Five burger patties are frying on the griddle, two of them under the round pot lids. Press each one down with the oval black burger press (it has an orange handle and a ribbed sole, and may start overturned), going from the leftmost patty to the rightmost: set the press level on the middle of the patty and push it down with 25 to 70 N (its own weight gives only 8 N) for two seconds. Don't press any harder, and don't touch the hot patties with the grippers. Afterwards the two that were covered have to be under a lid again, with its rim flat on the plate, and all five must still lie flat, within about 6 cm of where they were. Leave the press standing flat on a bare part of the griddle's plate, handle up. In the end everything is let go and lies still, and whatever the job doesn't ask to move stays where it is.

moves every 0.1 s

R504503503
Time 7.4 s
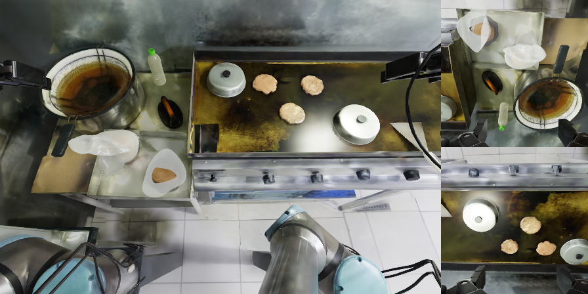C566 R594588323503588548400503501088 L409592324499588547400498500088

R513510510497500500500
R528523521494501501500
R546540534490501501500
R561558546487501502500
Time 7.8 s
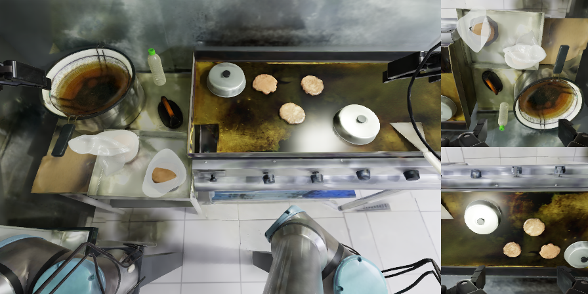C566 R600593327503590544400502502088 L409592324499588547400498500088

R573578556484501502500
R559567545486501501500
R563583549484501501500
R564600550483500501500
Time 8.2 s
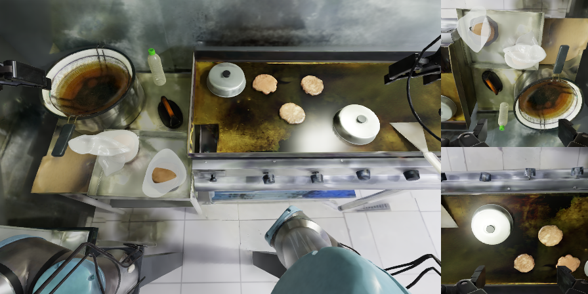C566 R616610339501595533400501502088 L409592324499588547400498500088

R550583540486500501500
R552601541484500501500
R550614539483500501500
R539593530486500500500
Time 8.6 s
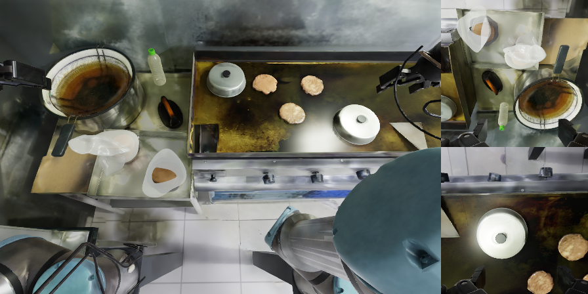C566 R629634349500598520400500502088 L409592324499588547400498500088

R537605528485499500500
R533609524485499500500
R529612520485499500500
R524605515487499500500
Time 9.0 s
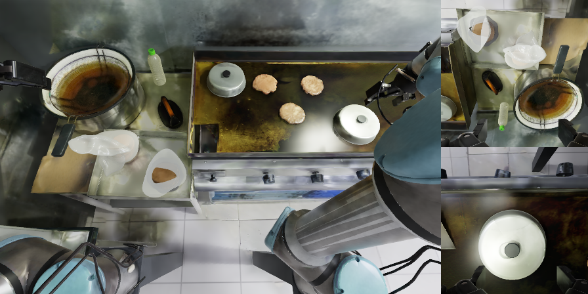C566 R638659355500600507400500502088 L409592324499588547400498500088

R517583510490499500500
R510556506493499500500
R506533503496499500500
R503517502
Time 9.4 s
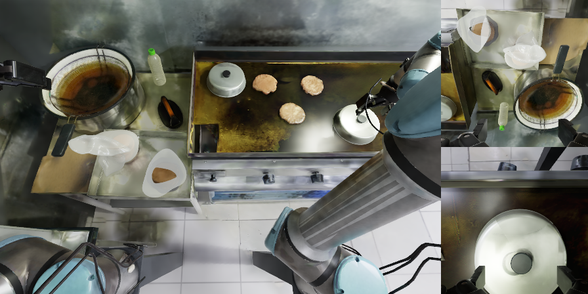C566 R641675357500600501400500501088 L409592324499588547400498500088

R501509501
R501504501
R500502501
hold
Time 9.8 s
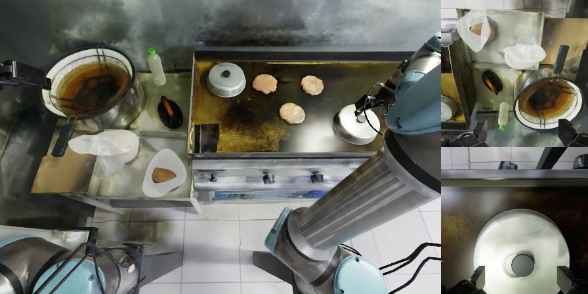C566 R641677357500600500400500501088 L409592324499588547400498500088

hold
hold
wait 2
R499505500500500500481
R498511499500500500481
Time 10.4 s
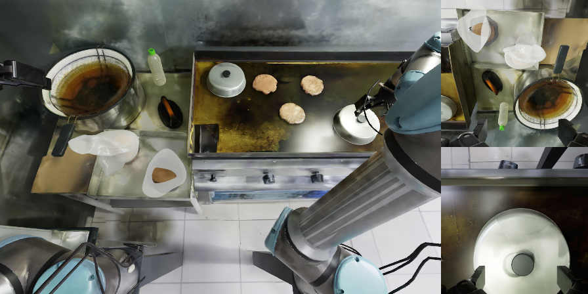C566 R641677357500600500400500501088 L409592324499588547400498500088

R498515499500500500470
R498519498500500500470
R498517499500500500473
R499515499500500500482
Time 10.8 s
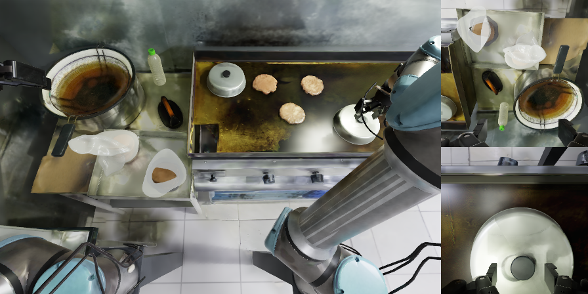C566 R641680357500600500400500500060 L409592324499588547400498500088

R499511499500500500489
R499508499500500500493
R499505499500501500460
R499504499499501500460
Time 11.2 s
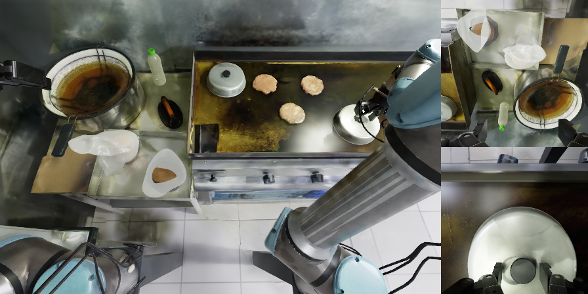C566 R641682357500600500400500501051 L409592324499588547400498500088

R499503499499501500460
R499502499499500500460
R503484503500500500460
R506467508500500500468
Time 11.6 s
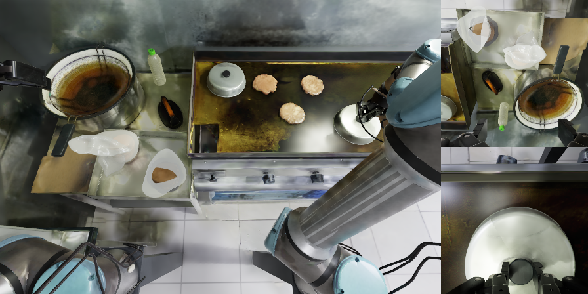C566 R641682357500600500400500501033 L409592324499588547400498500088

R518453523500500500468
R530443538501500500468
R536442547
R539445551
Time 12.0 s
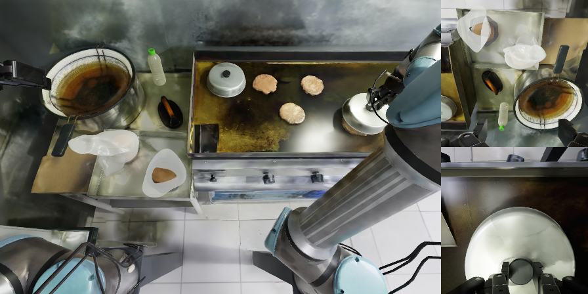C566 R647670364500600500400500501033 L409592324499588547400498500088

R530460539
R521472527
R512484515
R506491508
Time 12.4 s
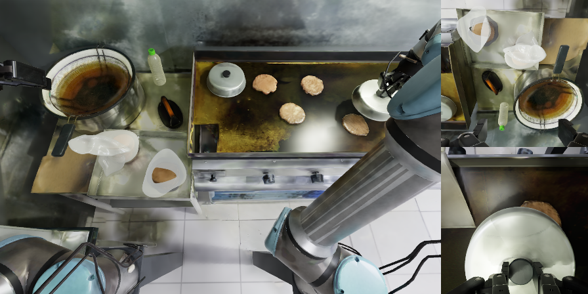C566 R652663372500600500400500501033 L409592324499588547400498500088

R503495504
R501497502
R501498501
hold
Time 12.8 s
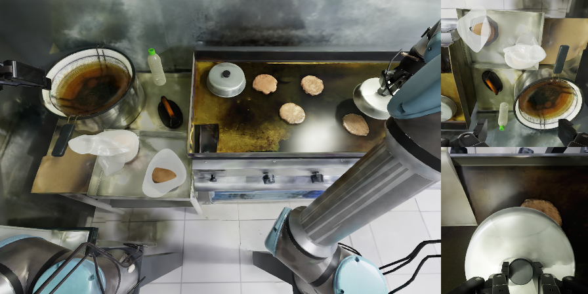C566 R653662373500600500400500501033 L409592324499588547400498500088

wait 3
R505504506
R518513524
R534527546
R548540564
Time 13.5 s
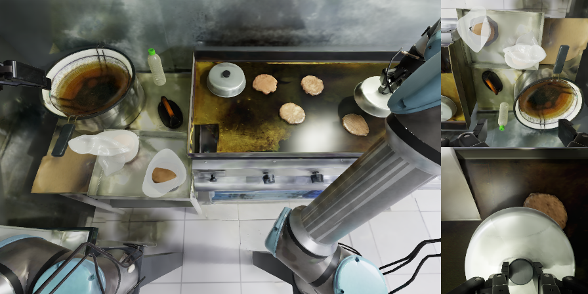C566 R657664377500600500400500501033 L409592324499588547400498500088

R552549570
R545546561
R531535544
R518523527
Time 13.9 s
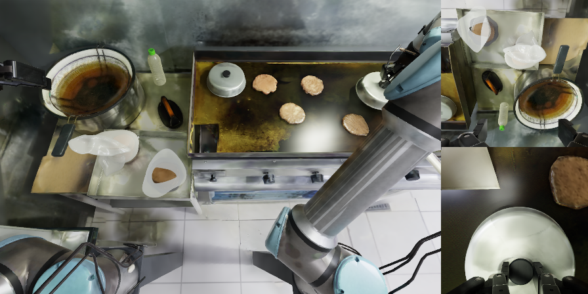C566 R668674391500600500400500501033 L409592324499588547400498500088

R509513514
R504507507
R501503503
R500502502
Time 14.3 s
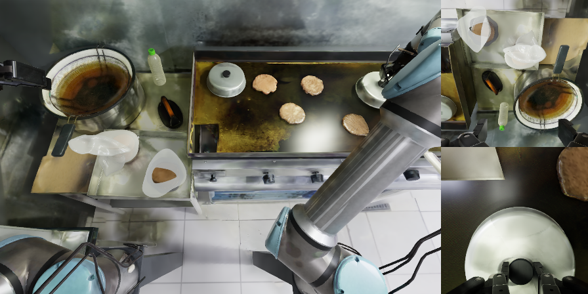C566 R670677394500600500400500501033 L409592324499588547400498500088

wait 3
R499499499
R499499499
hold
hold
R500498499
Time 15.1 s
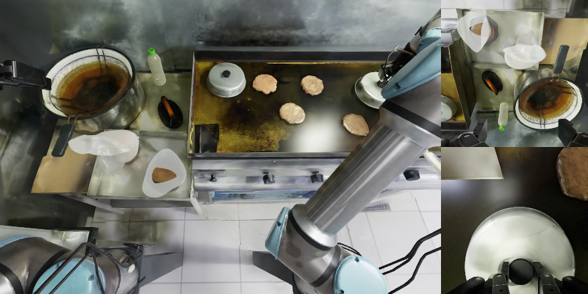C566 R670678394500600500400500501033 L409592324499588547400498500088

R501498500
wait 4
L502500502
L506498509499501500500
L513497520498502500500
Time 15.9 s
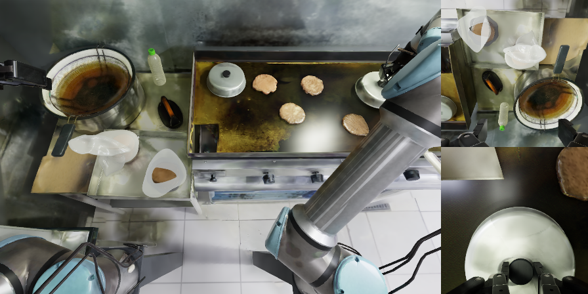C566 R670677394500600500400500501033 L409592324499589546400498500088

L522495534496504500500
L533495549494506501500
L544497564493507501500
L556502577491509501500
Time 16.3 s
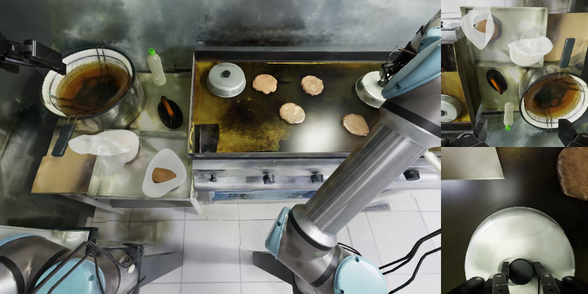C566 R670677395500600500400500501033 L415591333500590543400498504088

L567509589490510501500
L578518599489511502500
L563517579491509501500
L570527584490509502500
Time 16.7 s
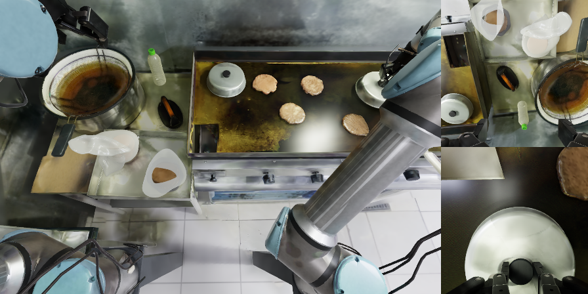C566 R670677395500600500400500501033 L433593356502594535401497513088

L578539588490510502500
L564534571492508501500
L575547578491509501500
L584561582490510502500
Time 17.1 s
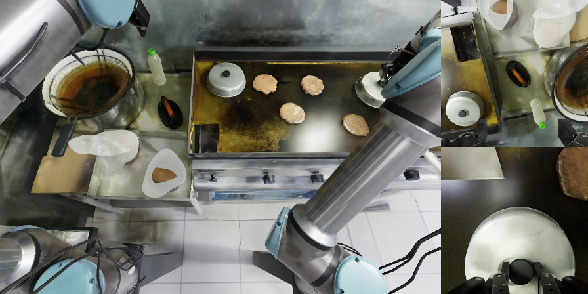C566 R670677394500600500400500501033 L450602374503596527402497520088

L569552566492508501500
L579567570490509502500
L586581570489509502500
L570568555491507502500
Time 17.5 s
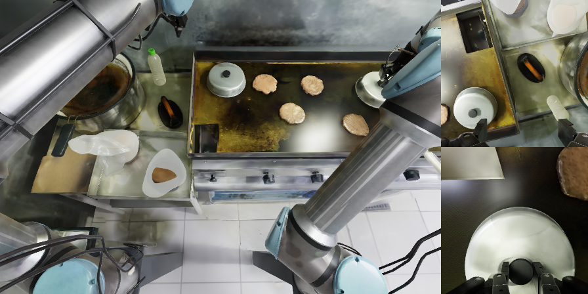C566 R670677394500600500400500501033 L469617391503598519404497527088

L577583556491508502500
L580595553490509502500
L564578540492507501500
L568588539492508501500
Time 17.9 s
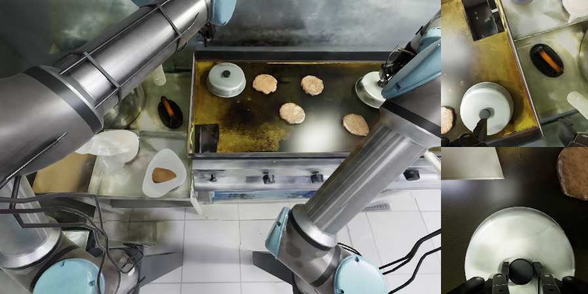C566 R670677394500600500400500501033 L486637403502599512406498534088

L567594534492508502500
L568602531492508502500
L553582523493506502500
L549580518494505501500
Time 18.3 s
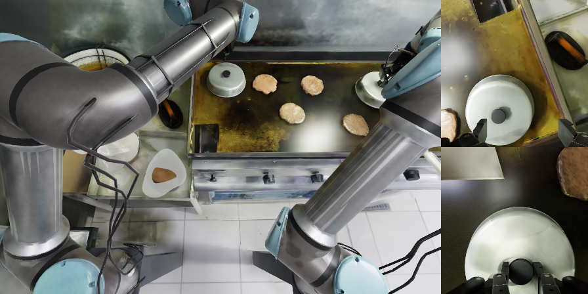C566 R670677394500600500400500501033 L501658411501600505408499539088

L543572514494505501500
L538565510495504501500
L530552507496504501500
L520536504497502501500
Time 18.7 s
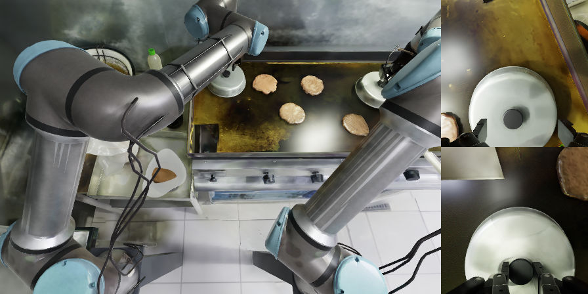C566 R670677394500600500400500501033 L510674413500600501409500543088

L512522502
L506512501
L503507500
L502504500
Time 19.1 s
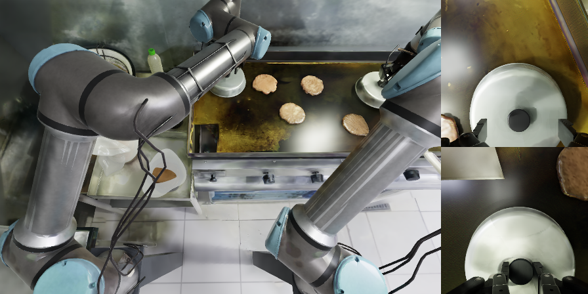C566 R670677394500600500400500501033 L512678414500600500410500543088

L501502500
hold
hold
hold
hold
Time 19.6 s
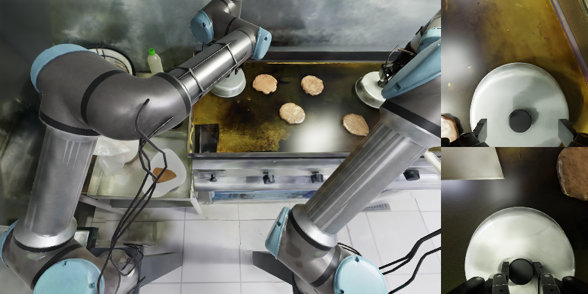C566 R670677394500600500400500501033 L513678414500600499410500543088

R500504500 L501504501500501500482
R500509500 L503509501500501500482
R500512500 L503512501500501500470
R500516500 L503515501501501500470
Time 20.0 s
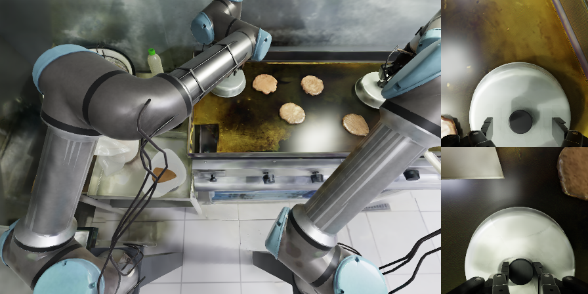C566 R670678394500600500400500501033 L513679414499600499410500543075

R500515500 L502513501501500500475
R500513500 L501512500500500500481
R500510500 L500509500500500500491
R499507500 L499506500500500500493
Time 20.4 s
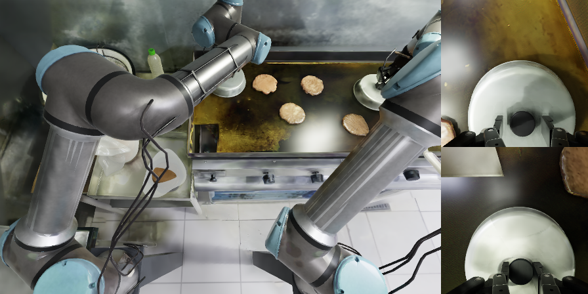C566 R670681394500600500400500501033 L514682414500600500410500544051

R499506500499500500524 L499505500500500500460
R499505499499500500524 L499504500500500500460
R500504500500500500524 L499503500500500500460
R500503500500500500524 L499502500500500500460
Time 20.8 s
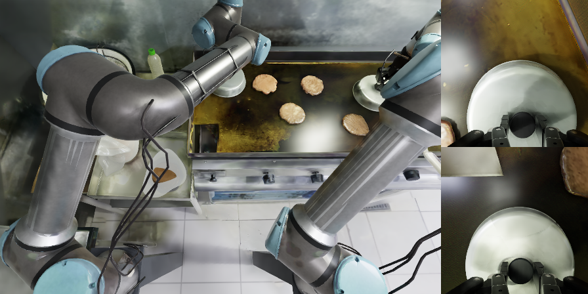C566 R670682394500600500400500501035 L514683414500600500410500544038

R493490500500499500522 L496485498500500500463
R487478500500498500506 L493468497500500500468
R473467500500496500500 L479452491500501500468
R463457500500495500500 L466438486500501500468
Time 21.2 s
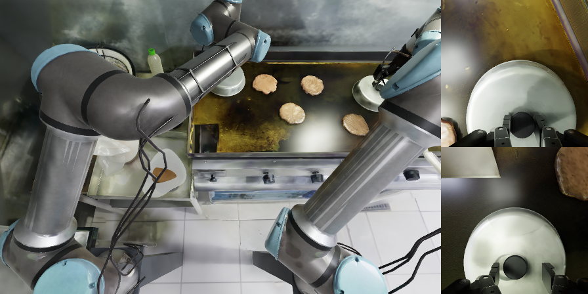C566 R667678394500600500400500500056 L512678413500600500410500544033

R463462500500495500500 L465443486
R467469500500496500500 L468454486
R473476500500496500500 L474464489
R477481500500497500500 L478471491
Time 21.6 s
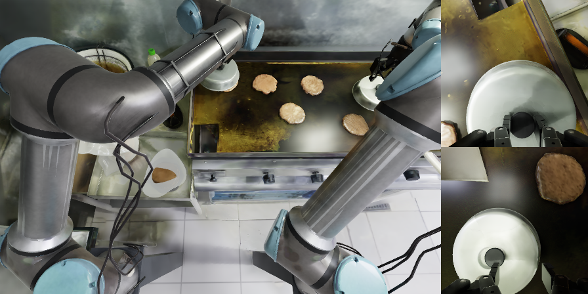C566 R659671395500600500400500496056 L504667410499600499410500544033

R480484500 L481475492
R481485500500497500500 L482477492
R482485499 L483478493
R484487499 L485480494
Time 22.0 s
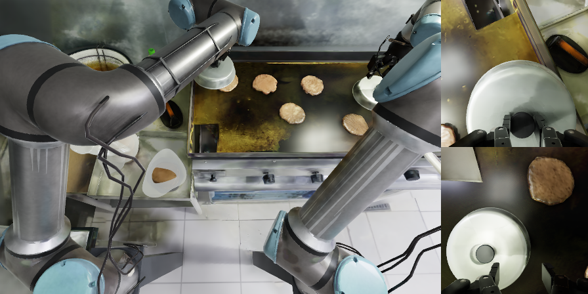C566 R655667395500600500400500494056 L500662408499600499410500544033

R485487499 L485480494
R485488500500498500500 L485480494
R484487500 L484480493501501499490
R484487500500497500500 L484479493
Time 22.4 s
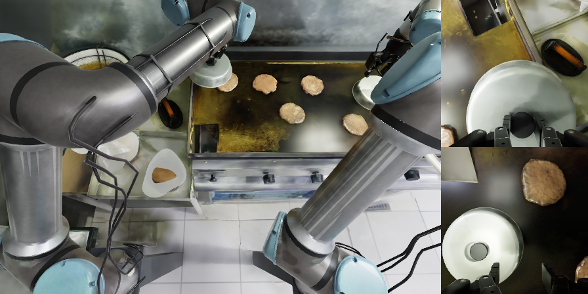C566 R652665395500600500400500493056 L497659407499600499410500544033

R483487500 L484479493
R484487500 L485479494
R485488500 L485480494
R486489500500498500500 L486482494
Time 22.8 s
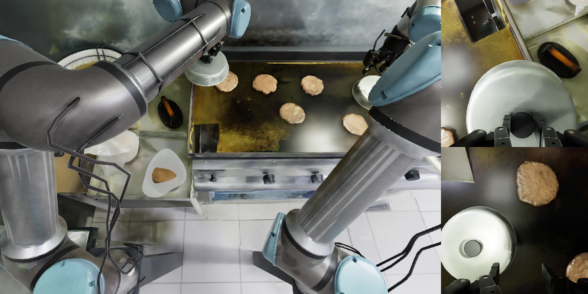C566 R647662395500600500400500491056 L493654405500600500411500545033

R488491500 L488485495
R479484500500497500500 L480475491
R470477500500496500500 L472466488500501500490
R473479500500496500500 L475469489
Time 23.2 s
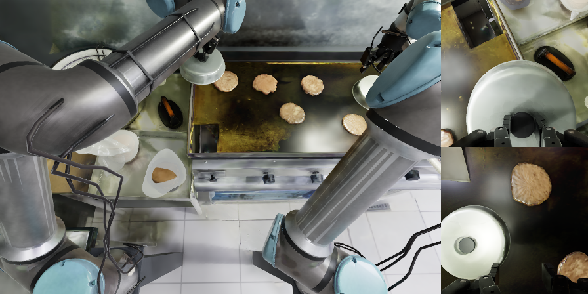C566 R643659395500600499401500489056 L489649403500600500411500545033

R479483499500497500500 L480475491
R487489499 L488484495
R493494499 L493490497
R496496500 L497493498
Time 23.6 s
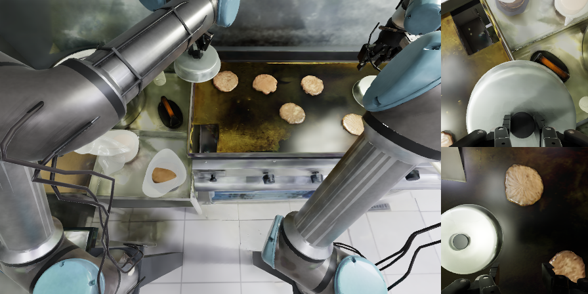C566 R639656395500600499401500487056 L485645402500600500411500546033

R498498500 L498495499
R499498500 L499496499
L499498500
hold
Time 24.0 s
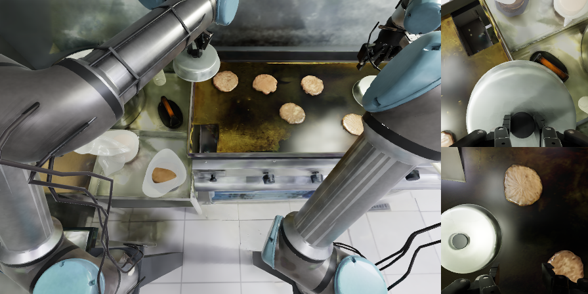C566 R639655395500600499401500487056 L485644402500600500411500546033

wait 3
L485498499
L444491495
L387483483500502500490
L395483484
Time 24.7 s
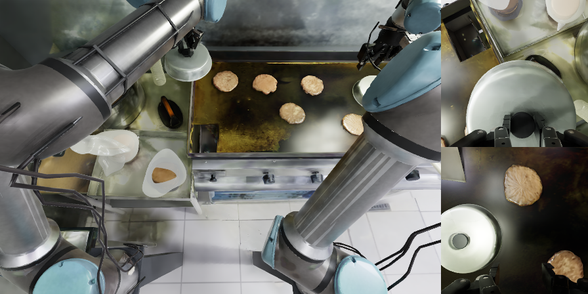C566 R639655395500600499401500487056 L473642401500600500411500546033

L350479465
L384484469
L348483446500502500490
L383487454
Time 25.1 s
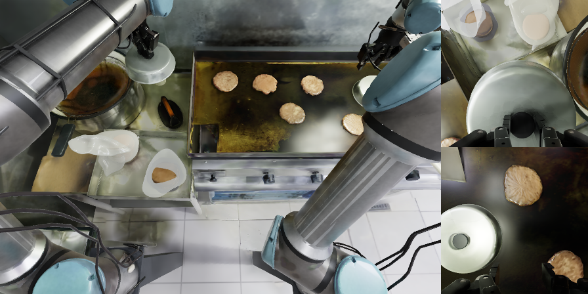C566 R639655395500600499401500487056 L441638393500600500412500548033

L357487430500503500490
L392491443
L379493423
L411496439
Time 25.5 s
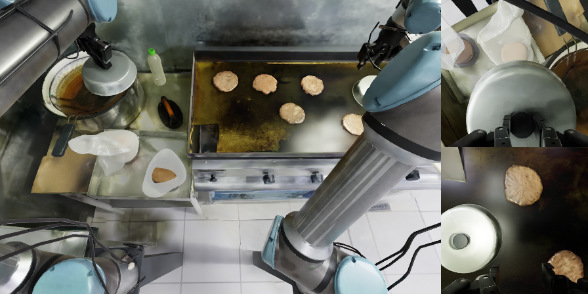C566 R639655395500600500401500487056 L411635379500600500413500549033

L410498430500502500490
L427499438
L447500453
L466500469
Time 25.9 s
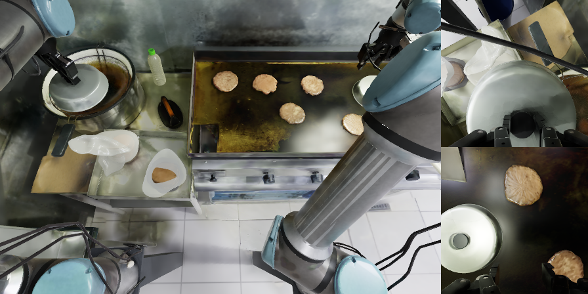C566 R639655395500600500401500487056 L392635365500600500414500550033

L482500483
L491500491
L497500497
hold
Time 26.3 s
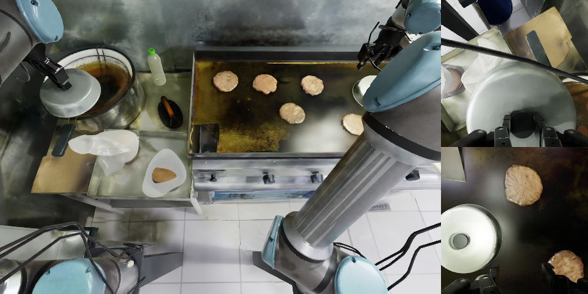C566 R639655395500600500401500487056 L388635361500600500414500551033

L502500503
L503500503
L503500503
L503500503
L502500503
L501500502
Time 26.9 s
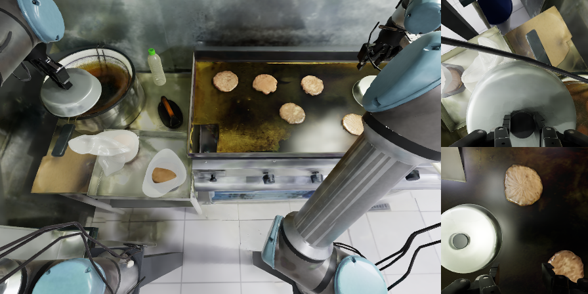C566 R639655395500600500401500487056 L389635362500600500414500551033

hold
hold
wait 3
R493500505
R473499518500498500500
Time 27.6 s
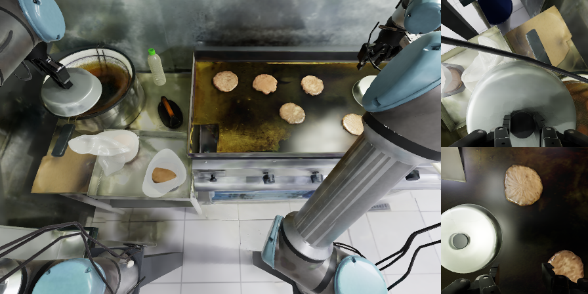C566 R638655395500600500401500487056 L389635362500600500414500551033

R442498536500497500500
R401496556500494500500
R412497549500495500500
R376496559500493500500
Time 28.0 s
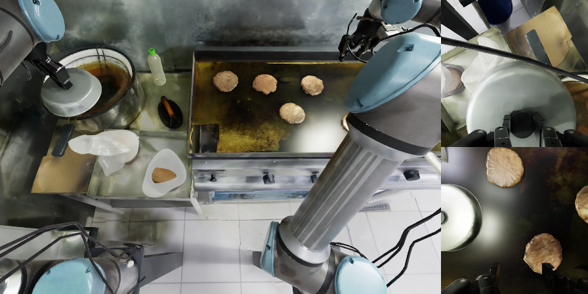C566 R621655406500600500401500483056 L389635362500600500414500551033

R403497543500495500500
R363497550500493500500
R391498537500494500500
R345497540500492500500
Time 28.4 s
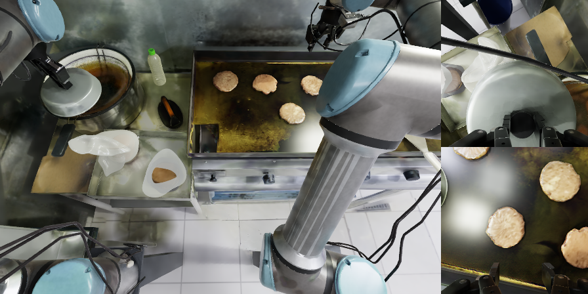C566 R593654418500600500402500478056 L389635362500600500414500551033

R377498528500494500500
R330498525500492500500
R365499516500494500500
R398500509500495500500
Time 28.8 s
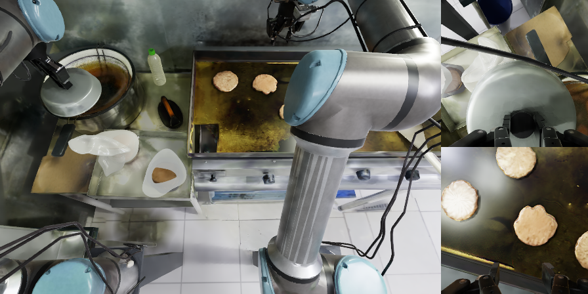C566 R559653425500600500404500472056 L389635362500600500414500551033

R359500501500494500500
R390501498500495500500
R336501486500493500500
R369501486500494500500
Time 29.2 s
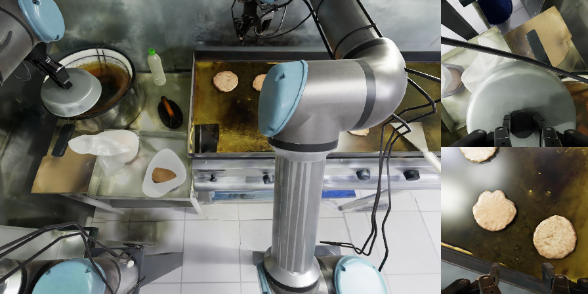C566 R529653426500600500405500468056 L389635362500600500414500551033

R400501487500495500500
R368502473500494500500
R398502477500495500500
R357503458500493500500
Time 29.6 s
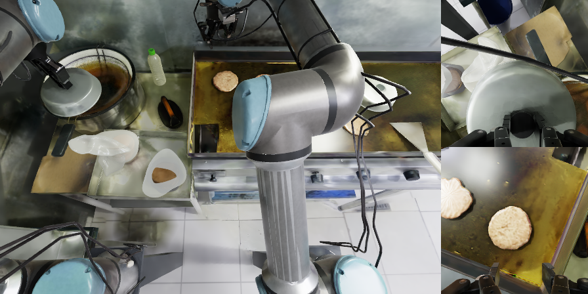C566 R500654421500600500407500464056 L389635362500600500414500551033

R387502464500495500500
R364503448500494500500
R397503458500495500500
R387503447500495500500
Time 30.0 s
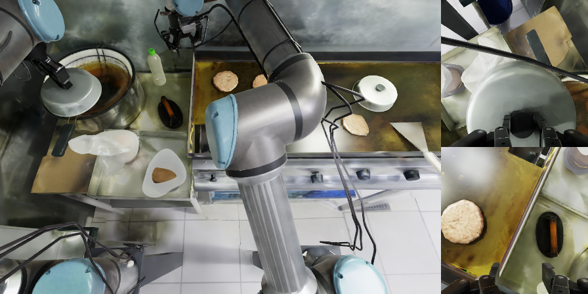C566 R471654412500600500409500459056 L389635362500600500414500551033

R393504444500495500500
R409503450500496500500
R435503462500497500500
R460502476
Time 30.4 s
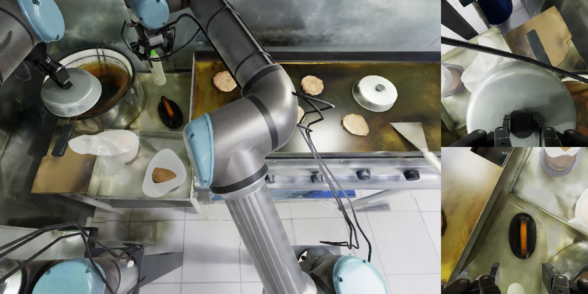C566 R449655401500600500410500456056 L389635362500600500414500551033

R479501486
R490501493
R495501497
R497501498
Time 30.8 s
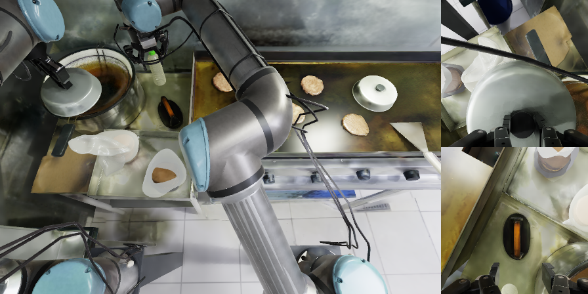C566 R445655398500600500410500456056 L389635362500600500414500551033

R499500499
hold
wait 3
R499513503
R497548508
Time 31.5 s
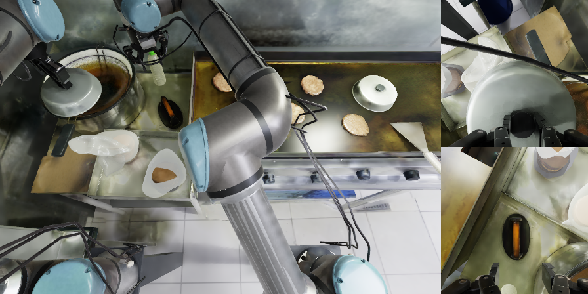C566 R445656398500600500410500455056 L389635362500600500414500551033

R495596511
R495643510
R497625507
R501642500
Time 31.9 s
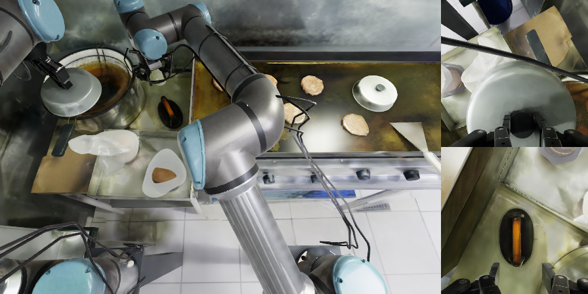C566 R443682401500600500410500455056 L389635362500600500414500551033

R503604497
R506608492
R506591490
R506568492
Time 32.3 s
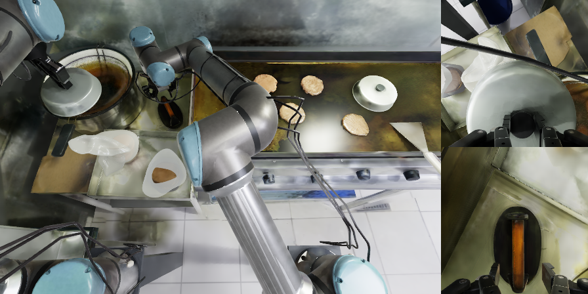C566 R444707399500600500410500455056 L389635362500600500414500551033

R504545494
R503525496
R502513498
R501507499
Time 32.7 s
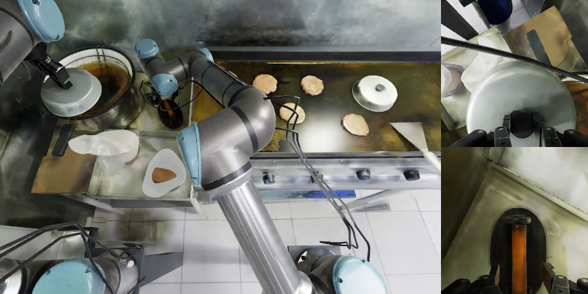C566 R445715398500600500410500455056 L389635362500600500414500551033

R501504500
R501502500
hold
hold
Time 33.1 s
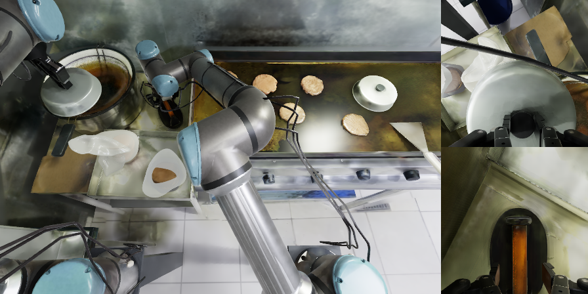C566 R445716398500600500410500455056 L389635362500600500414500551033

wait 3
R500505501500499500492
R500511501500499500492
R500517502500499500492
R500516503
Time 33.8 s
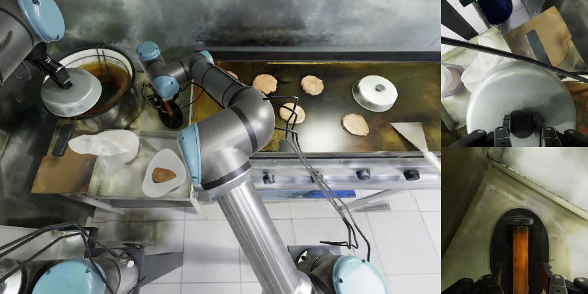C566 R445718398500600500411500455050 L389635362500600500414500551033

R499517503500499500493
R499517502500500500495
R499515501500500500492
R499514501500500500492
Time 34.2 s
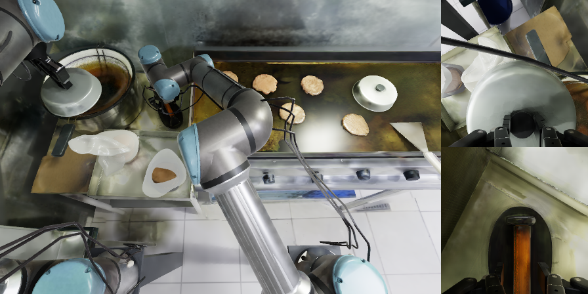C566 R445722399500600500411500455046 L389635362500600500414500551033

R499510501500500500495
R499507501
R499504501500500500460
R500503501500500500460
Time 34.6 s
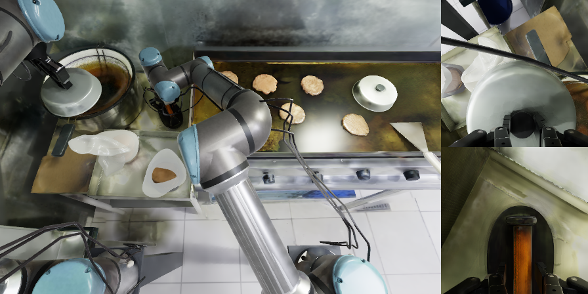C566 R445724399500600499411500455040 L389635362500600500414500551033

R500501501501500500460
R500501500501500500460
R500481500501500500471
R500463500500500500478
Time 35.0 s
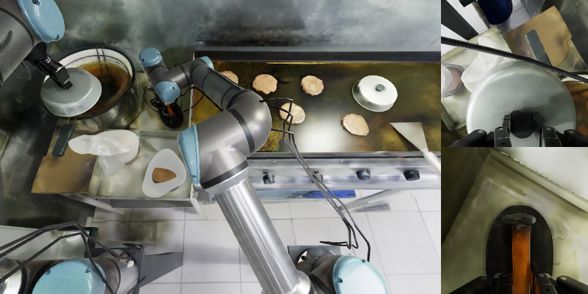C566 R445724399500600500411500455023 L389635362500600500414500551033

R500440499500500500478
R499418501500500501478
R499429502
R499423502
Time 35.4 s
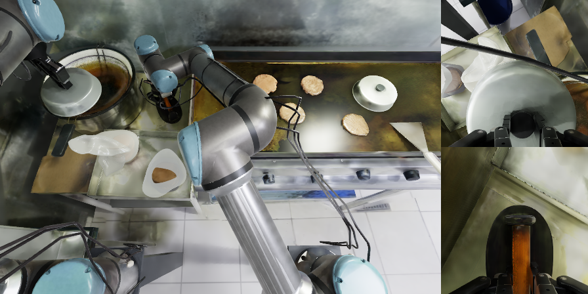C566 R445710398500600499411500455023 L389635362500600500414500551033

R500419502
R500410502
R500426502
R500421502
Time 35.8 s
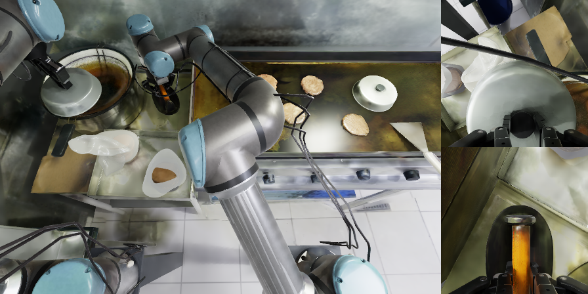C566 R445692399500600499411500455023 L389635362500600500414500551033

R504419503
R508411504
R508427503
R520428506
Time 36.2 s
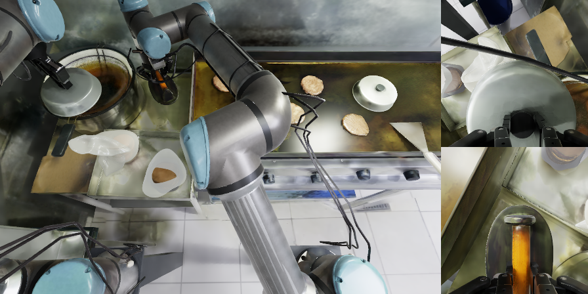C566 R446677399500600499411500455023 L389635362500600500414500551033

R531429508
R548431512
R561432516
R551448513
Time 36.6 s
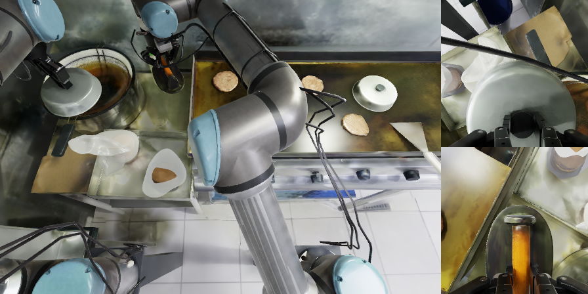C566 R457660402500600499411500455023 L389635362500600500414500551033

R557452513
R561454514
R565453515
R567452516501501500490
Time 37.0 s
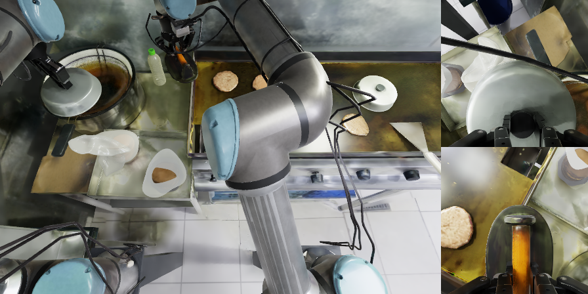C566 R471650405500600499411499455023 L389635362500600500414500551033

R551463512
R535473508
R520483504
R510489501
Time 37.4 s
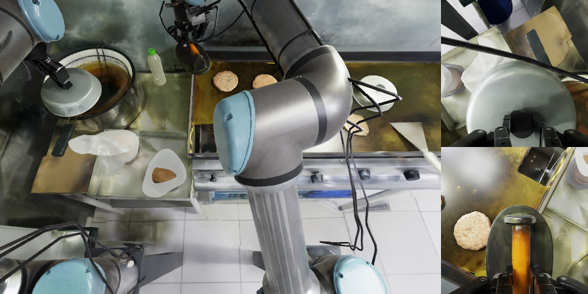C566 R481644407500600499411500455023 L389635362500600500414500551033

R505492500
R502494500
R500496500
R499498500
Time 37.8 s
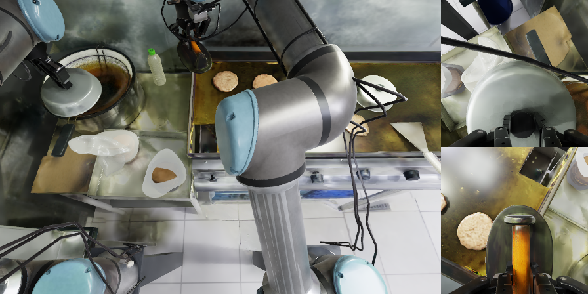C566 R482642407500600500411500455023 L389635362500600500414500551033

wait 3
R507511505
R529537514
R558571523
R586600526
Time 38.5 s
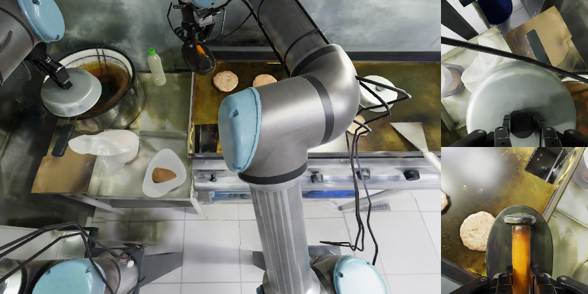C566 R488649410500600500411500455023 L389635362500600500414500551033

R575585521
R580588514
R567572507
R549552503
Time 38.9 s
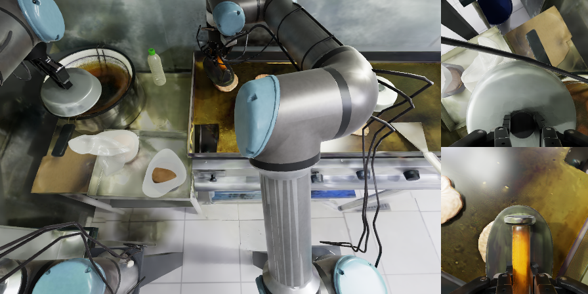C566 R506670414500600500411500455023 L389635362500600500414500551033

R533534501
R518518500
R509509499
R504504499
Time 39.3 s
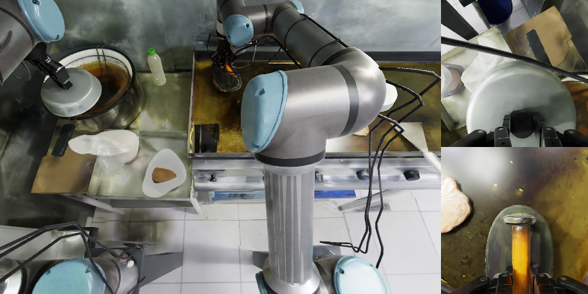C566 R513676414500600500411500455023 L389635362500600500414500551033

hold
R498498500
R497497500
R497497500
R497500500
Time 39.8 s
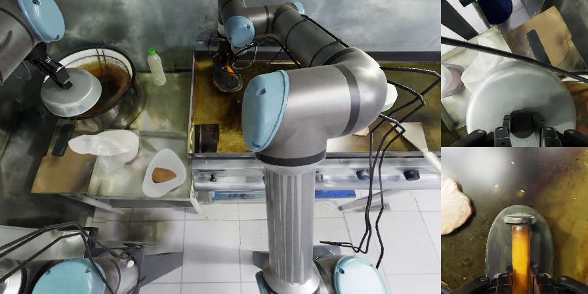C566 R513677414500600500411500455023 L389635362500600500414500551033

R497505500
R498508500
R499511500
R500512500
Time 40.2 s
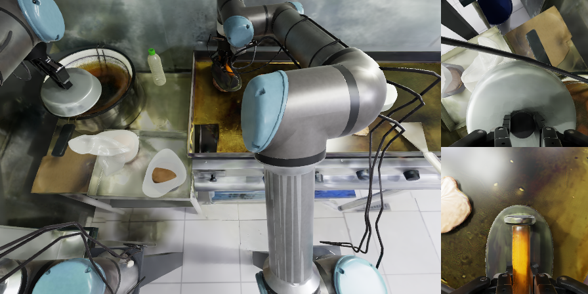C566 R512677414500600500411500455023 L389635362500600500414500551033

R500512499
R500511499
R500509499
R500509499
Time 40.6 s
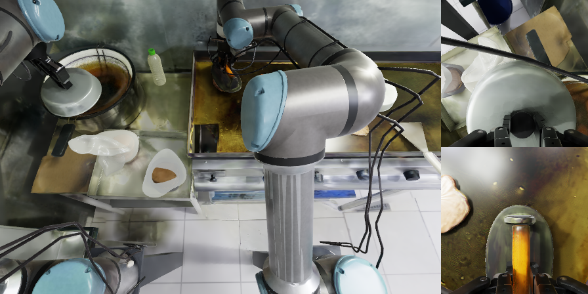C566 R512678414500600500411500455023 L389635362500600500414500551033

R500509499
R500509499
R501509499
R501508499
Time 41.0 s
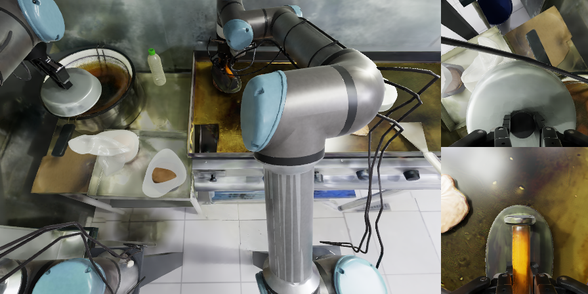C566 R512679414500600500411500455023 L389635362500600500414500551033

R501508499
R501508499
R501508499
R501509499
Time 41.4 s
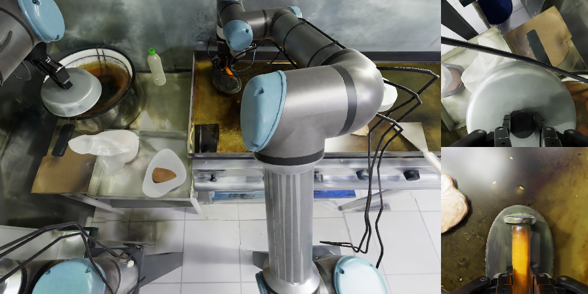C566 R512679414500600500411500455023 L389635362500600500414500551033

R501509499
R501509499
R501508500
R500508500
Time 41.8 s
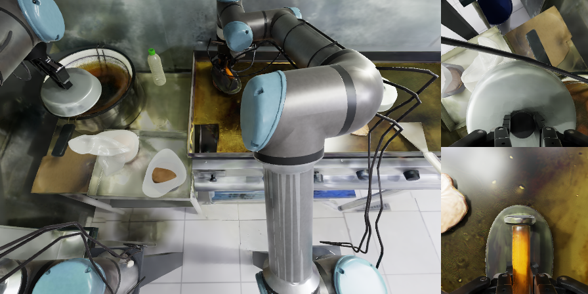C566 R512680414500600501411500455023 L389635362500600500414500551033

R500508499
R501509499
R501509499
R501510499
R501510499
R501511498
R501511498
R501511498
R501511498
R501512498
R501512498
R501512498
R501513498
R501513497
R501513497
R501513497
R501512497
R501512497
R501512497
R501512497
R501512497
R501512497
R501512497
R501512497
R501511497
R501510496
R501508496
R501503496
R501498496
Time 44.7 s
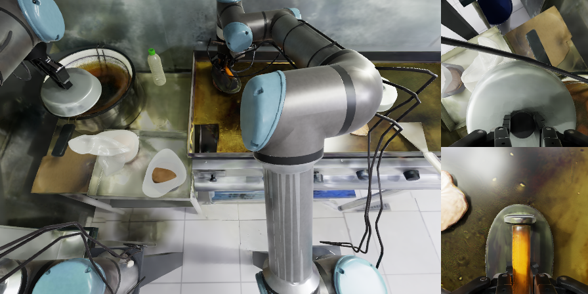C566 R512680415500600501411500455023 L389635362500600500414500551033

R510484496
R518471495
R534458496
R547449496
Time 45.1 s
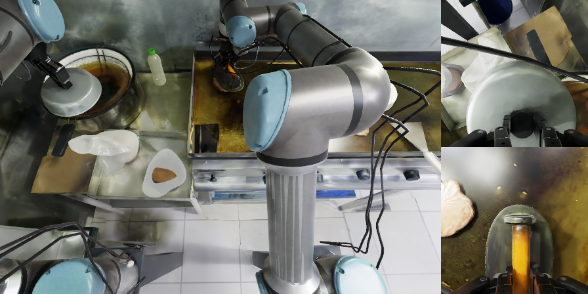C566 R516675414500600500411500455023 L389635362500600500414500551033

R553450495
R555453493
R542466494
R529479496
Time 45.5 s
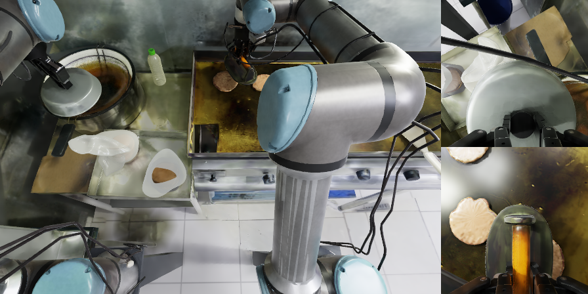C566 R527663413500600500411500455023 L389635362500600500414500551033

R517490497
R509498498
R500500500
R500500500
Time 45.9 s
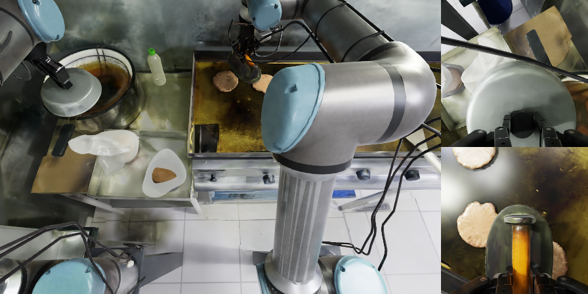C566 R530662412500600500411500455023 L389635362500600500414500551033

hold
hold
hold
hold
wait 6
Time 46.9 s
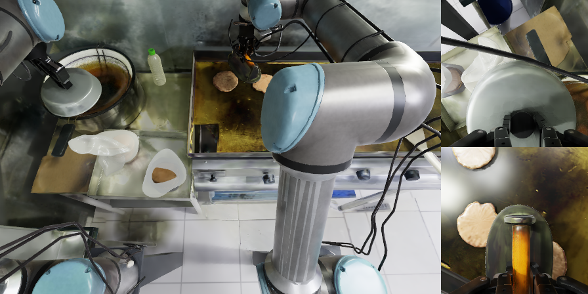C566 R530661412500600500411500455023 L389635362500600500414500551033

hold
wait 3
R527515501
R577543498
R602556493
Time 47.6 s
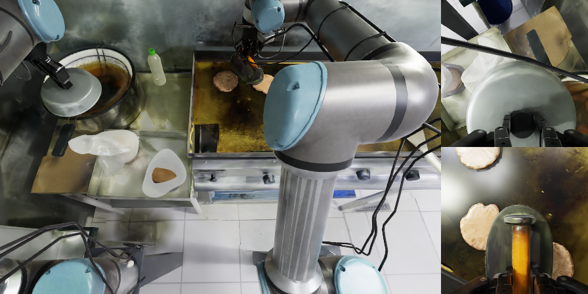C566 R536666412500600500411500455023 L389635362500600500414500551033

R591549493
R565532493
R538517495
R519507497
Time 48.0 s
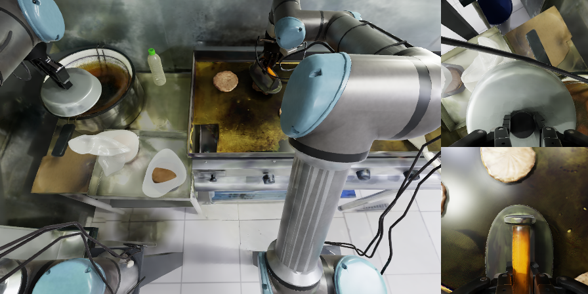C566 R554675411500600499411500455023 L389635362500600500414500551033

R509501499
R504499499
R500497500
R498497500
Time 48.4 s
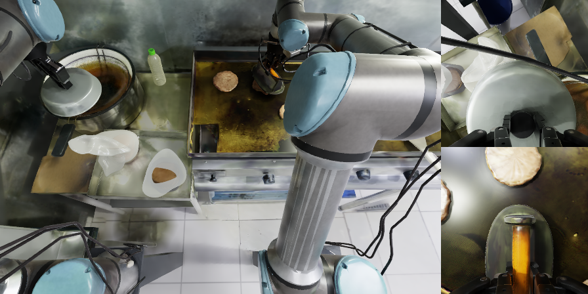C566 R557676410500600500411500455023 L389635362500600500414500551033

R497498501
R497498501
R497499500
R497499501
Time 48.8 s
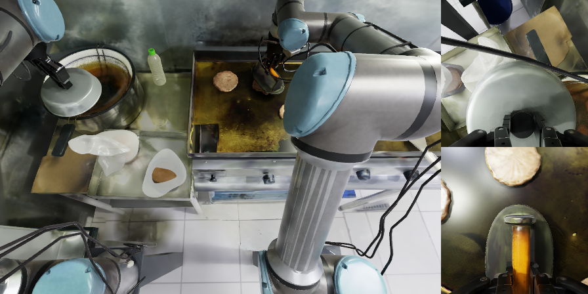C566 R556676410500600500411500455023 L389635362500600500414500551033

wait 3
R501502500
R501502499
R501502499
R501506499
R501511499
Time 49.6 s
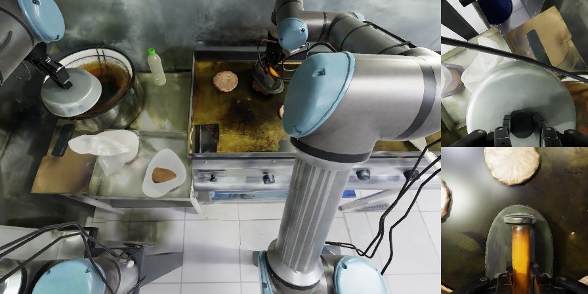C566 R556676410500600500411500455023 L389635362500600500414500551033

R501513499
R501513500
R501510500
R500508500
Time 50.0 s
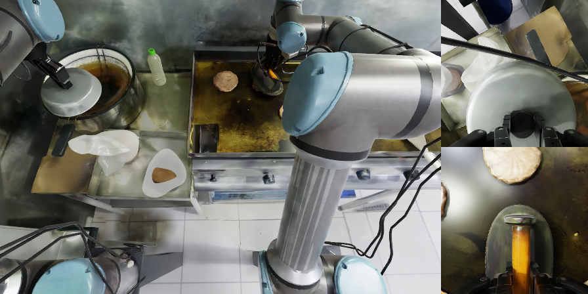C566 R556678410500600500411500455023 L389635362500600500414500551033

R500506500
R500505500
R500504500
R500503500
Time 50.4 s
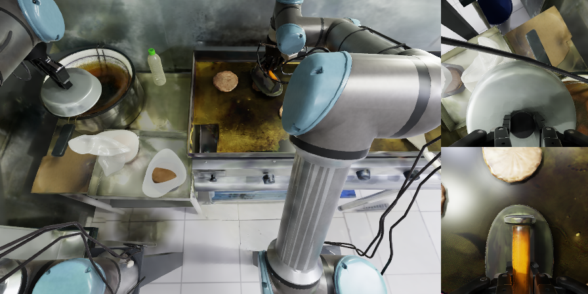C566 R556680410500600500411500455023 L389635362500600500414500551033

R500503499
R500503499
R500503499
R500503500
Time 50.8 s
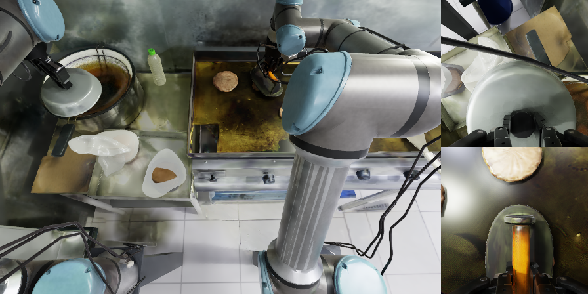C566 R556680410500600500411500455023 L389635362500600500414500551033

R500503500
R500503500
R500504500
R500505499
R500505499
R500505499
R500505499
R500505498
R500505498
R500505498
R500505498
R500505498
R500504498
R500504498
R500504498
R500504498
R500504498
R500504498
R500504498
R500504498
R500504498
R500504498
R500504498
R500504498
R500505498
R500505498
R500503498
R500502498
R500497498
R500492498
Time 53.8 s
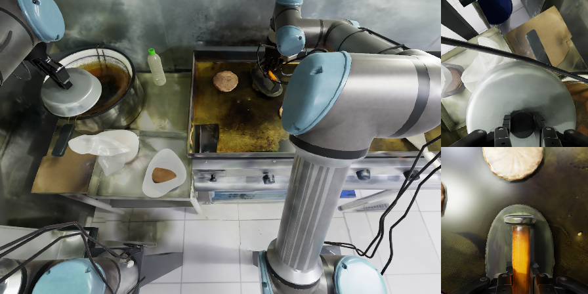C566 R556681411500600501411500455023 L389635362500600500414500551033

R505478490
R510464483
R519451471
R526444459
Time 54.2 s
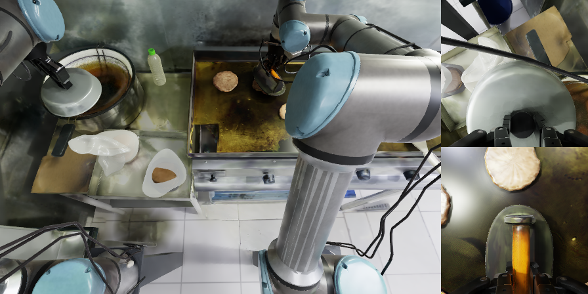C566 R557676408500600500411500455023 L389635362500600500414500551033

R529445454
R531447451
R523461462
R516474474
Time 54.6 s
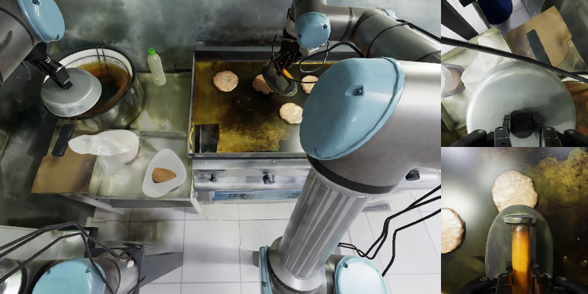C566 R564663396500600500411500455023 L389635362500600500414500551033

R509485485
R505493492
R500500500
R500500500
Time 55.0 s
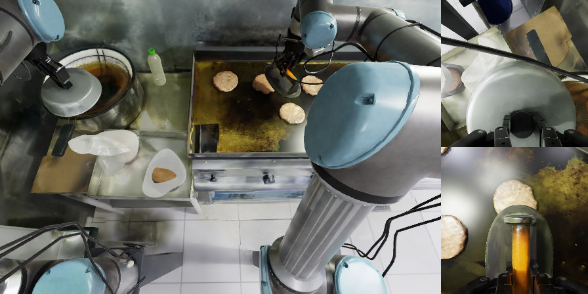C566 R566661394500600500411500455023 L389635362500600500414500551033

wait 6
R505504494
R518516479
R534530457
R546541437
R549546425
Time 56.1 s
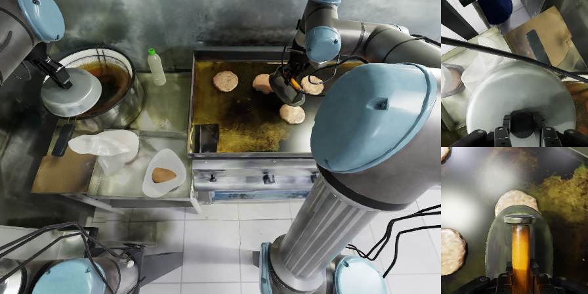C566 R571666388500600500411500455023 L389635362500600500414500551033

R542541431
R529529449
R517517468
R509508482
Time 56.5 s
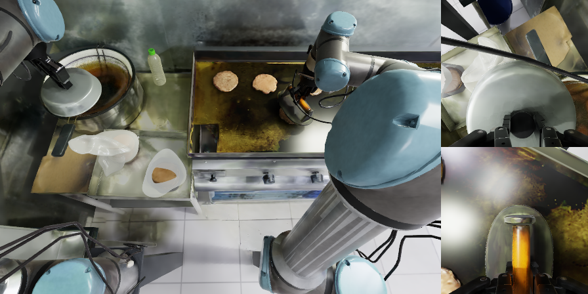C566 R580676372500600500411500455023 L389635362500600500414500551033

R505503491
R502500496
hold
R499498503
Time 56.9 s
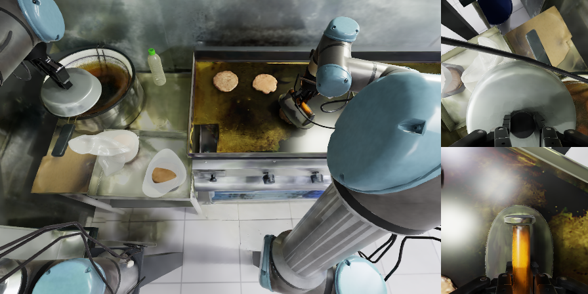C566 R581676370500600500411500455023 L389635362500600500414500551033

R499498504
R499498504
R499498504
R499500502
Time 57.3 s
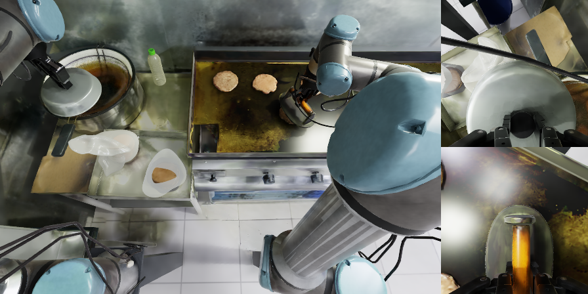C566 R581675371500600500411500455023 L389635362500600500414500551033

hold
hold
hold
hold
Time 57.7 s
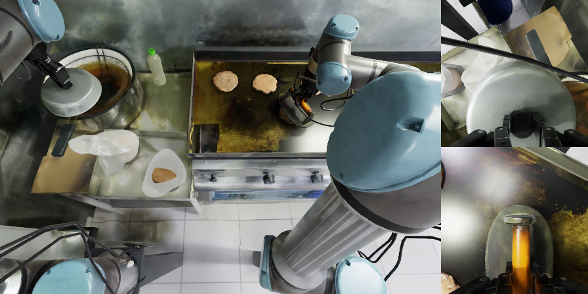C566 R581676371500600500411500455023 L389635362500600500414500551033

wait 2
R500504499
R500509499
R500511500
R500512500
R500510500
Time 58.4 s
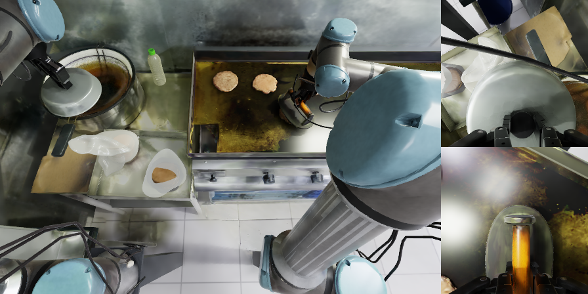C566 R581678371500600500411500455023 L389635362500600500414500551033

R500507500
R500505500
R500504500
R500503500
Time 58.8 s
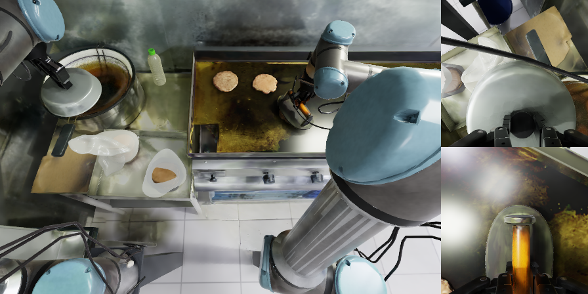C566 R581680370500600500411500455023 L389635362500600500414500551033

R500503500
R500503500
R500503500
R500503500
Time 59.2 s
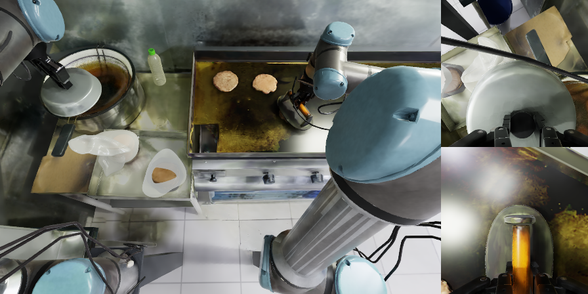C566 R581680370500600500411500455023 L389635362500600500414500551033

R500503500
R500503501
R500503501
R500503500
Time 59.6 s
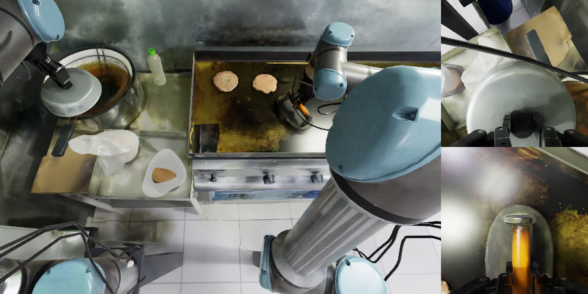C566 R581681371500600500411500455023 L389635362500600500414500551033

R500504500
R500504500
R500504499
R500504499
R500504499
R500504499
R500504499
R500504499
R500503499
R500503499
R500503499
R500503499
R500503499
R500502499
R500502499
R500502498
R500502498
R500502498
R500502499
R500503499
R500503499
R500503499
R500503499
R500501498
R500500498
R500495498
R500490499
R505476506
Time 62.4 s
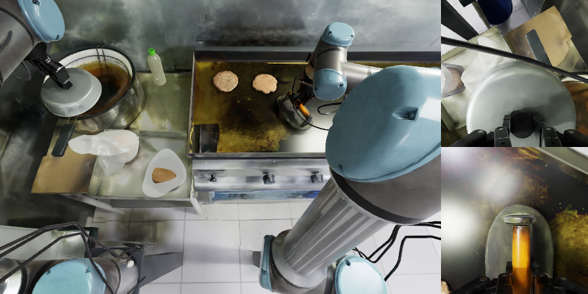C566 R581681371500600500411500455023 L389635362500600500414500551033

R510463515
R520451530
R527446540
R531446545
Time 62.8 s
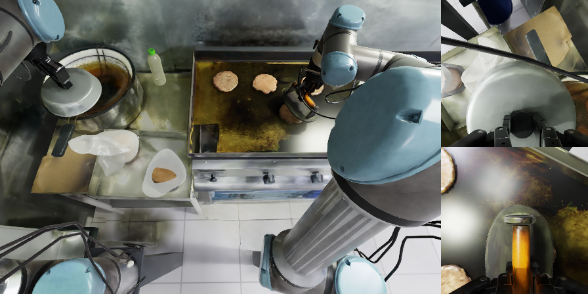C566 R583672375500600500411500455023 L389635362500600500414500551033

R533448546
R525462535
R517475524
R510487513
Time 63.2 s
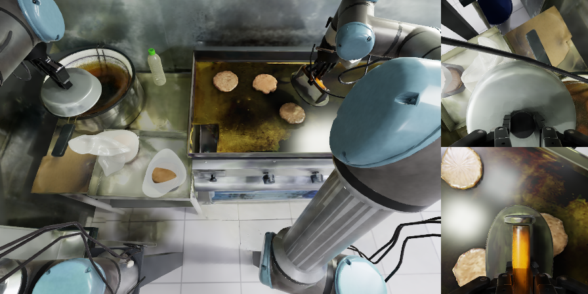C566 R590661384500600500411500455023 L389635362500600500414500551033

R505494507
R500500500
R500500500
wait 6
R509507515
R530527547
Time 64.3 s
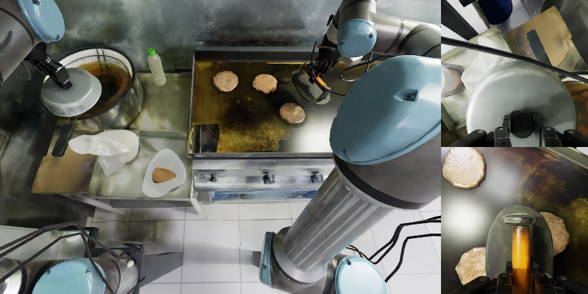C566 R592661386500600500411500455023 L389635362500600500414500551033

R552550576
R558559582
R548550566
R532536543
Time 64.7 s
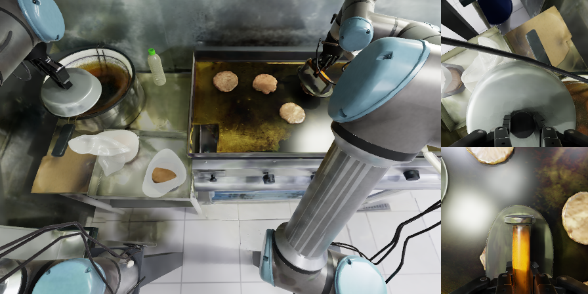C566 R604672403500600500411500455023 L389635362500600500414500551033

R518521523
R509511512
R505505506
R503503503
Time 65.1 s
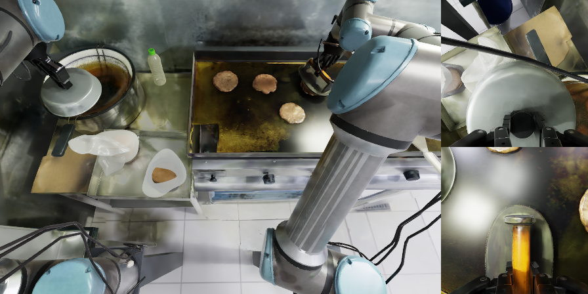C566 R607676407500600500411500455023 L389635362500600500414500551033

R502502501
hold
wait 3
R499503499
R499508499
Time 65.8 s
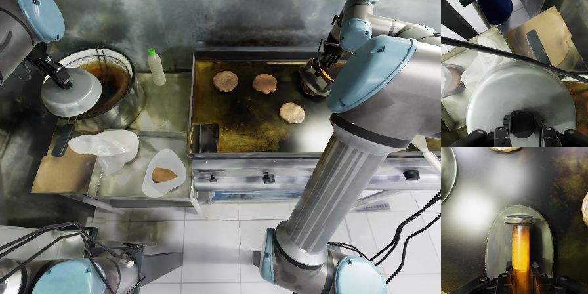C566 R607677408500600500411500455023 L389635362500600500414500551033

R499510499
R499511500
R499511499
R499508500
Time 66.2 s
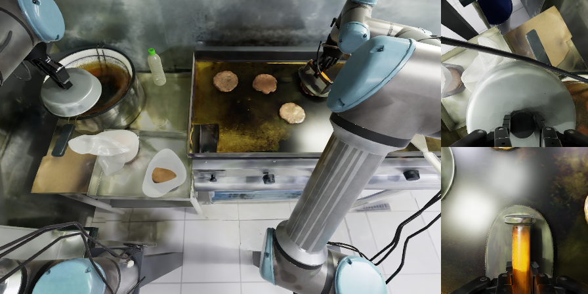C566 R607679408500600500411500455023 L389635362500600500414500551033

R499507499
R499505500
R499505500
R499504500
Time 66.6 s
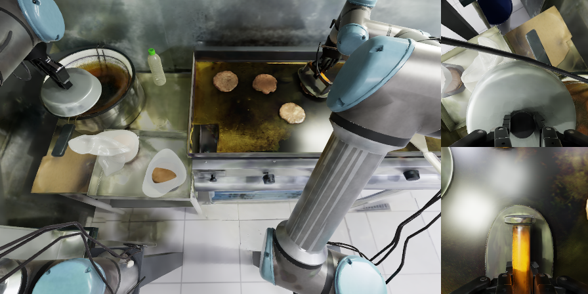C566 R607680408500600500411500455023 L389635362500600500414500551033

R499504499
R499504499
R499504499
R499504500
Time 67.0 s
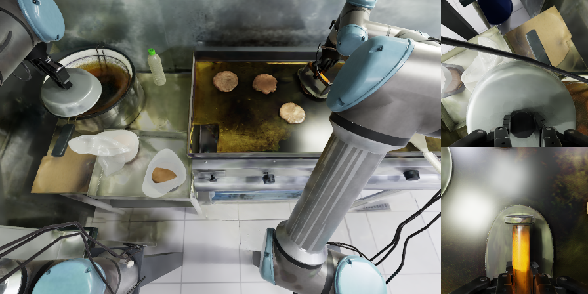C566 R607680408500600500411500455023 L389635362500600500414500551033

R499504500
R499504500
R499504500
R499505499
R499505499
R499506499
R499506499
R499506499
R499505498
R499505498
R499505498
R499505498
R499505498
R499505498
R499505498
R499505498
R499505498
R499505498
R499505498
R499505498
R499505498
R499505498
R499505498
R499505498
R499505498
R499505498
R499504498
R499502498
R499497498
R499492498
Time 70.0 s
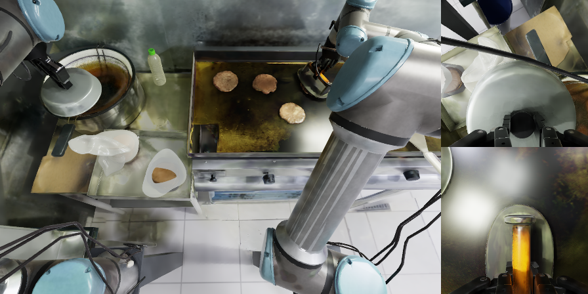C566 R607681408500600501411500455023 L389635362500600500414500551033

R503479491
R508467485
R518456475
R525451464
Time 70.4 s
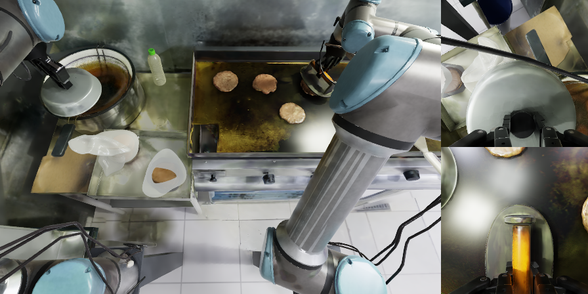C566 R609675405500600500411500455023 L389635362500600500414500551033

R530449456
R534448451
R533451451
R532454453
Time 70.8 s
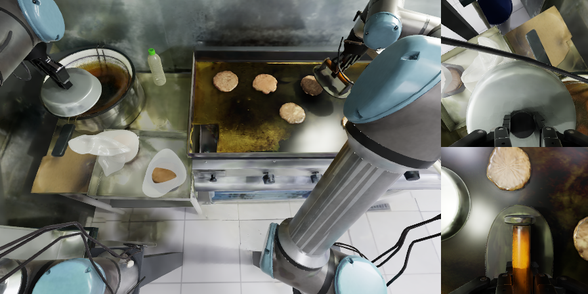C566 R617663394500600500411500455023 L389635362500600500414500551033

R523466465
R515478476
R508488486
R504495492
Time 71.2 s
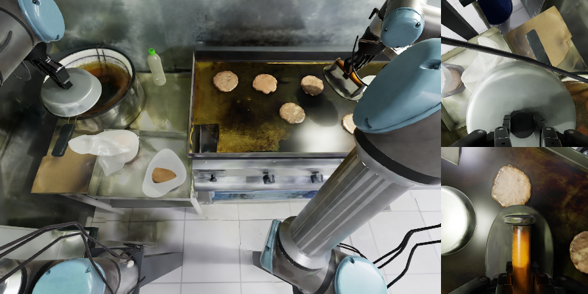C566 R621657387500600500411500455023 L389635362500600500414500551033

R500500500
R500500500
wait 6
R507506493
R526521473
R547540445
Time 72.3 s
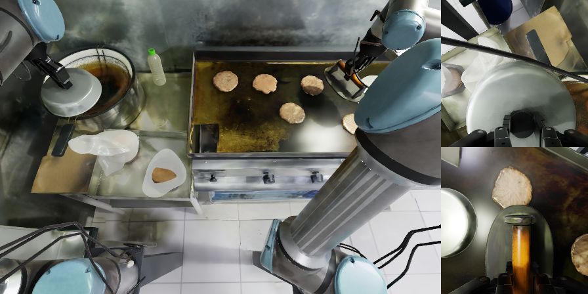C566 R622658386500600500411500455023 L389635362500600500414500551033

R562555418
R553546428
R549547421
R536538433
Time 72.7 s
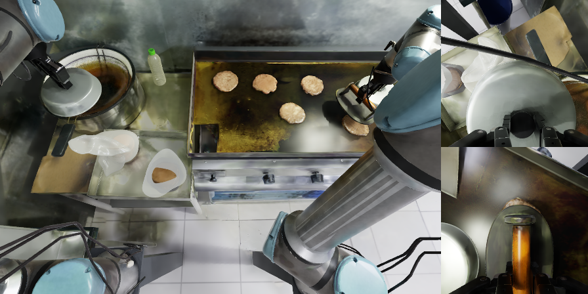C566 R637671368500600500411500455023 L389635362500600500414500551033

R525527450
R515517467
R508508482
R503503490
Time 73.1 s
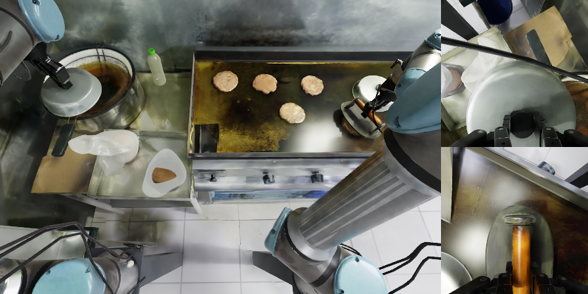C566 R641676358500600500411500455023 L389635362500600500414500551033

R501501496
hold
R499498502
R499498503
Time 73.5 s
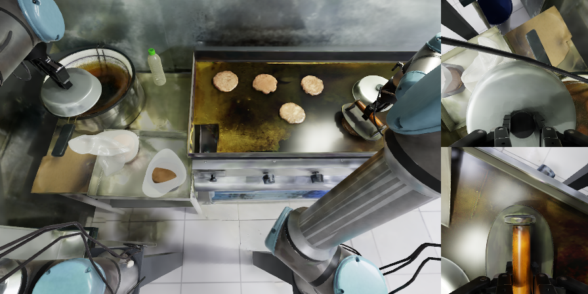C566 R642677356500600500411500455023 L389635362500600500414500551033

R499498503
R499502503
R499507503
R499511502
R500513501
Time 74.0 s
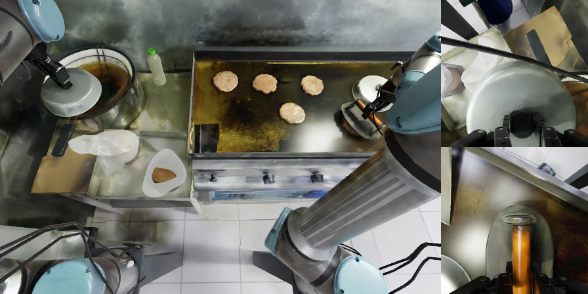C566 R642677357500600500411500455023 L389635362500600500414500551033

R500512500
R499511499
R499509499
R499508499
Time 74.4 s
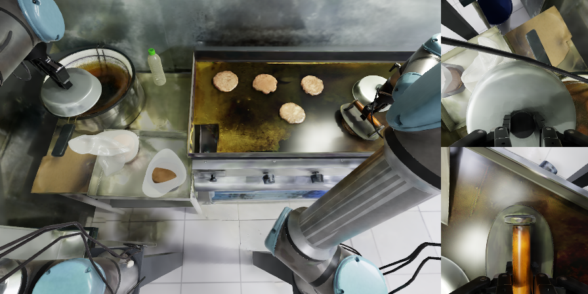C566 R642679358500600500411500455023 L389635362500600500414500551033

R499507499
R500507498
R500507498
R500506498
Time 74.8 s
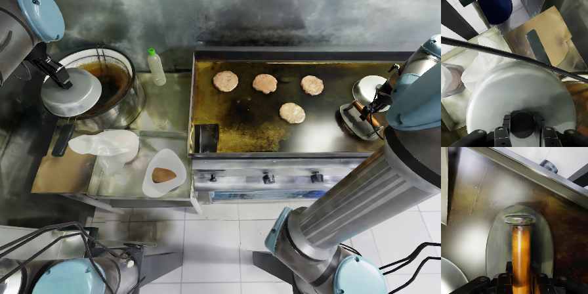C566 R641679358500600500411500455023 L389635362500600500414500551033

R500506498
R500506499
R500506499
R500506499
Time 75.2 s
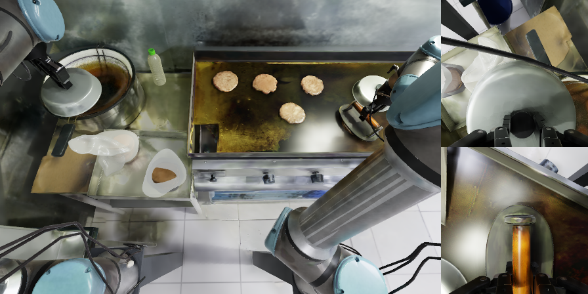C566 R641680358500600500411500455023 L389635362500600500414500551033

R500506499
R500505499
R500505499
R500506499
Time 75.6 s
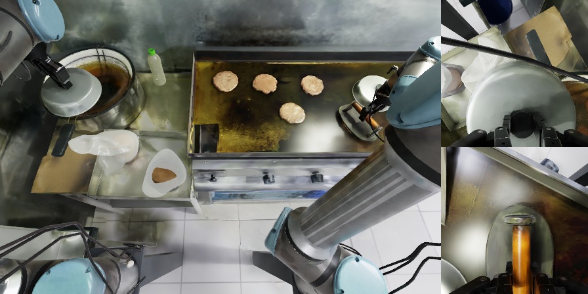C566 R642681358500600500411500455023 L389635362500600500414500551033

R500506498
R499506498
R499507498
R499507498
R499507498
R499507498
R499508497
R499508497
R499508497
R499508497
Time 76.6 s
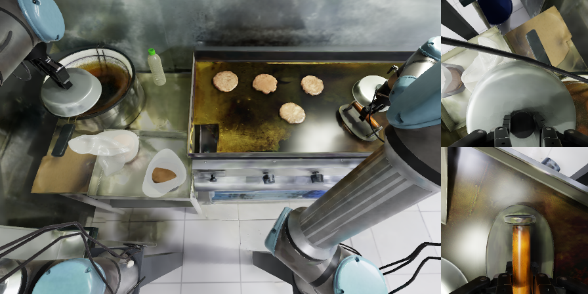C566 R642681358501600501411501455023 L389635362500600500414500551033

R499508497
R499507497
R499506497
R499506497
R498506497
R498505497
R499505497
R499505497
R499505497
R499505497
R499504497
R499502497
R498497497
R498493497
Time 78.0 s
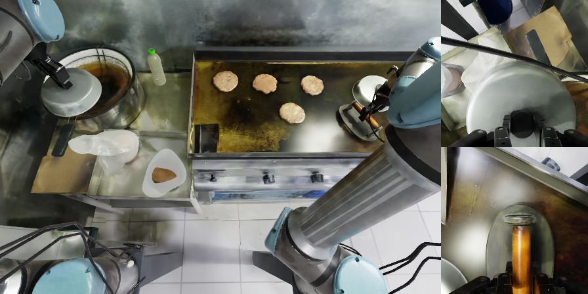C566 R642681358500600501411501455023 L389635362500600500414500551033

R509478501
R520464507
R538451515
R551445520
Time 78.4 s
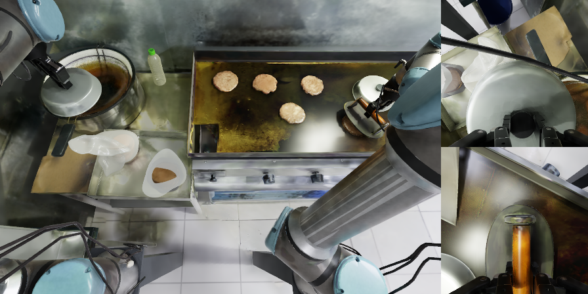C566 R644676358500600500411500455023 L389635362500600500414500551033

R561442524
R567442526
R552457520
R550460519
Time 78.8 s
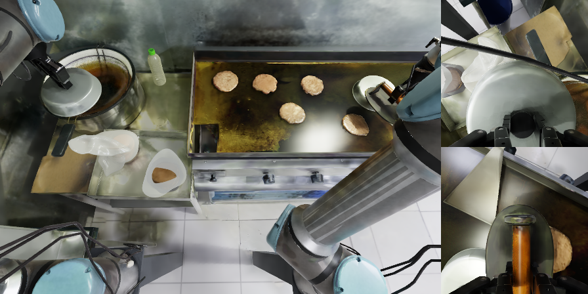C566 R660661365500600500411500455023 L389635362500600500414500551033

R548462518
R537471514
R527480509
R516490505
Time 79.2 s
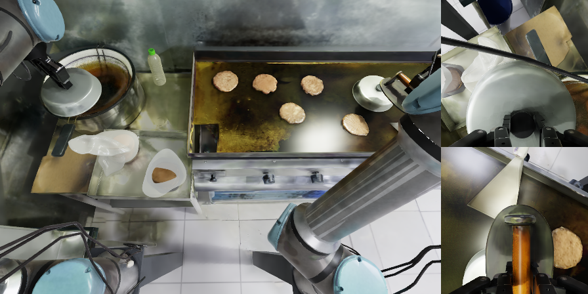C566 R669654368500600500411500455023 L389635362500600500414500551033

R508497502
R500500500
R500500500
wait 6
R506501503
R521505512
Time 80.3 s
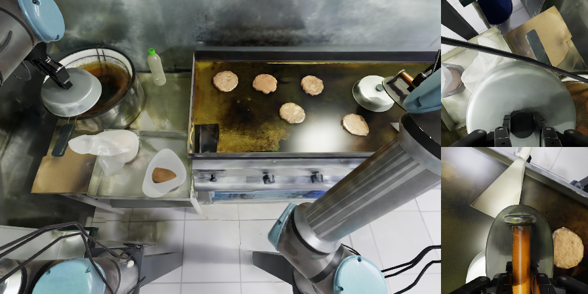C566 R670653368500600500411500455023 L389635362500600500414500551033

R543511523
R567520533
R588530541
R601540543
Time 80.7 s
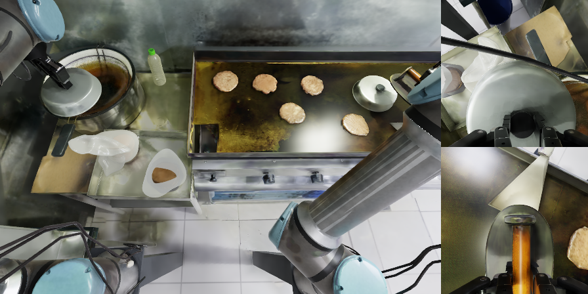C566 R684657376500600500411500455023 L389635362500600500414500551033

R605548541
R601552535
R588550526
R567542517
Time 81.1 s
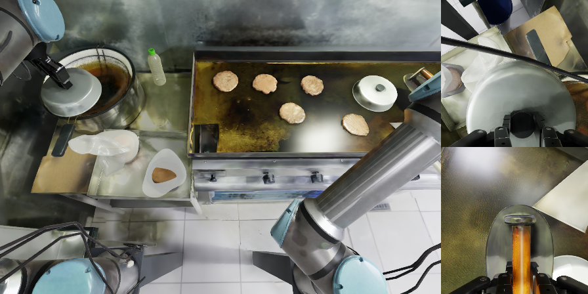C566 R706666384500600500411500455023 L389635362500600500414500551033

R544529510
R526518505
R514510502
R507506500
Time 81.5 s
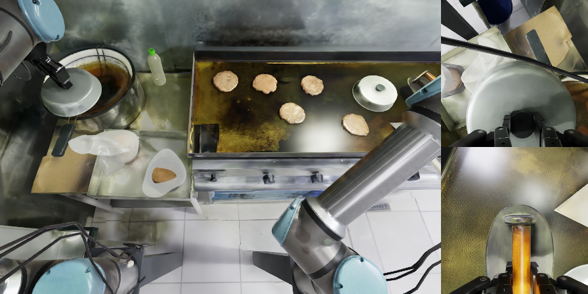C566 R716673386500600500411500455023 L389635362500600500414500551033

R504503500
R502502499
R501502499
hold
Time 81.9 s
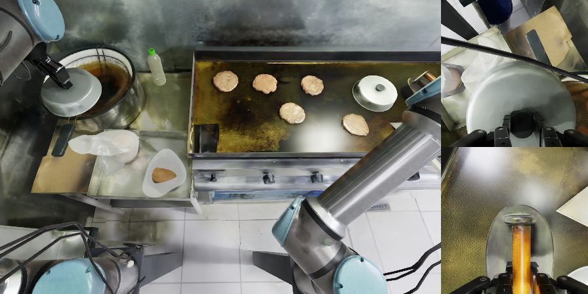C566 R717673386500600500411500455023 L389635362500600500414500551033

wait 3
L506500507
L522501526
L548503553500499500490
L582507583500498500490
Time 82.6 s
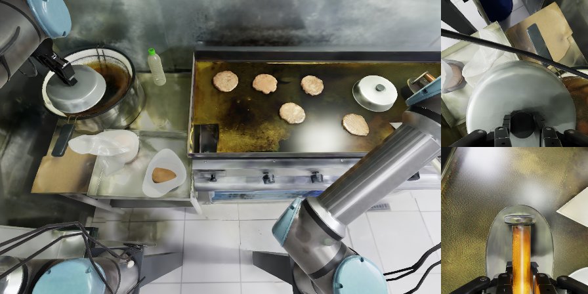C566 R717674386500600500411500455023 L394635367500600500414500551033

R500498501 L573506573
R500498501 L604512590500497500490
R500498501 L582511567
R500498501 L616519581
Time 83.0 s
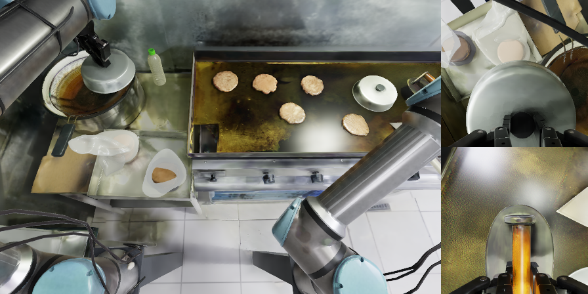C566 R717674386500600500411500455023 L415637386500600500413500549033

R500498501 L593516561
L631526571500498500490
L604522553
L641533557500497500490
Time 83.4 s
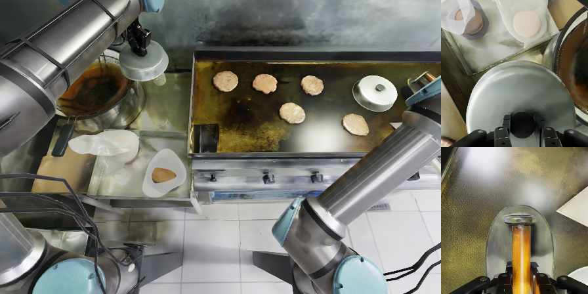C566 R717674386500600500411500455023 L441642402500600500412500548033

L610527541
L642537541
L610529528
L635538525500498500490
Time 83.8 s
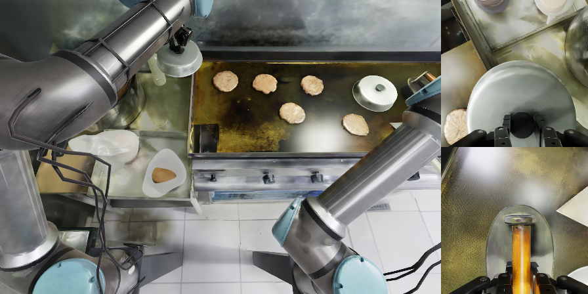C566 R717674386500600500411500455023 L468648411500600500411500546033

L603530516
L617536511
L615537505500498500490
L600533501
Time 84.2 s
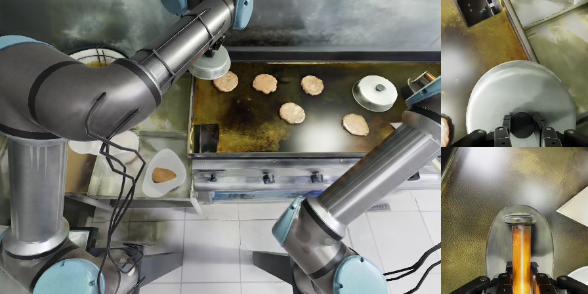C566 R717674386500600500411500455023 L499657415500600500411500545033

L573525499
L545516498
L524509498
L512505499
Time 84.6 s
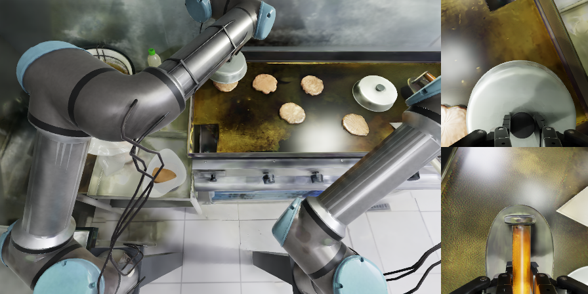C566 R717674386500600500411500455023 L512662414500600500410500544033

L506503499
L503502500
hold
hold
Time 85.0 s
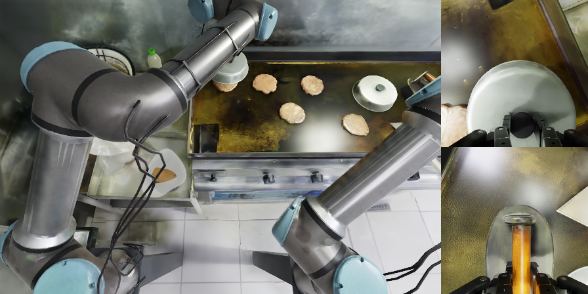C566 R717674386500600500411500455023 L514662414500600500410500544033

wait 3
R500501500 L499506500
R500503500 L499512500
R500505500 L499518500
R500506500 L499522500
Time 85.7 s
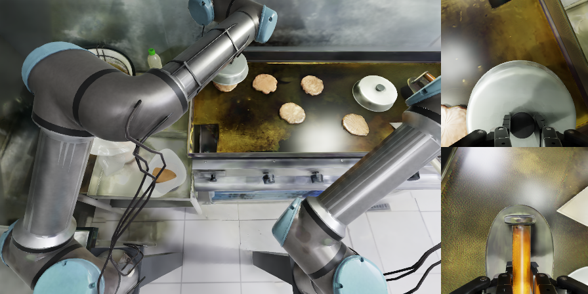C566 R717674386500600500411500455023 L514664414500600500410500544033

R500507500 L499524500
R500508499 L499525500
R500508499 L499524500
R500510499 L499524500
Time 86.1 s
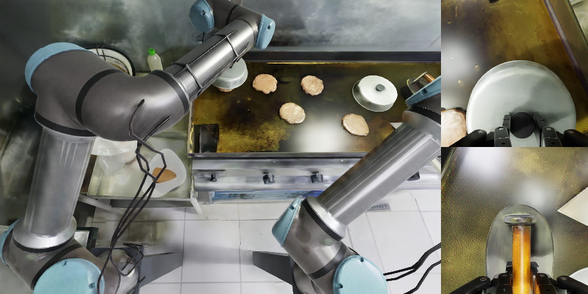C566 R717675386500600500411500455023 L514670414500600500410500544033

R500511499 L499524500
R500512500 L499525500
R500513500 L499525500
R500511500 L499521500
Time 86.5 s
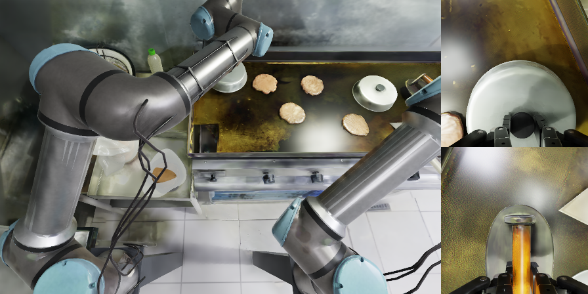C566 R717677386500600500411500455023 L514675414500600500410500544033

R500514500 L499520500
R500517499 L499519500
R500517499 L499517500
R500517499 L499515500
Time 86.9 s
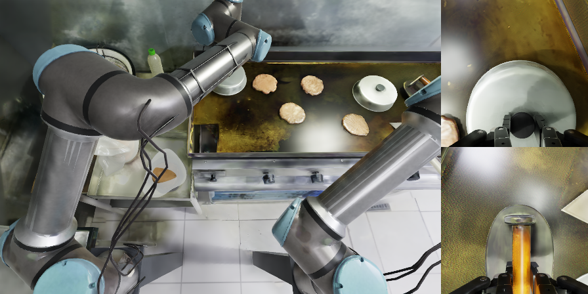C566 R717679386500600500411500455023 L514680414500600500410500544033

R500513499 L499512500
R500510499 L499508500
R500508499500500500532 L499506500500500500524
R500506500500500500532 L499504500500500500524
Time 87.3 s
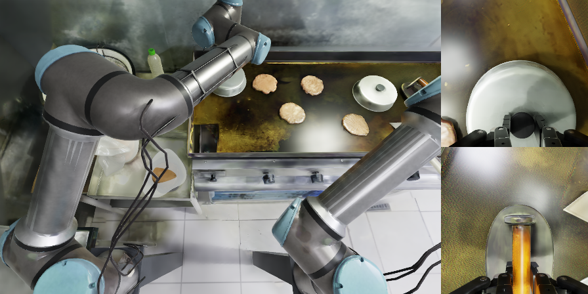C566 R717682386500600500411500455023 L514682414500600500410500544033

R497491500500501500532 L499488495500500500527
R494475501500501500532 L499472490500500500527
R483462502500504500527 L500455475500501500532
R474452504500507500512 L501441463500501500518
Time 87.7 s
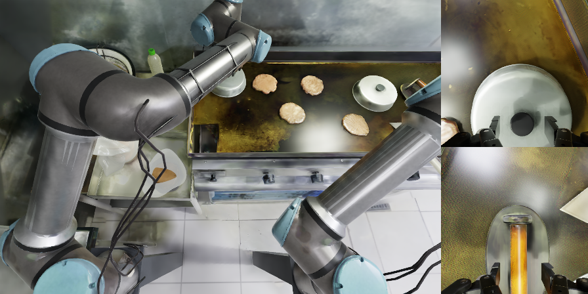C566 R715679386500600500410500456055 L513677412500600500410500544060

R472456505500507500500 L501447463500502500521
R473466504500507500500 L501456467500501500520
R477474504500506500500 L500466473500501500511
R480480503500505500500 L500473478500501500510
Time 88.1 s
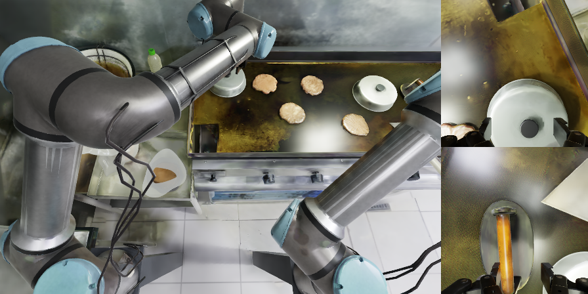C566 R709670388500600500408500462054 L514666404500600500411500545079

R482483503500505500500 L500476481
R483485502500504500500 L500479483
R484486502500504500500 L500481484
R485487502500503500500 L500483485
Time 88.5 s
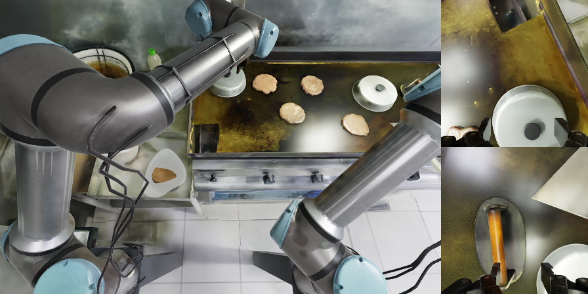C566 R706668388500600500406500465054 L514662400500600500411500546080

R488489502 L500486488
R489490502500502500500 L500487490500501500508
R490490501500502500500 L500488491500501500508
R490490501500503500500 L500489491500501500508
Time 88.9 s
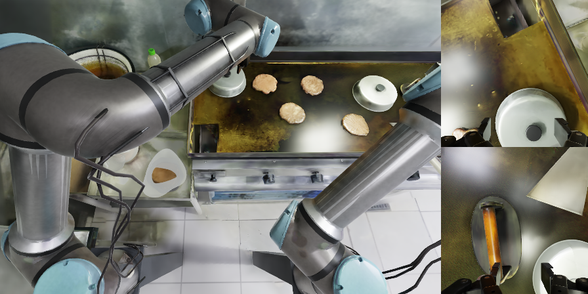C566 R703666389500600500406500467054 L514659397500600500411500546083

R490490501 L500489491500501500508
R491491501 L500490492
R491492501 L500490492
R492492501500502500500 L500491493
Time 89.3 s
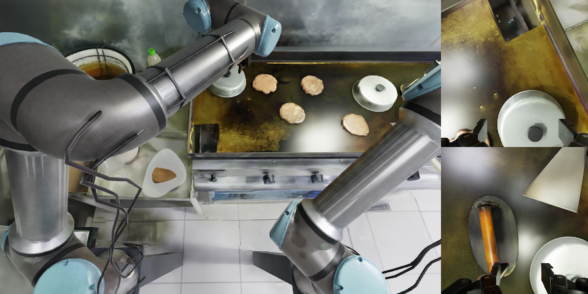C566 R701664389500600500405500469054 L514657395500600500411500546088

R493492501 L500492494
R493493501 L500492494
R494493501 L500493495
R494494501 L500494495
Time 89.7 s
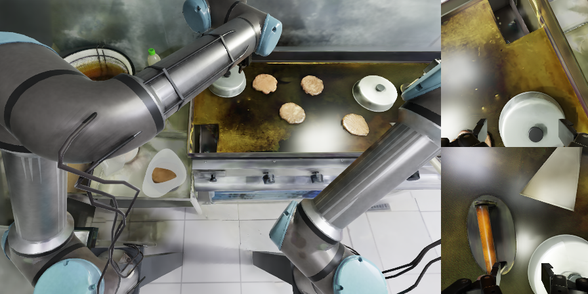C566 R700663389500600500405500470054 L514655394500600500412500547088

R494494501499501501500 L500494495
R495494501 L500495496
R495494500 L499495496
R496494501500501500500 L499495496
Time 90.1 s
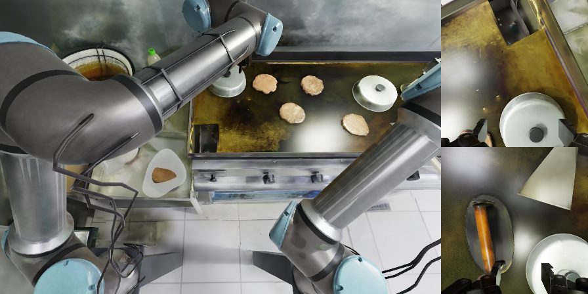C566 R699662389500600500404500470054 L514654393500600500412500547088

R496495501 L499495496
R496495501 L500495496
R496495501 L500495496
R496494501 L500495497
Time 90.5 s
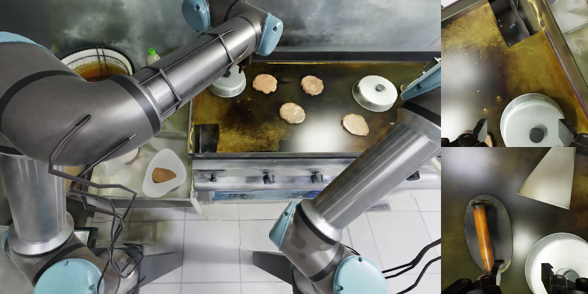C566 R699662389500600500404500471054 L514653393500600500412500547088

R496494501500501500500 L500495497
R495494501 L500495497
R495495500 L500495497
R496495500 L500496497
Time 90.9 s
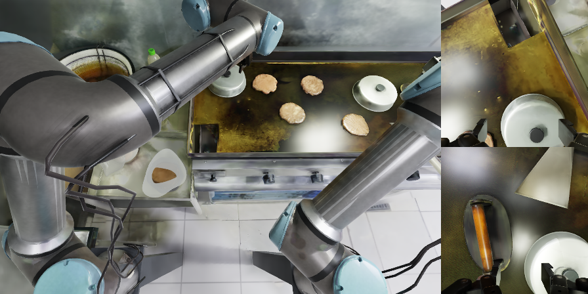C566 R698662390500600500404500472054 L514653392500600500412500547088

R497496500 L500497498
R498496500 L499498498
R498496500 L499498498
R498496500 L499498499
R498496500
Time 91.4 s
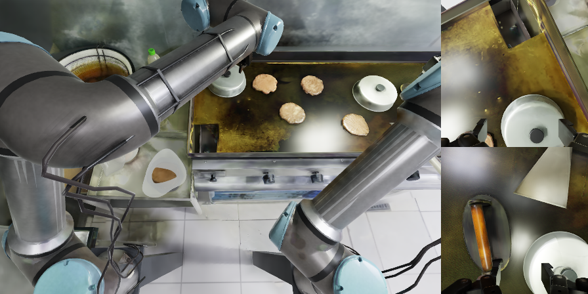C566 R698661390500600500404500472054 L514652392500600500412500547088

R499497500
R499498500
hold
hold
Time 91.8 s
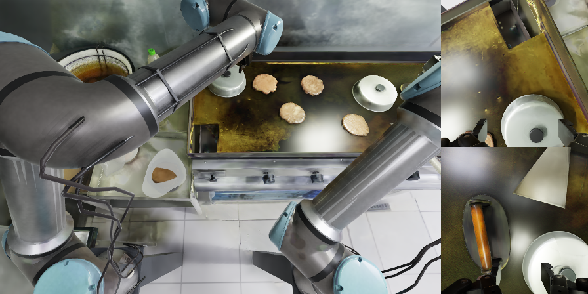C566 R697661390500600500404500472054 L513652392500600500412500547088

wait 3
R493505503500503500500
R474515507500508500500
R448528512500515500500
R425538514500521500500
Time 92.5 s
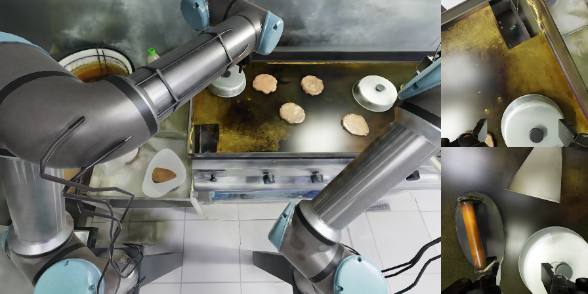C566 R692663391500600500403500477054 L513652392500600500412500547088

R415543513500523500500
R423538509500520500500
R444528505500515500500
R465517502500509500500
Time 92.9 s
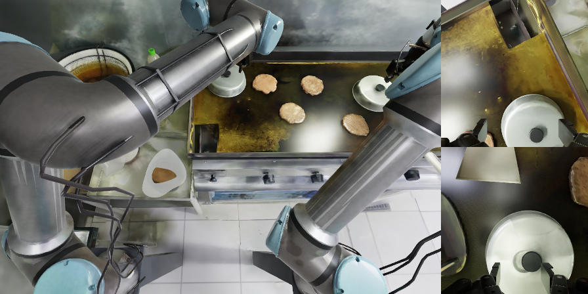C566 R674672394500600500400500494054 L514652392500600500412500547088

R481509501500505500500
R491504500
R496502500
R498501500
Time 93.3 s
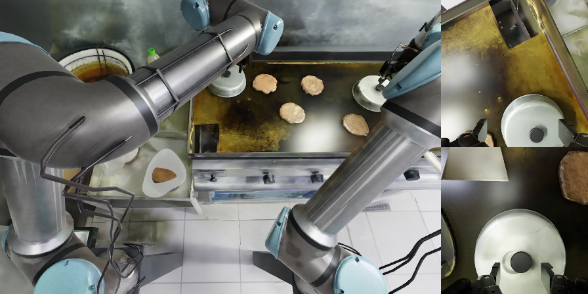C566 R671674394500600500400500497054 L514652392500600500412500547088

hold
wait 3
R501506500
R501512500
R501518500
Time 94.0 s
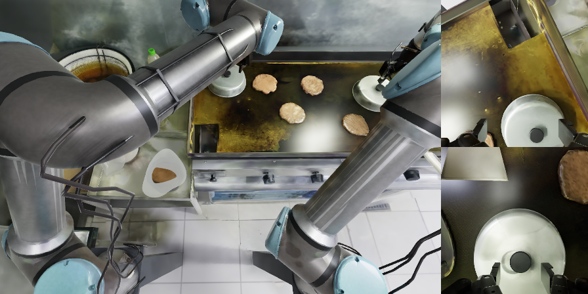C566 R670674394500600500400500497054 L514652392500600500412500547088

R501519499
R501522499
R500522499
R500520499
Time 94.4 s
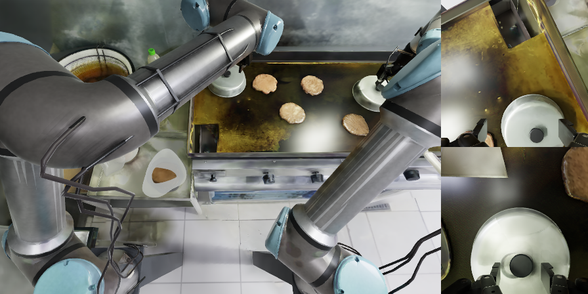C566 R670678394500600500400500497054 L514652392500600500412500547088

R500518499
R500514499
R501511499
R501508499500500500460
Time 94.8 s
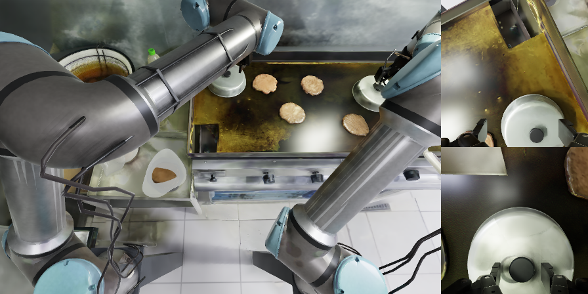C566 R670681394500600500400500497054 L514652392500600500412500547088

R501507499500500500460
R500506499500500500460
R500505499
R497487495499500500460
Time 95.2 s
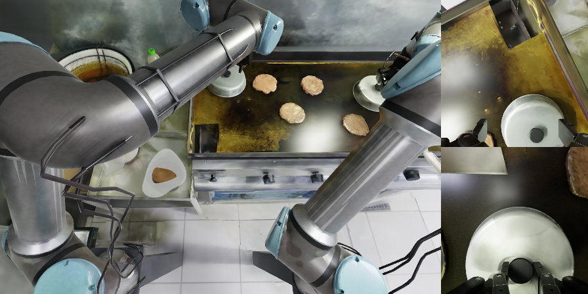C566 R670682394500600501400500497033 L514652392500600500412500547088

R494470490499500500468
R482456475499500501468
R472445462500500500468
R464444454
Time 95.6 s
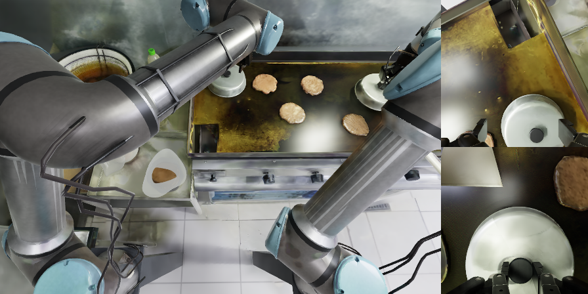C566 R667674390500600500400500497033 L514652392500600500412500547088

R461447449
R469460460
R479473472
R488485484
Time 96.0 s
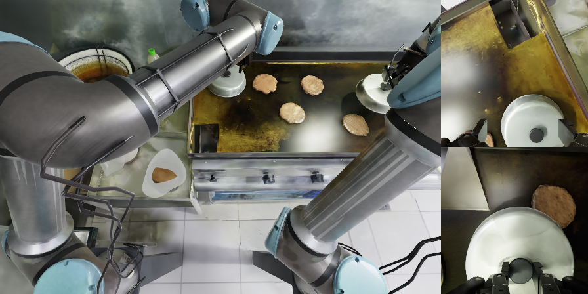C566 R659664380500600500400500497033 L514652392500600500412500547088

R494492492
R498496496
R499498498
hold
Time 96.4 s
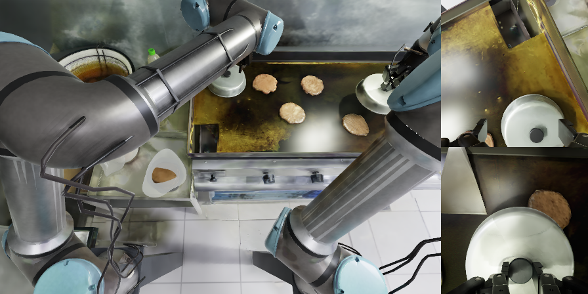C566 R658662378500600500400500497033 L514652392500600500412500547088

hold
R501501501
R501501502
R501501502
R501501502
R501502501
hold
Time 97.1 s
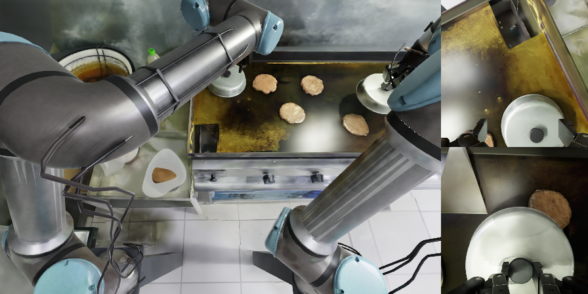C566 R658662379500600500400500497033 L514652392500600500412500547088

hold
hold
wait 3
R496503495
R487511484
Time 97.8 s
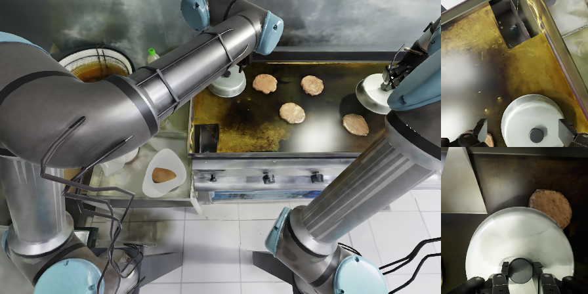C566 R658662379500600500400500497033 L514652392500600500412500547088

R474522468
R462532452
R452539440
R449540436
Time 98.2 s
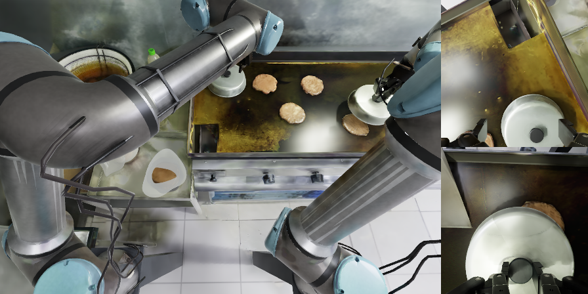C566 R651668371500600500400500497033 L514652392500600500412500547088

R456534444
R468523460
R480514475
R490506487
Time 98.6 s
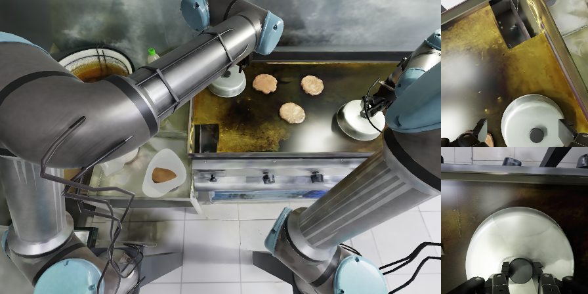C566 R641677358500600500400500497033 L514652392500600500412500547088

R495502494
R498500497
hold
hold
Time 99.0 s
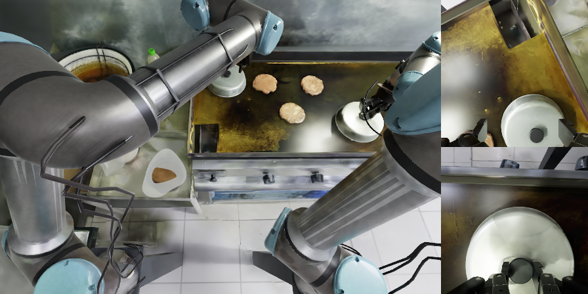C566 R640677357500600500400500497033 L514652392500600500412500547088

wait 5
R500505500
R500510500
R500513500
R500517500
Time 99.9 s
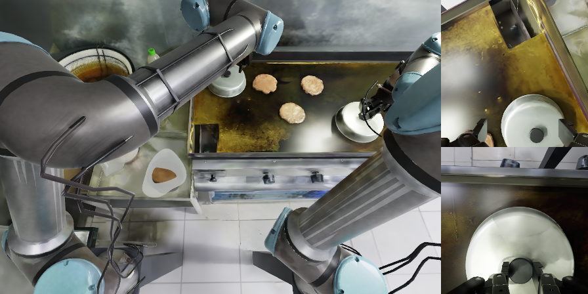C566 R640677357500600500400500497033 L514652392500600500412500547088

R499515500
R499513500
R499510500
R499508499
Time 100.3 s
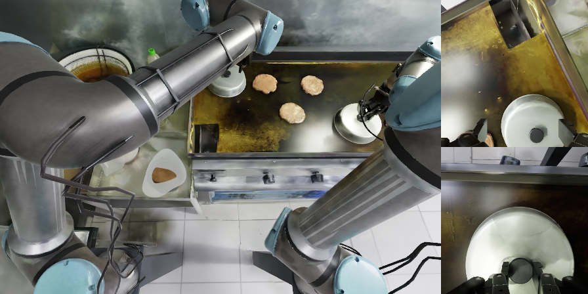C566 R640681357500600500400500497033 L514652392500600500412500547088

R499506499499500500524
R499505499499500500524
R501489495500500500527
R502474490500500501527
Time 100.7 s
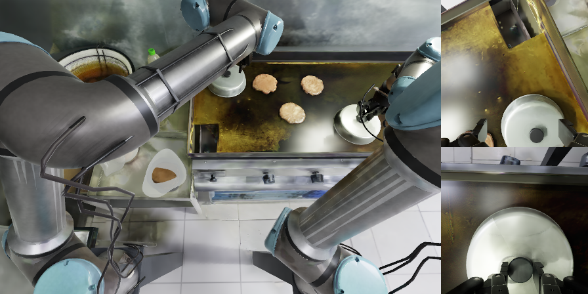C566 R640681357500600500400500497035 L514652392500600500412500547088

R506457477500500501535
R511444466500500500520
R514436457500500500522
R515432450500500500521
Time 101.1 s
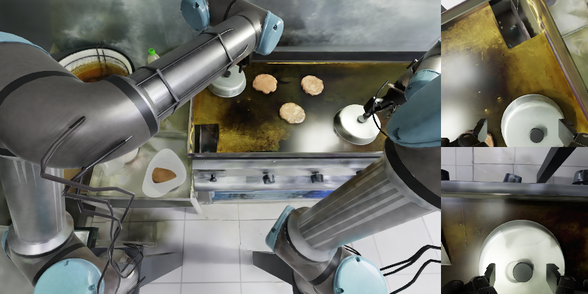C566 R643669350500600500400500497068 L514652392500600500412500547088

R515435449500500500522
R514438450500500500518
R510454462500500500512
R507469474500500500508
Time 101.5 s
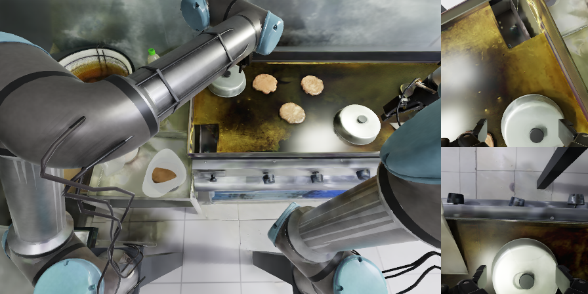C566 R646654339500600500400500497087 L514652392500600500412500547088

R503483485
R502491492
R501496496
R500498498
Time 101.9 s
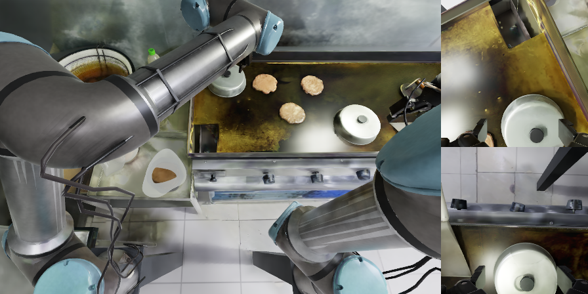C566 R646651336500600500400500497088 L514652392500600500412500547088

hold
hold
hold
hold
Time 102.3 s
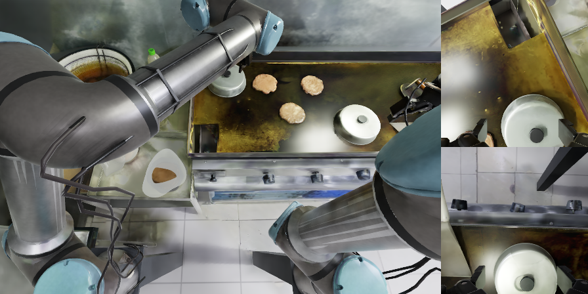C566 R646651336500600500400500497088 L514652392500600500412500547088

hold
hold
hold
hold
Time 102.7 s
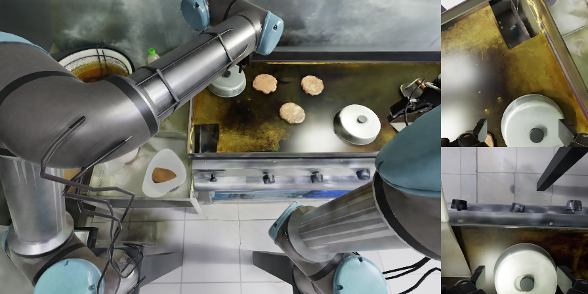C566 R646651336500600500400500497088 L514652392500600500412500547088

hold
hold
hold
hold
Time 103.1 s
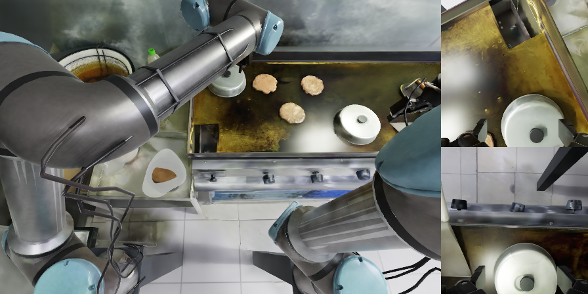C566 R646651336500600500400500497088 L514652392500600500412500547088

done
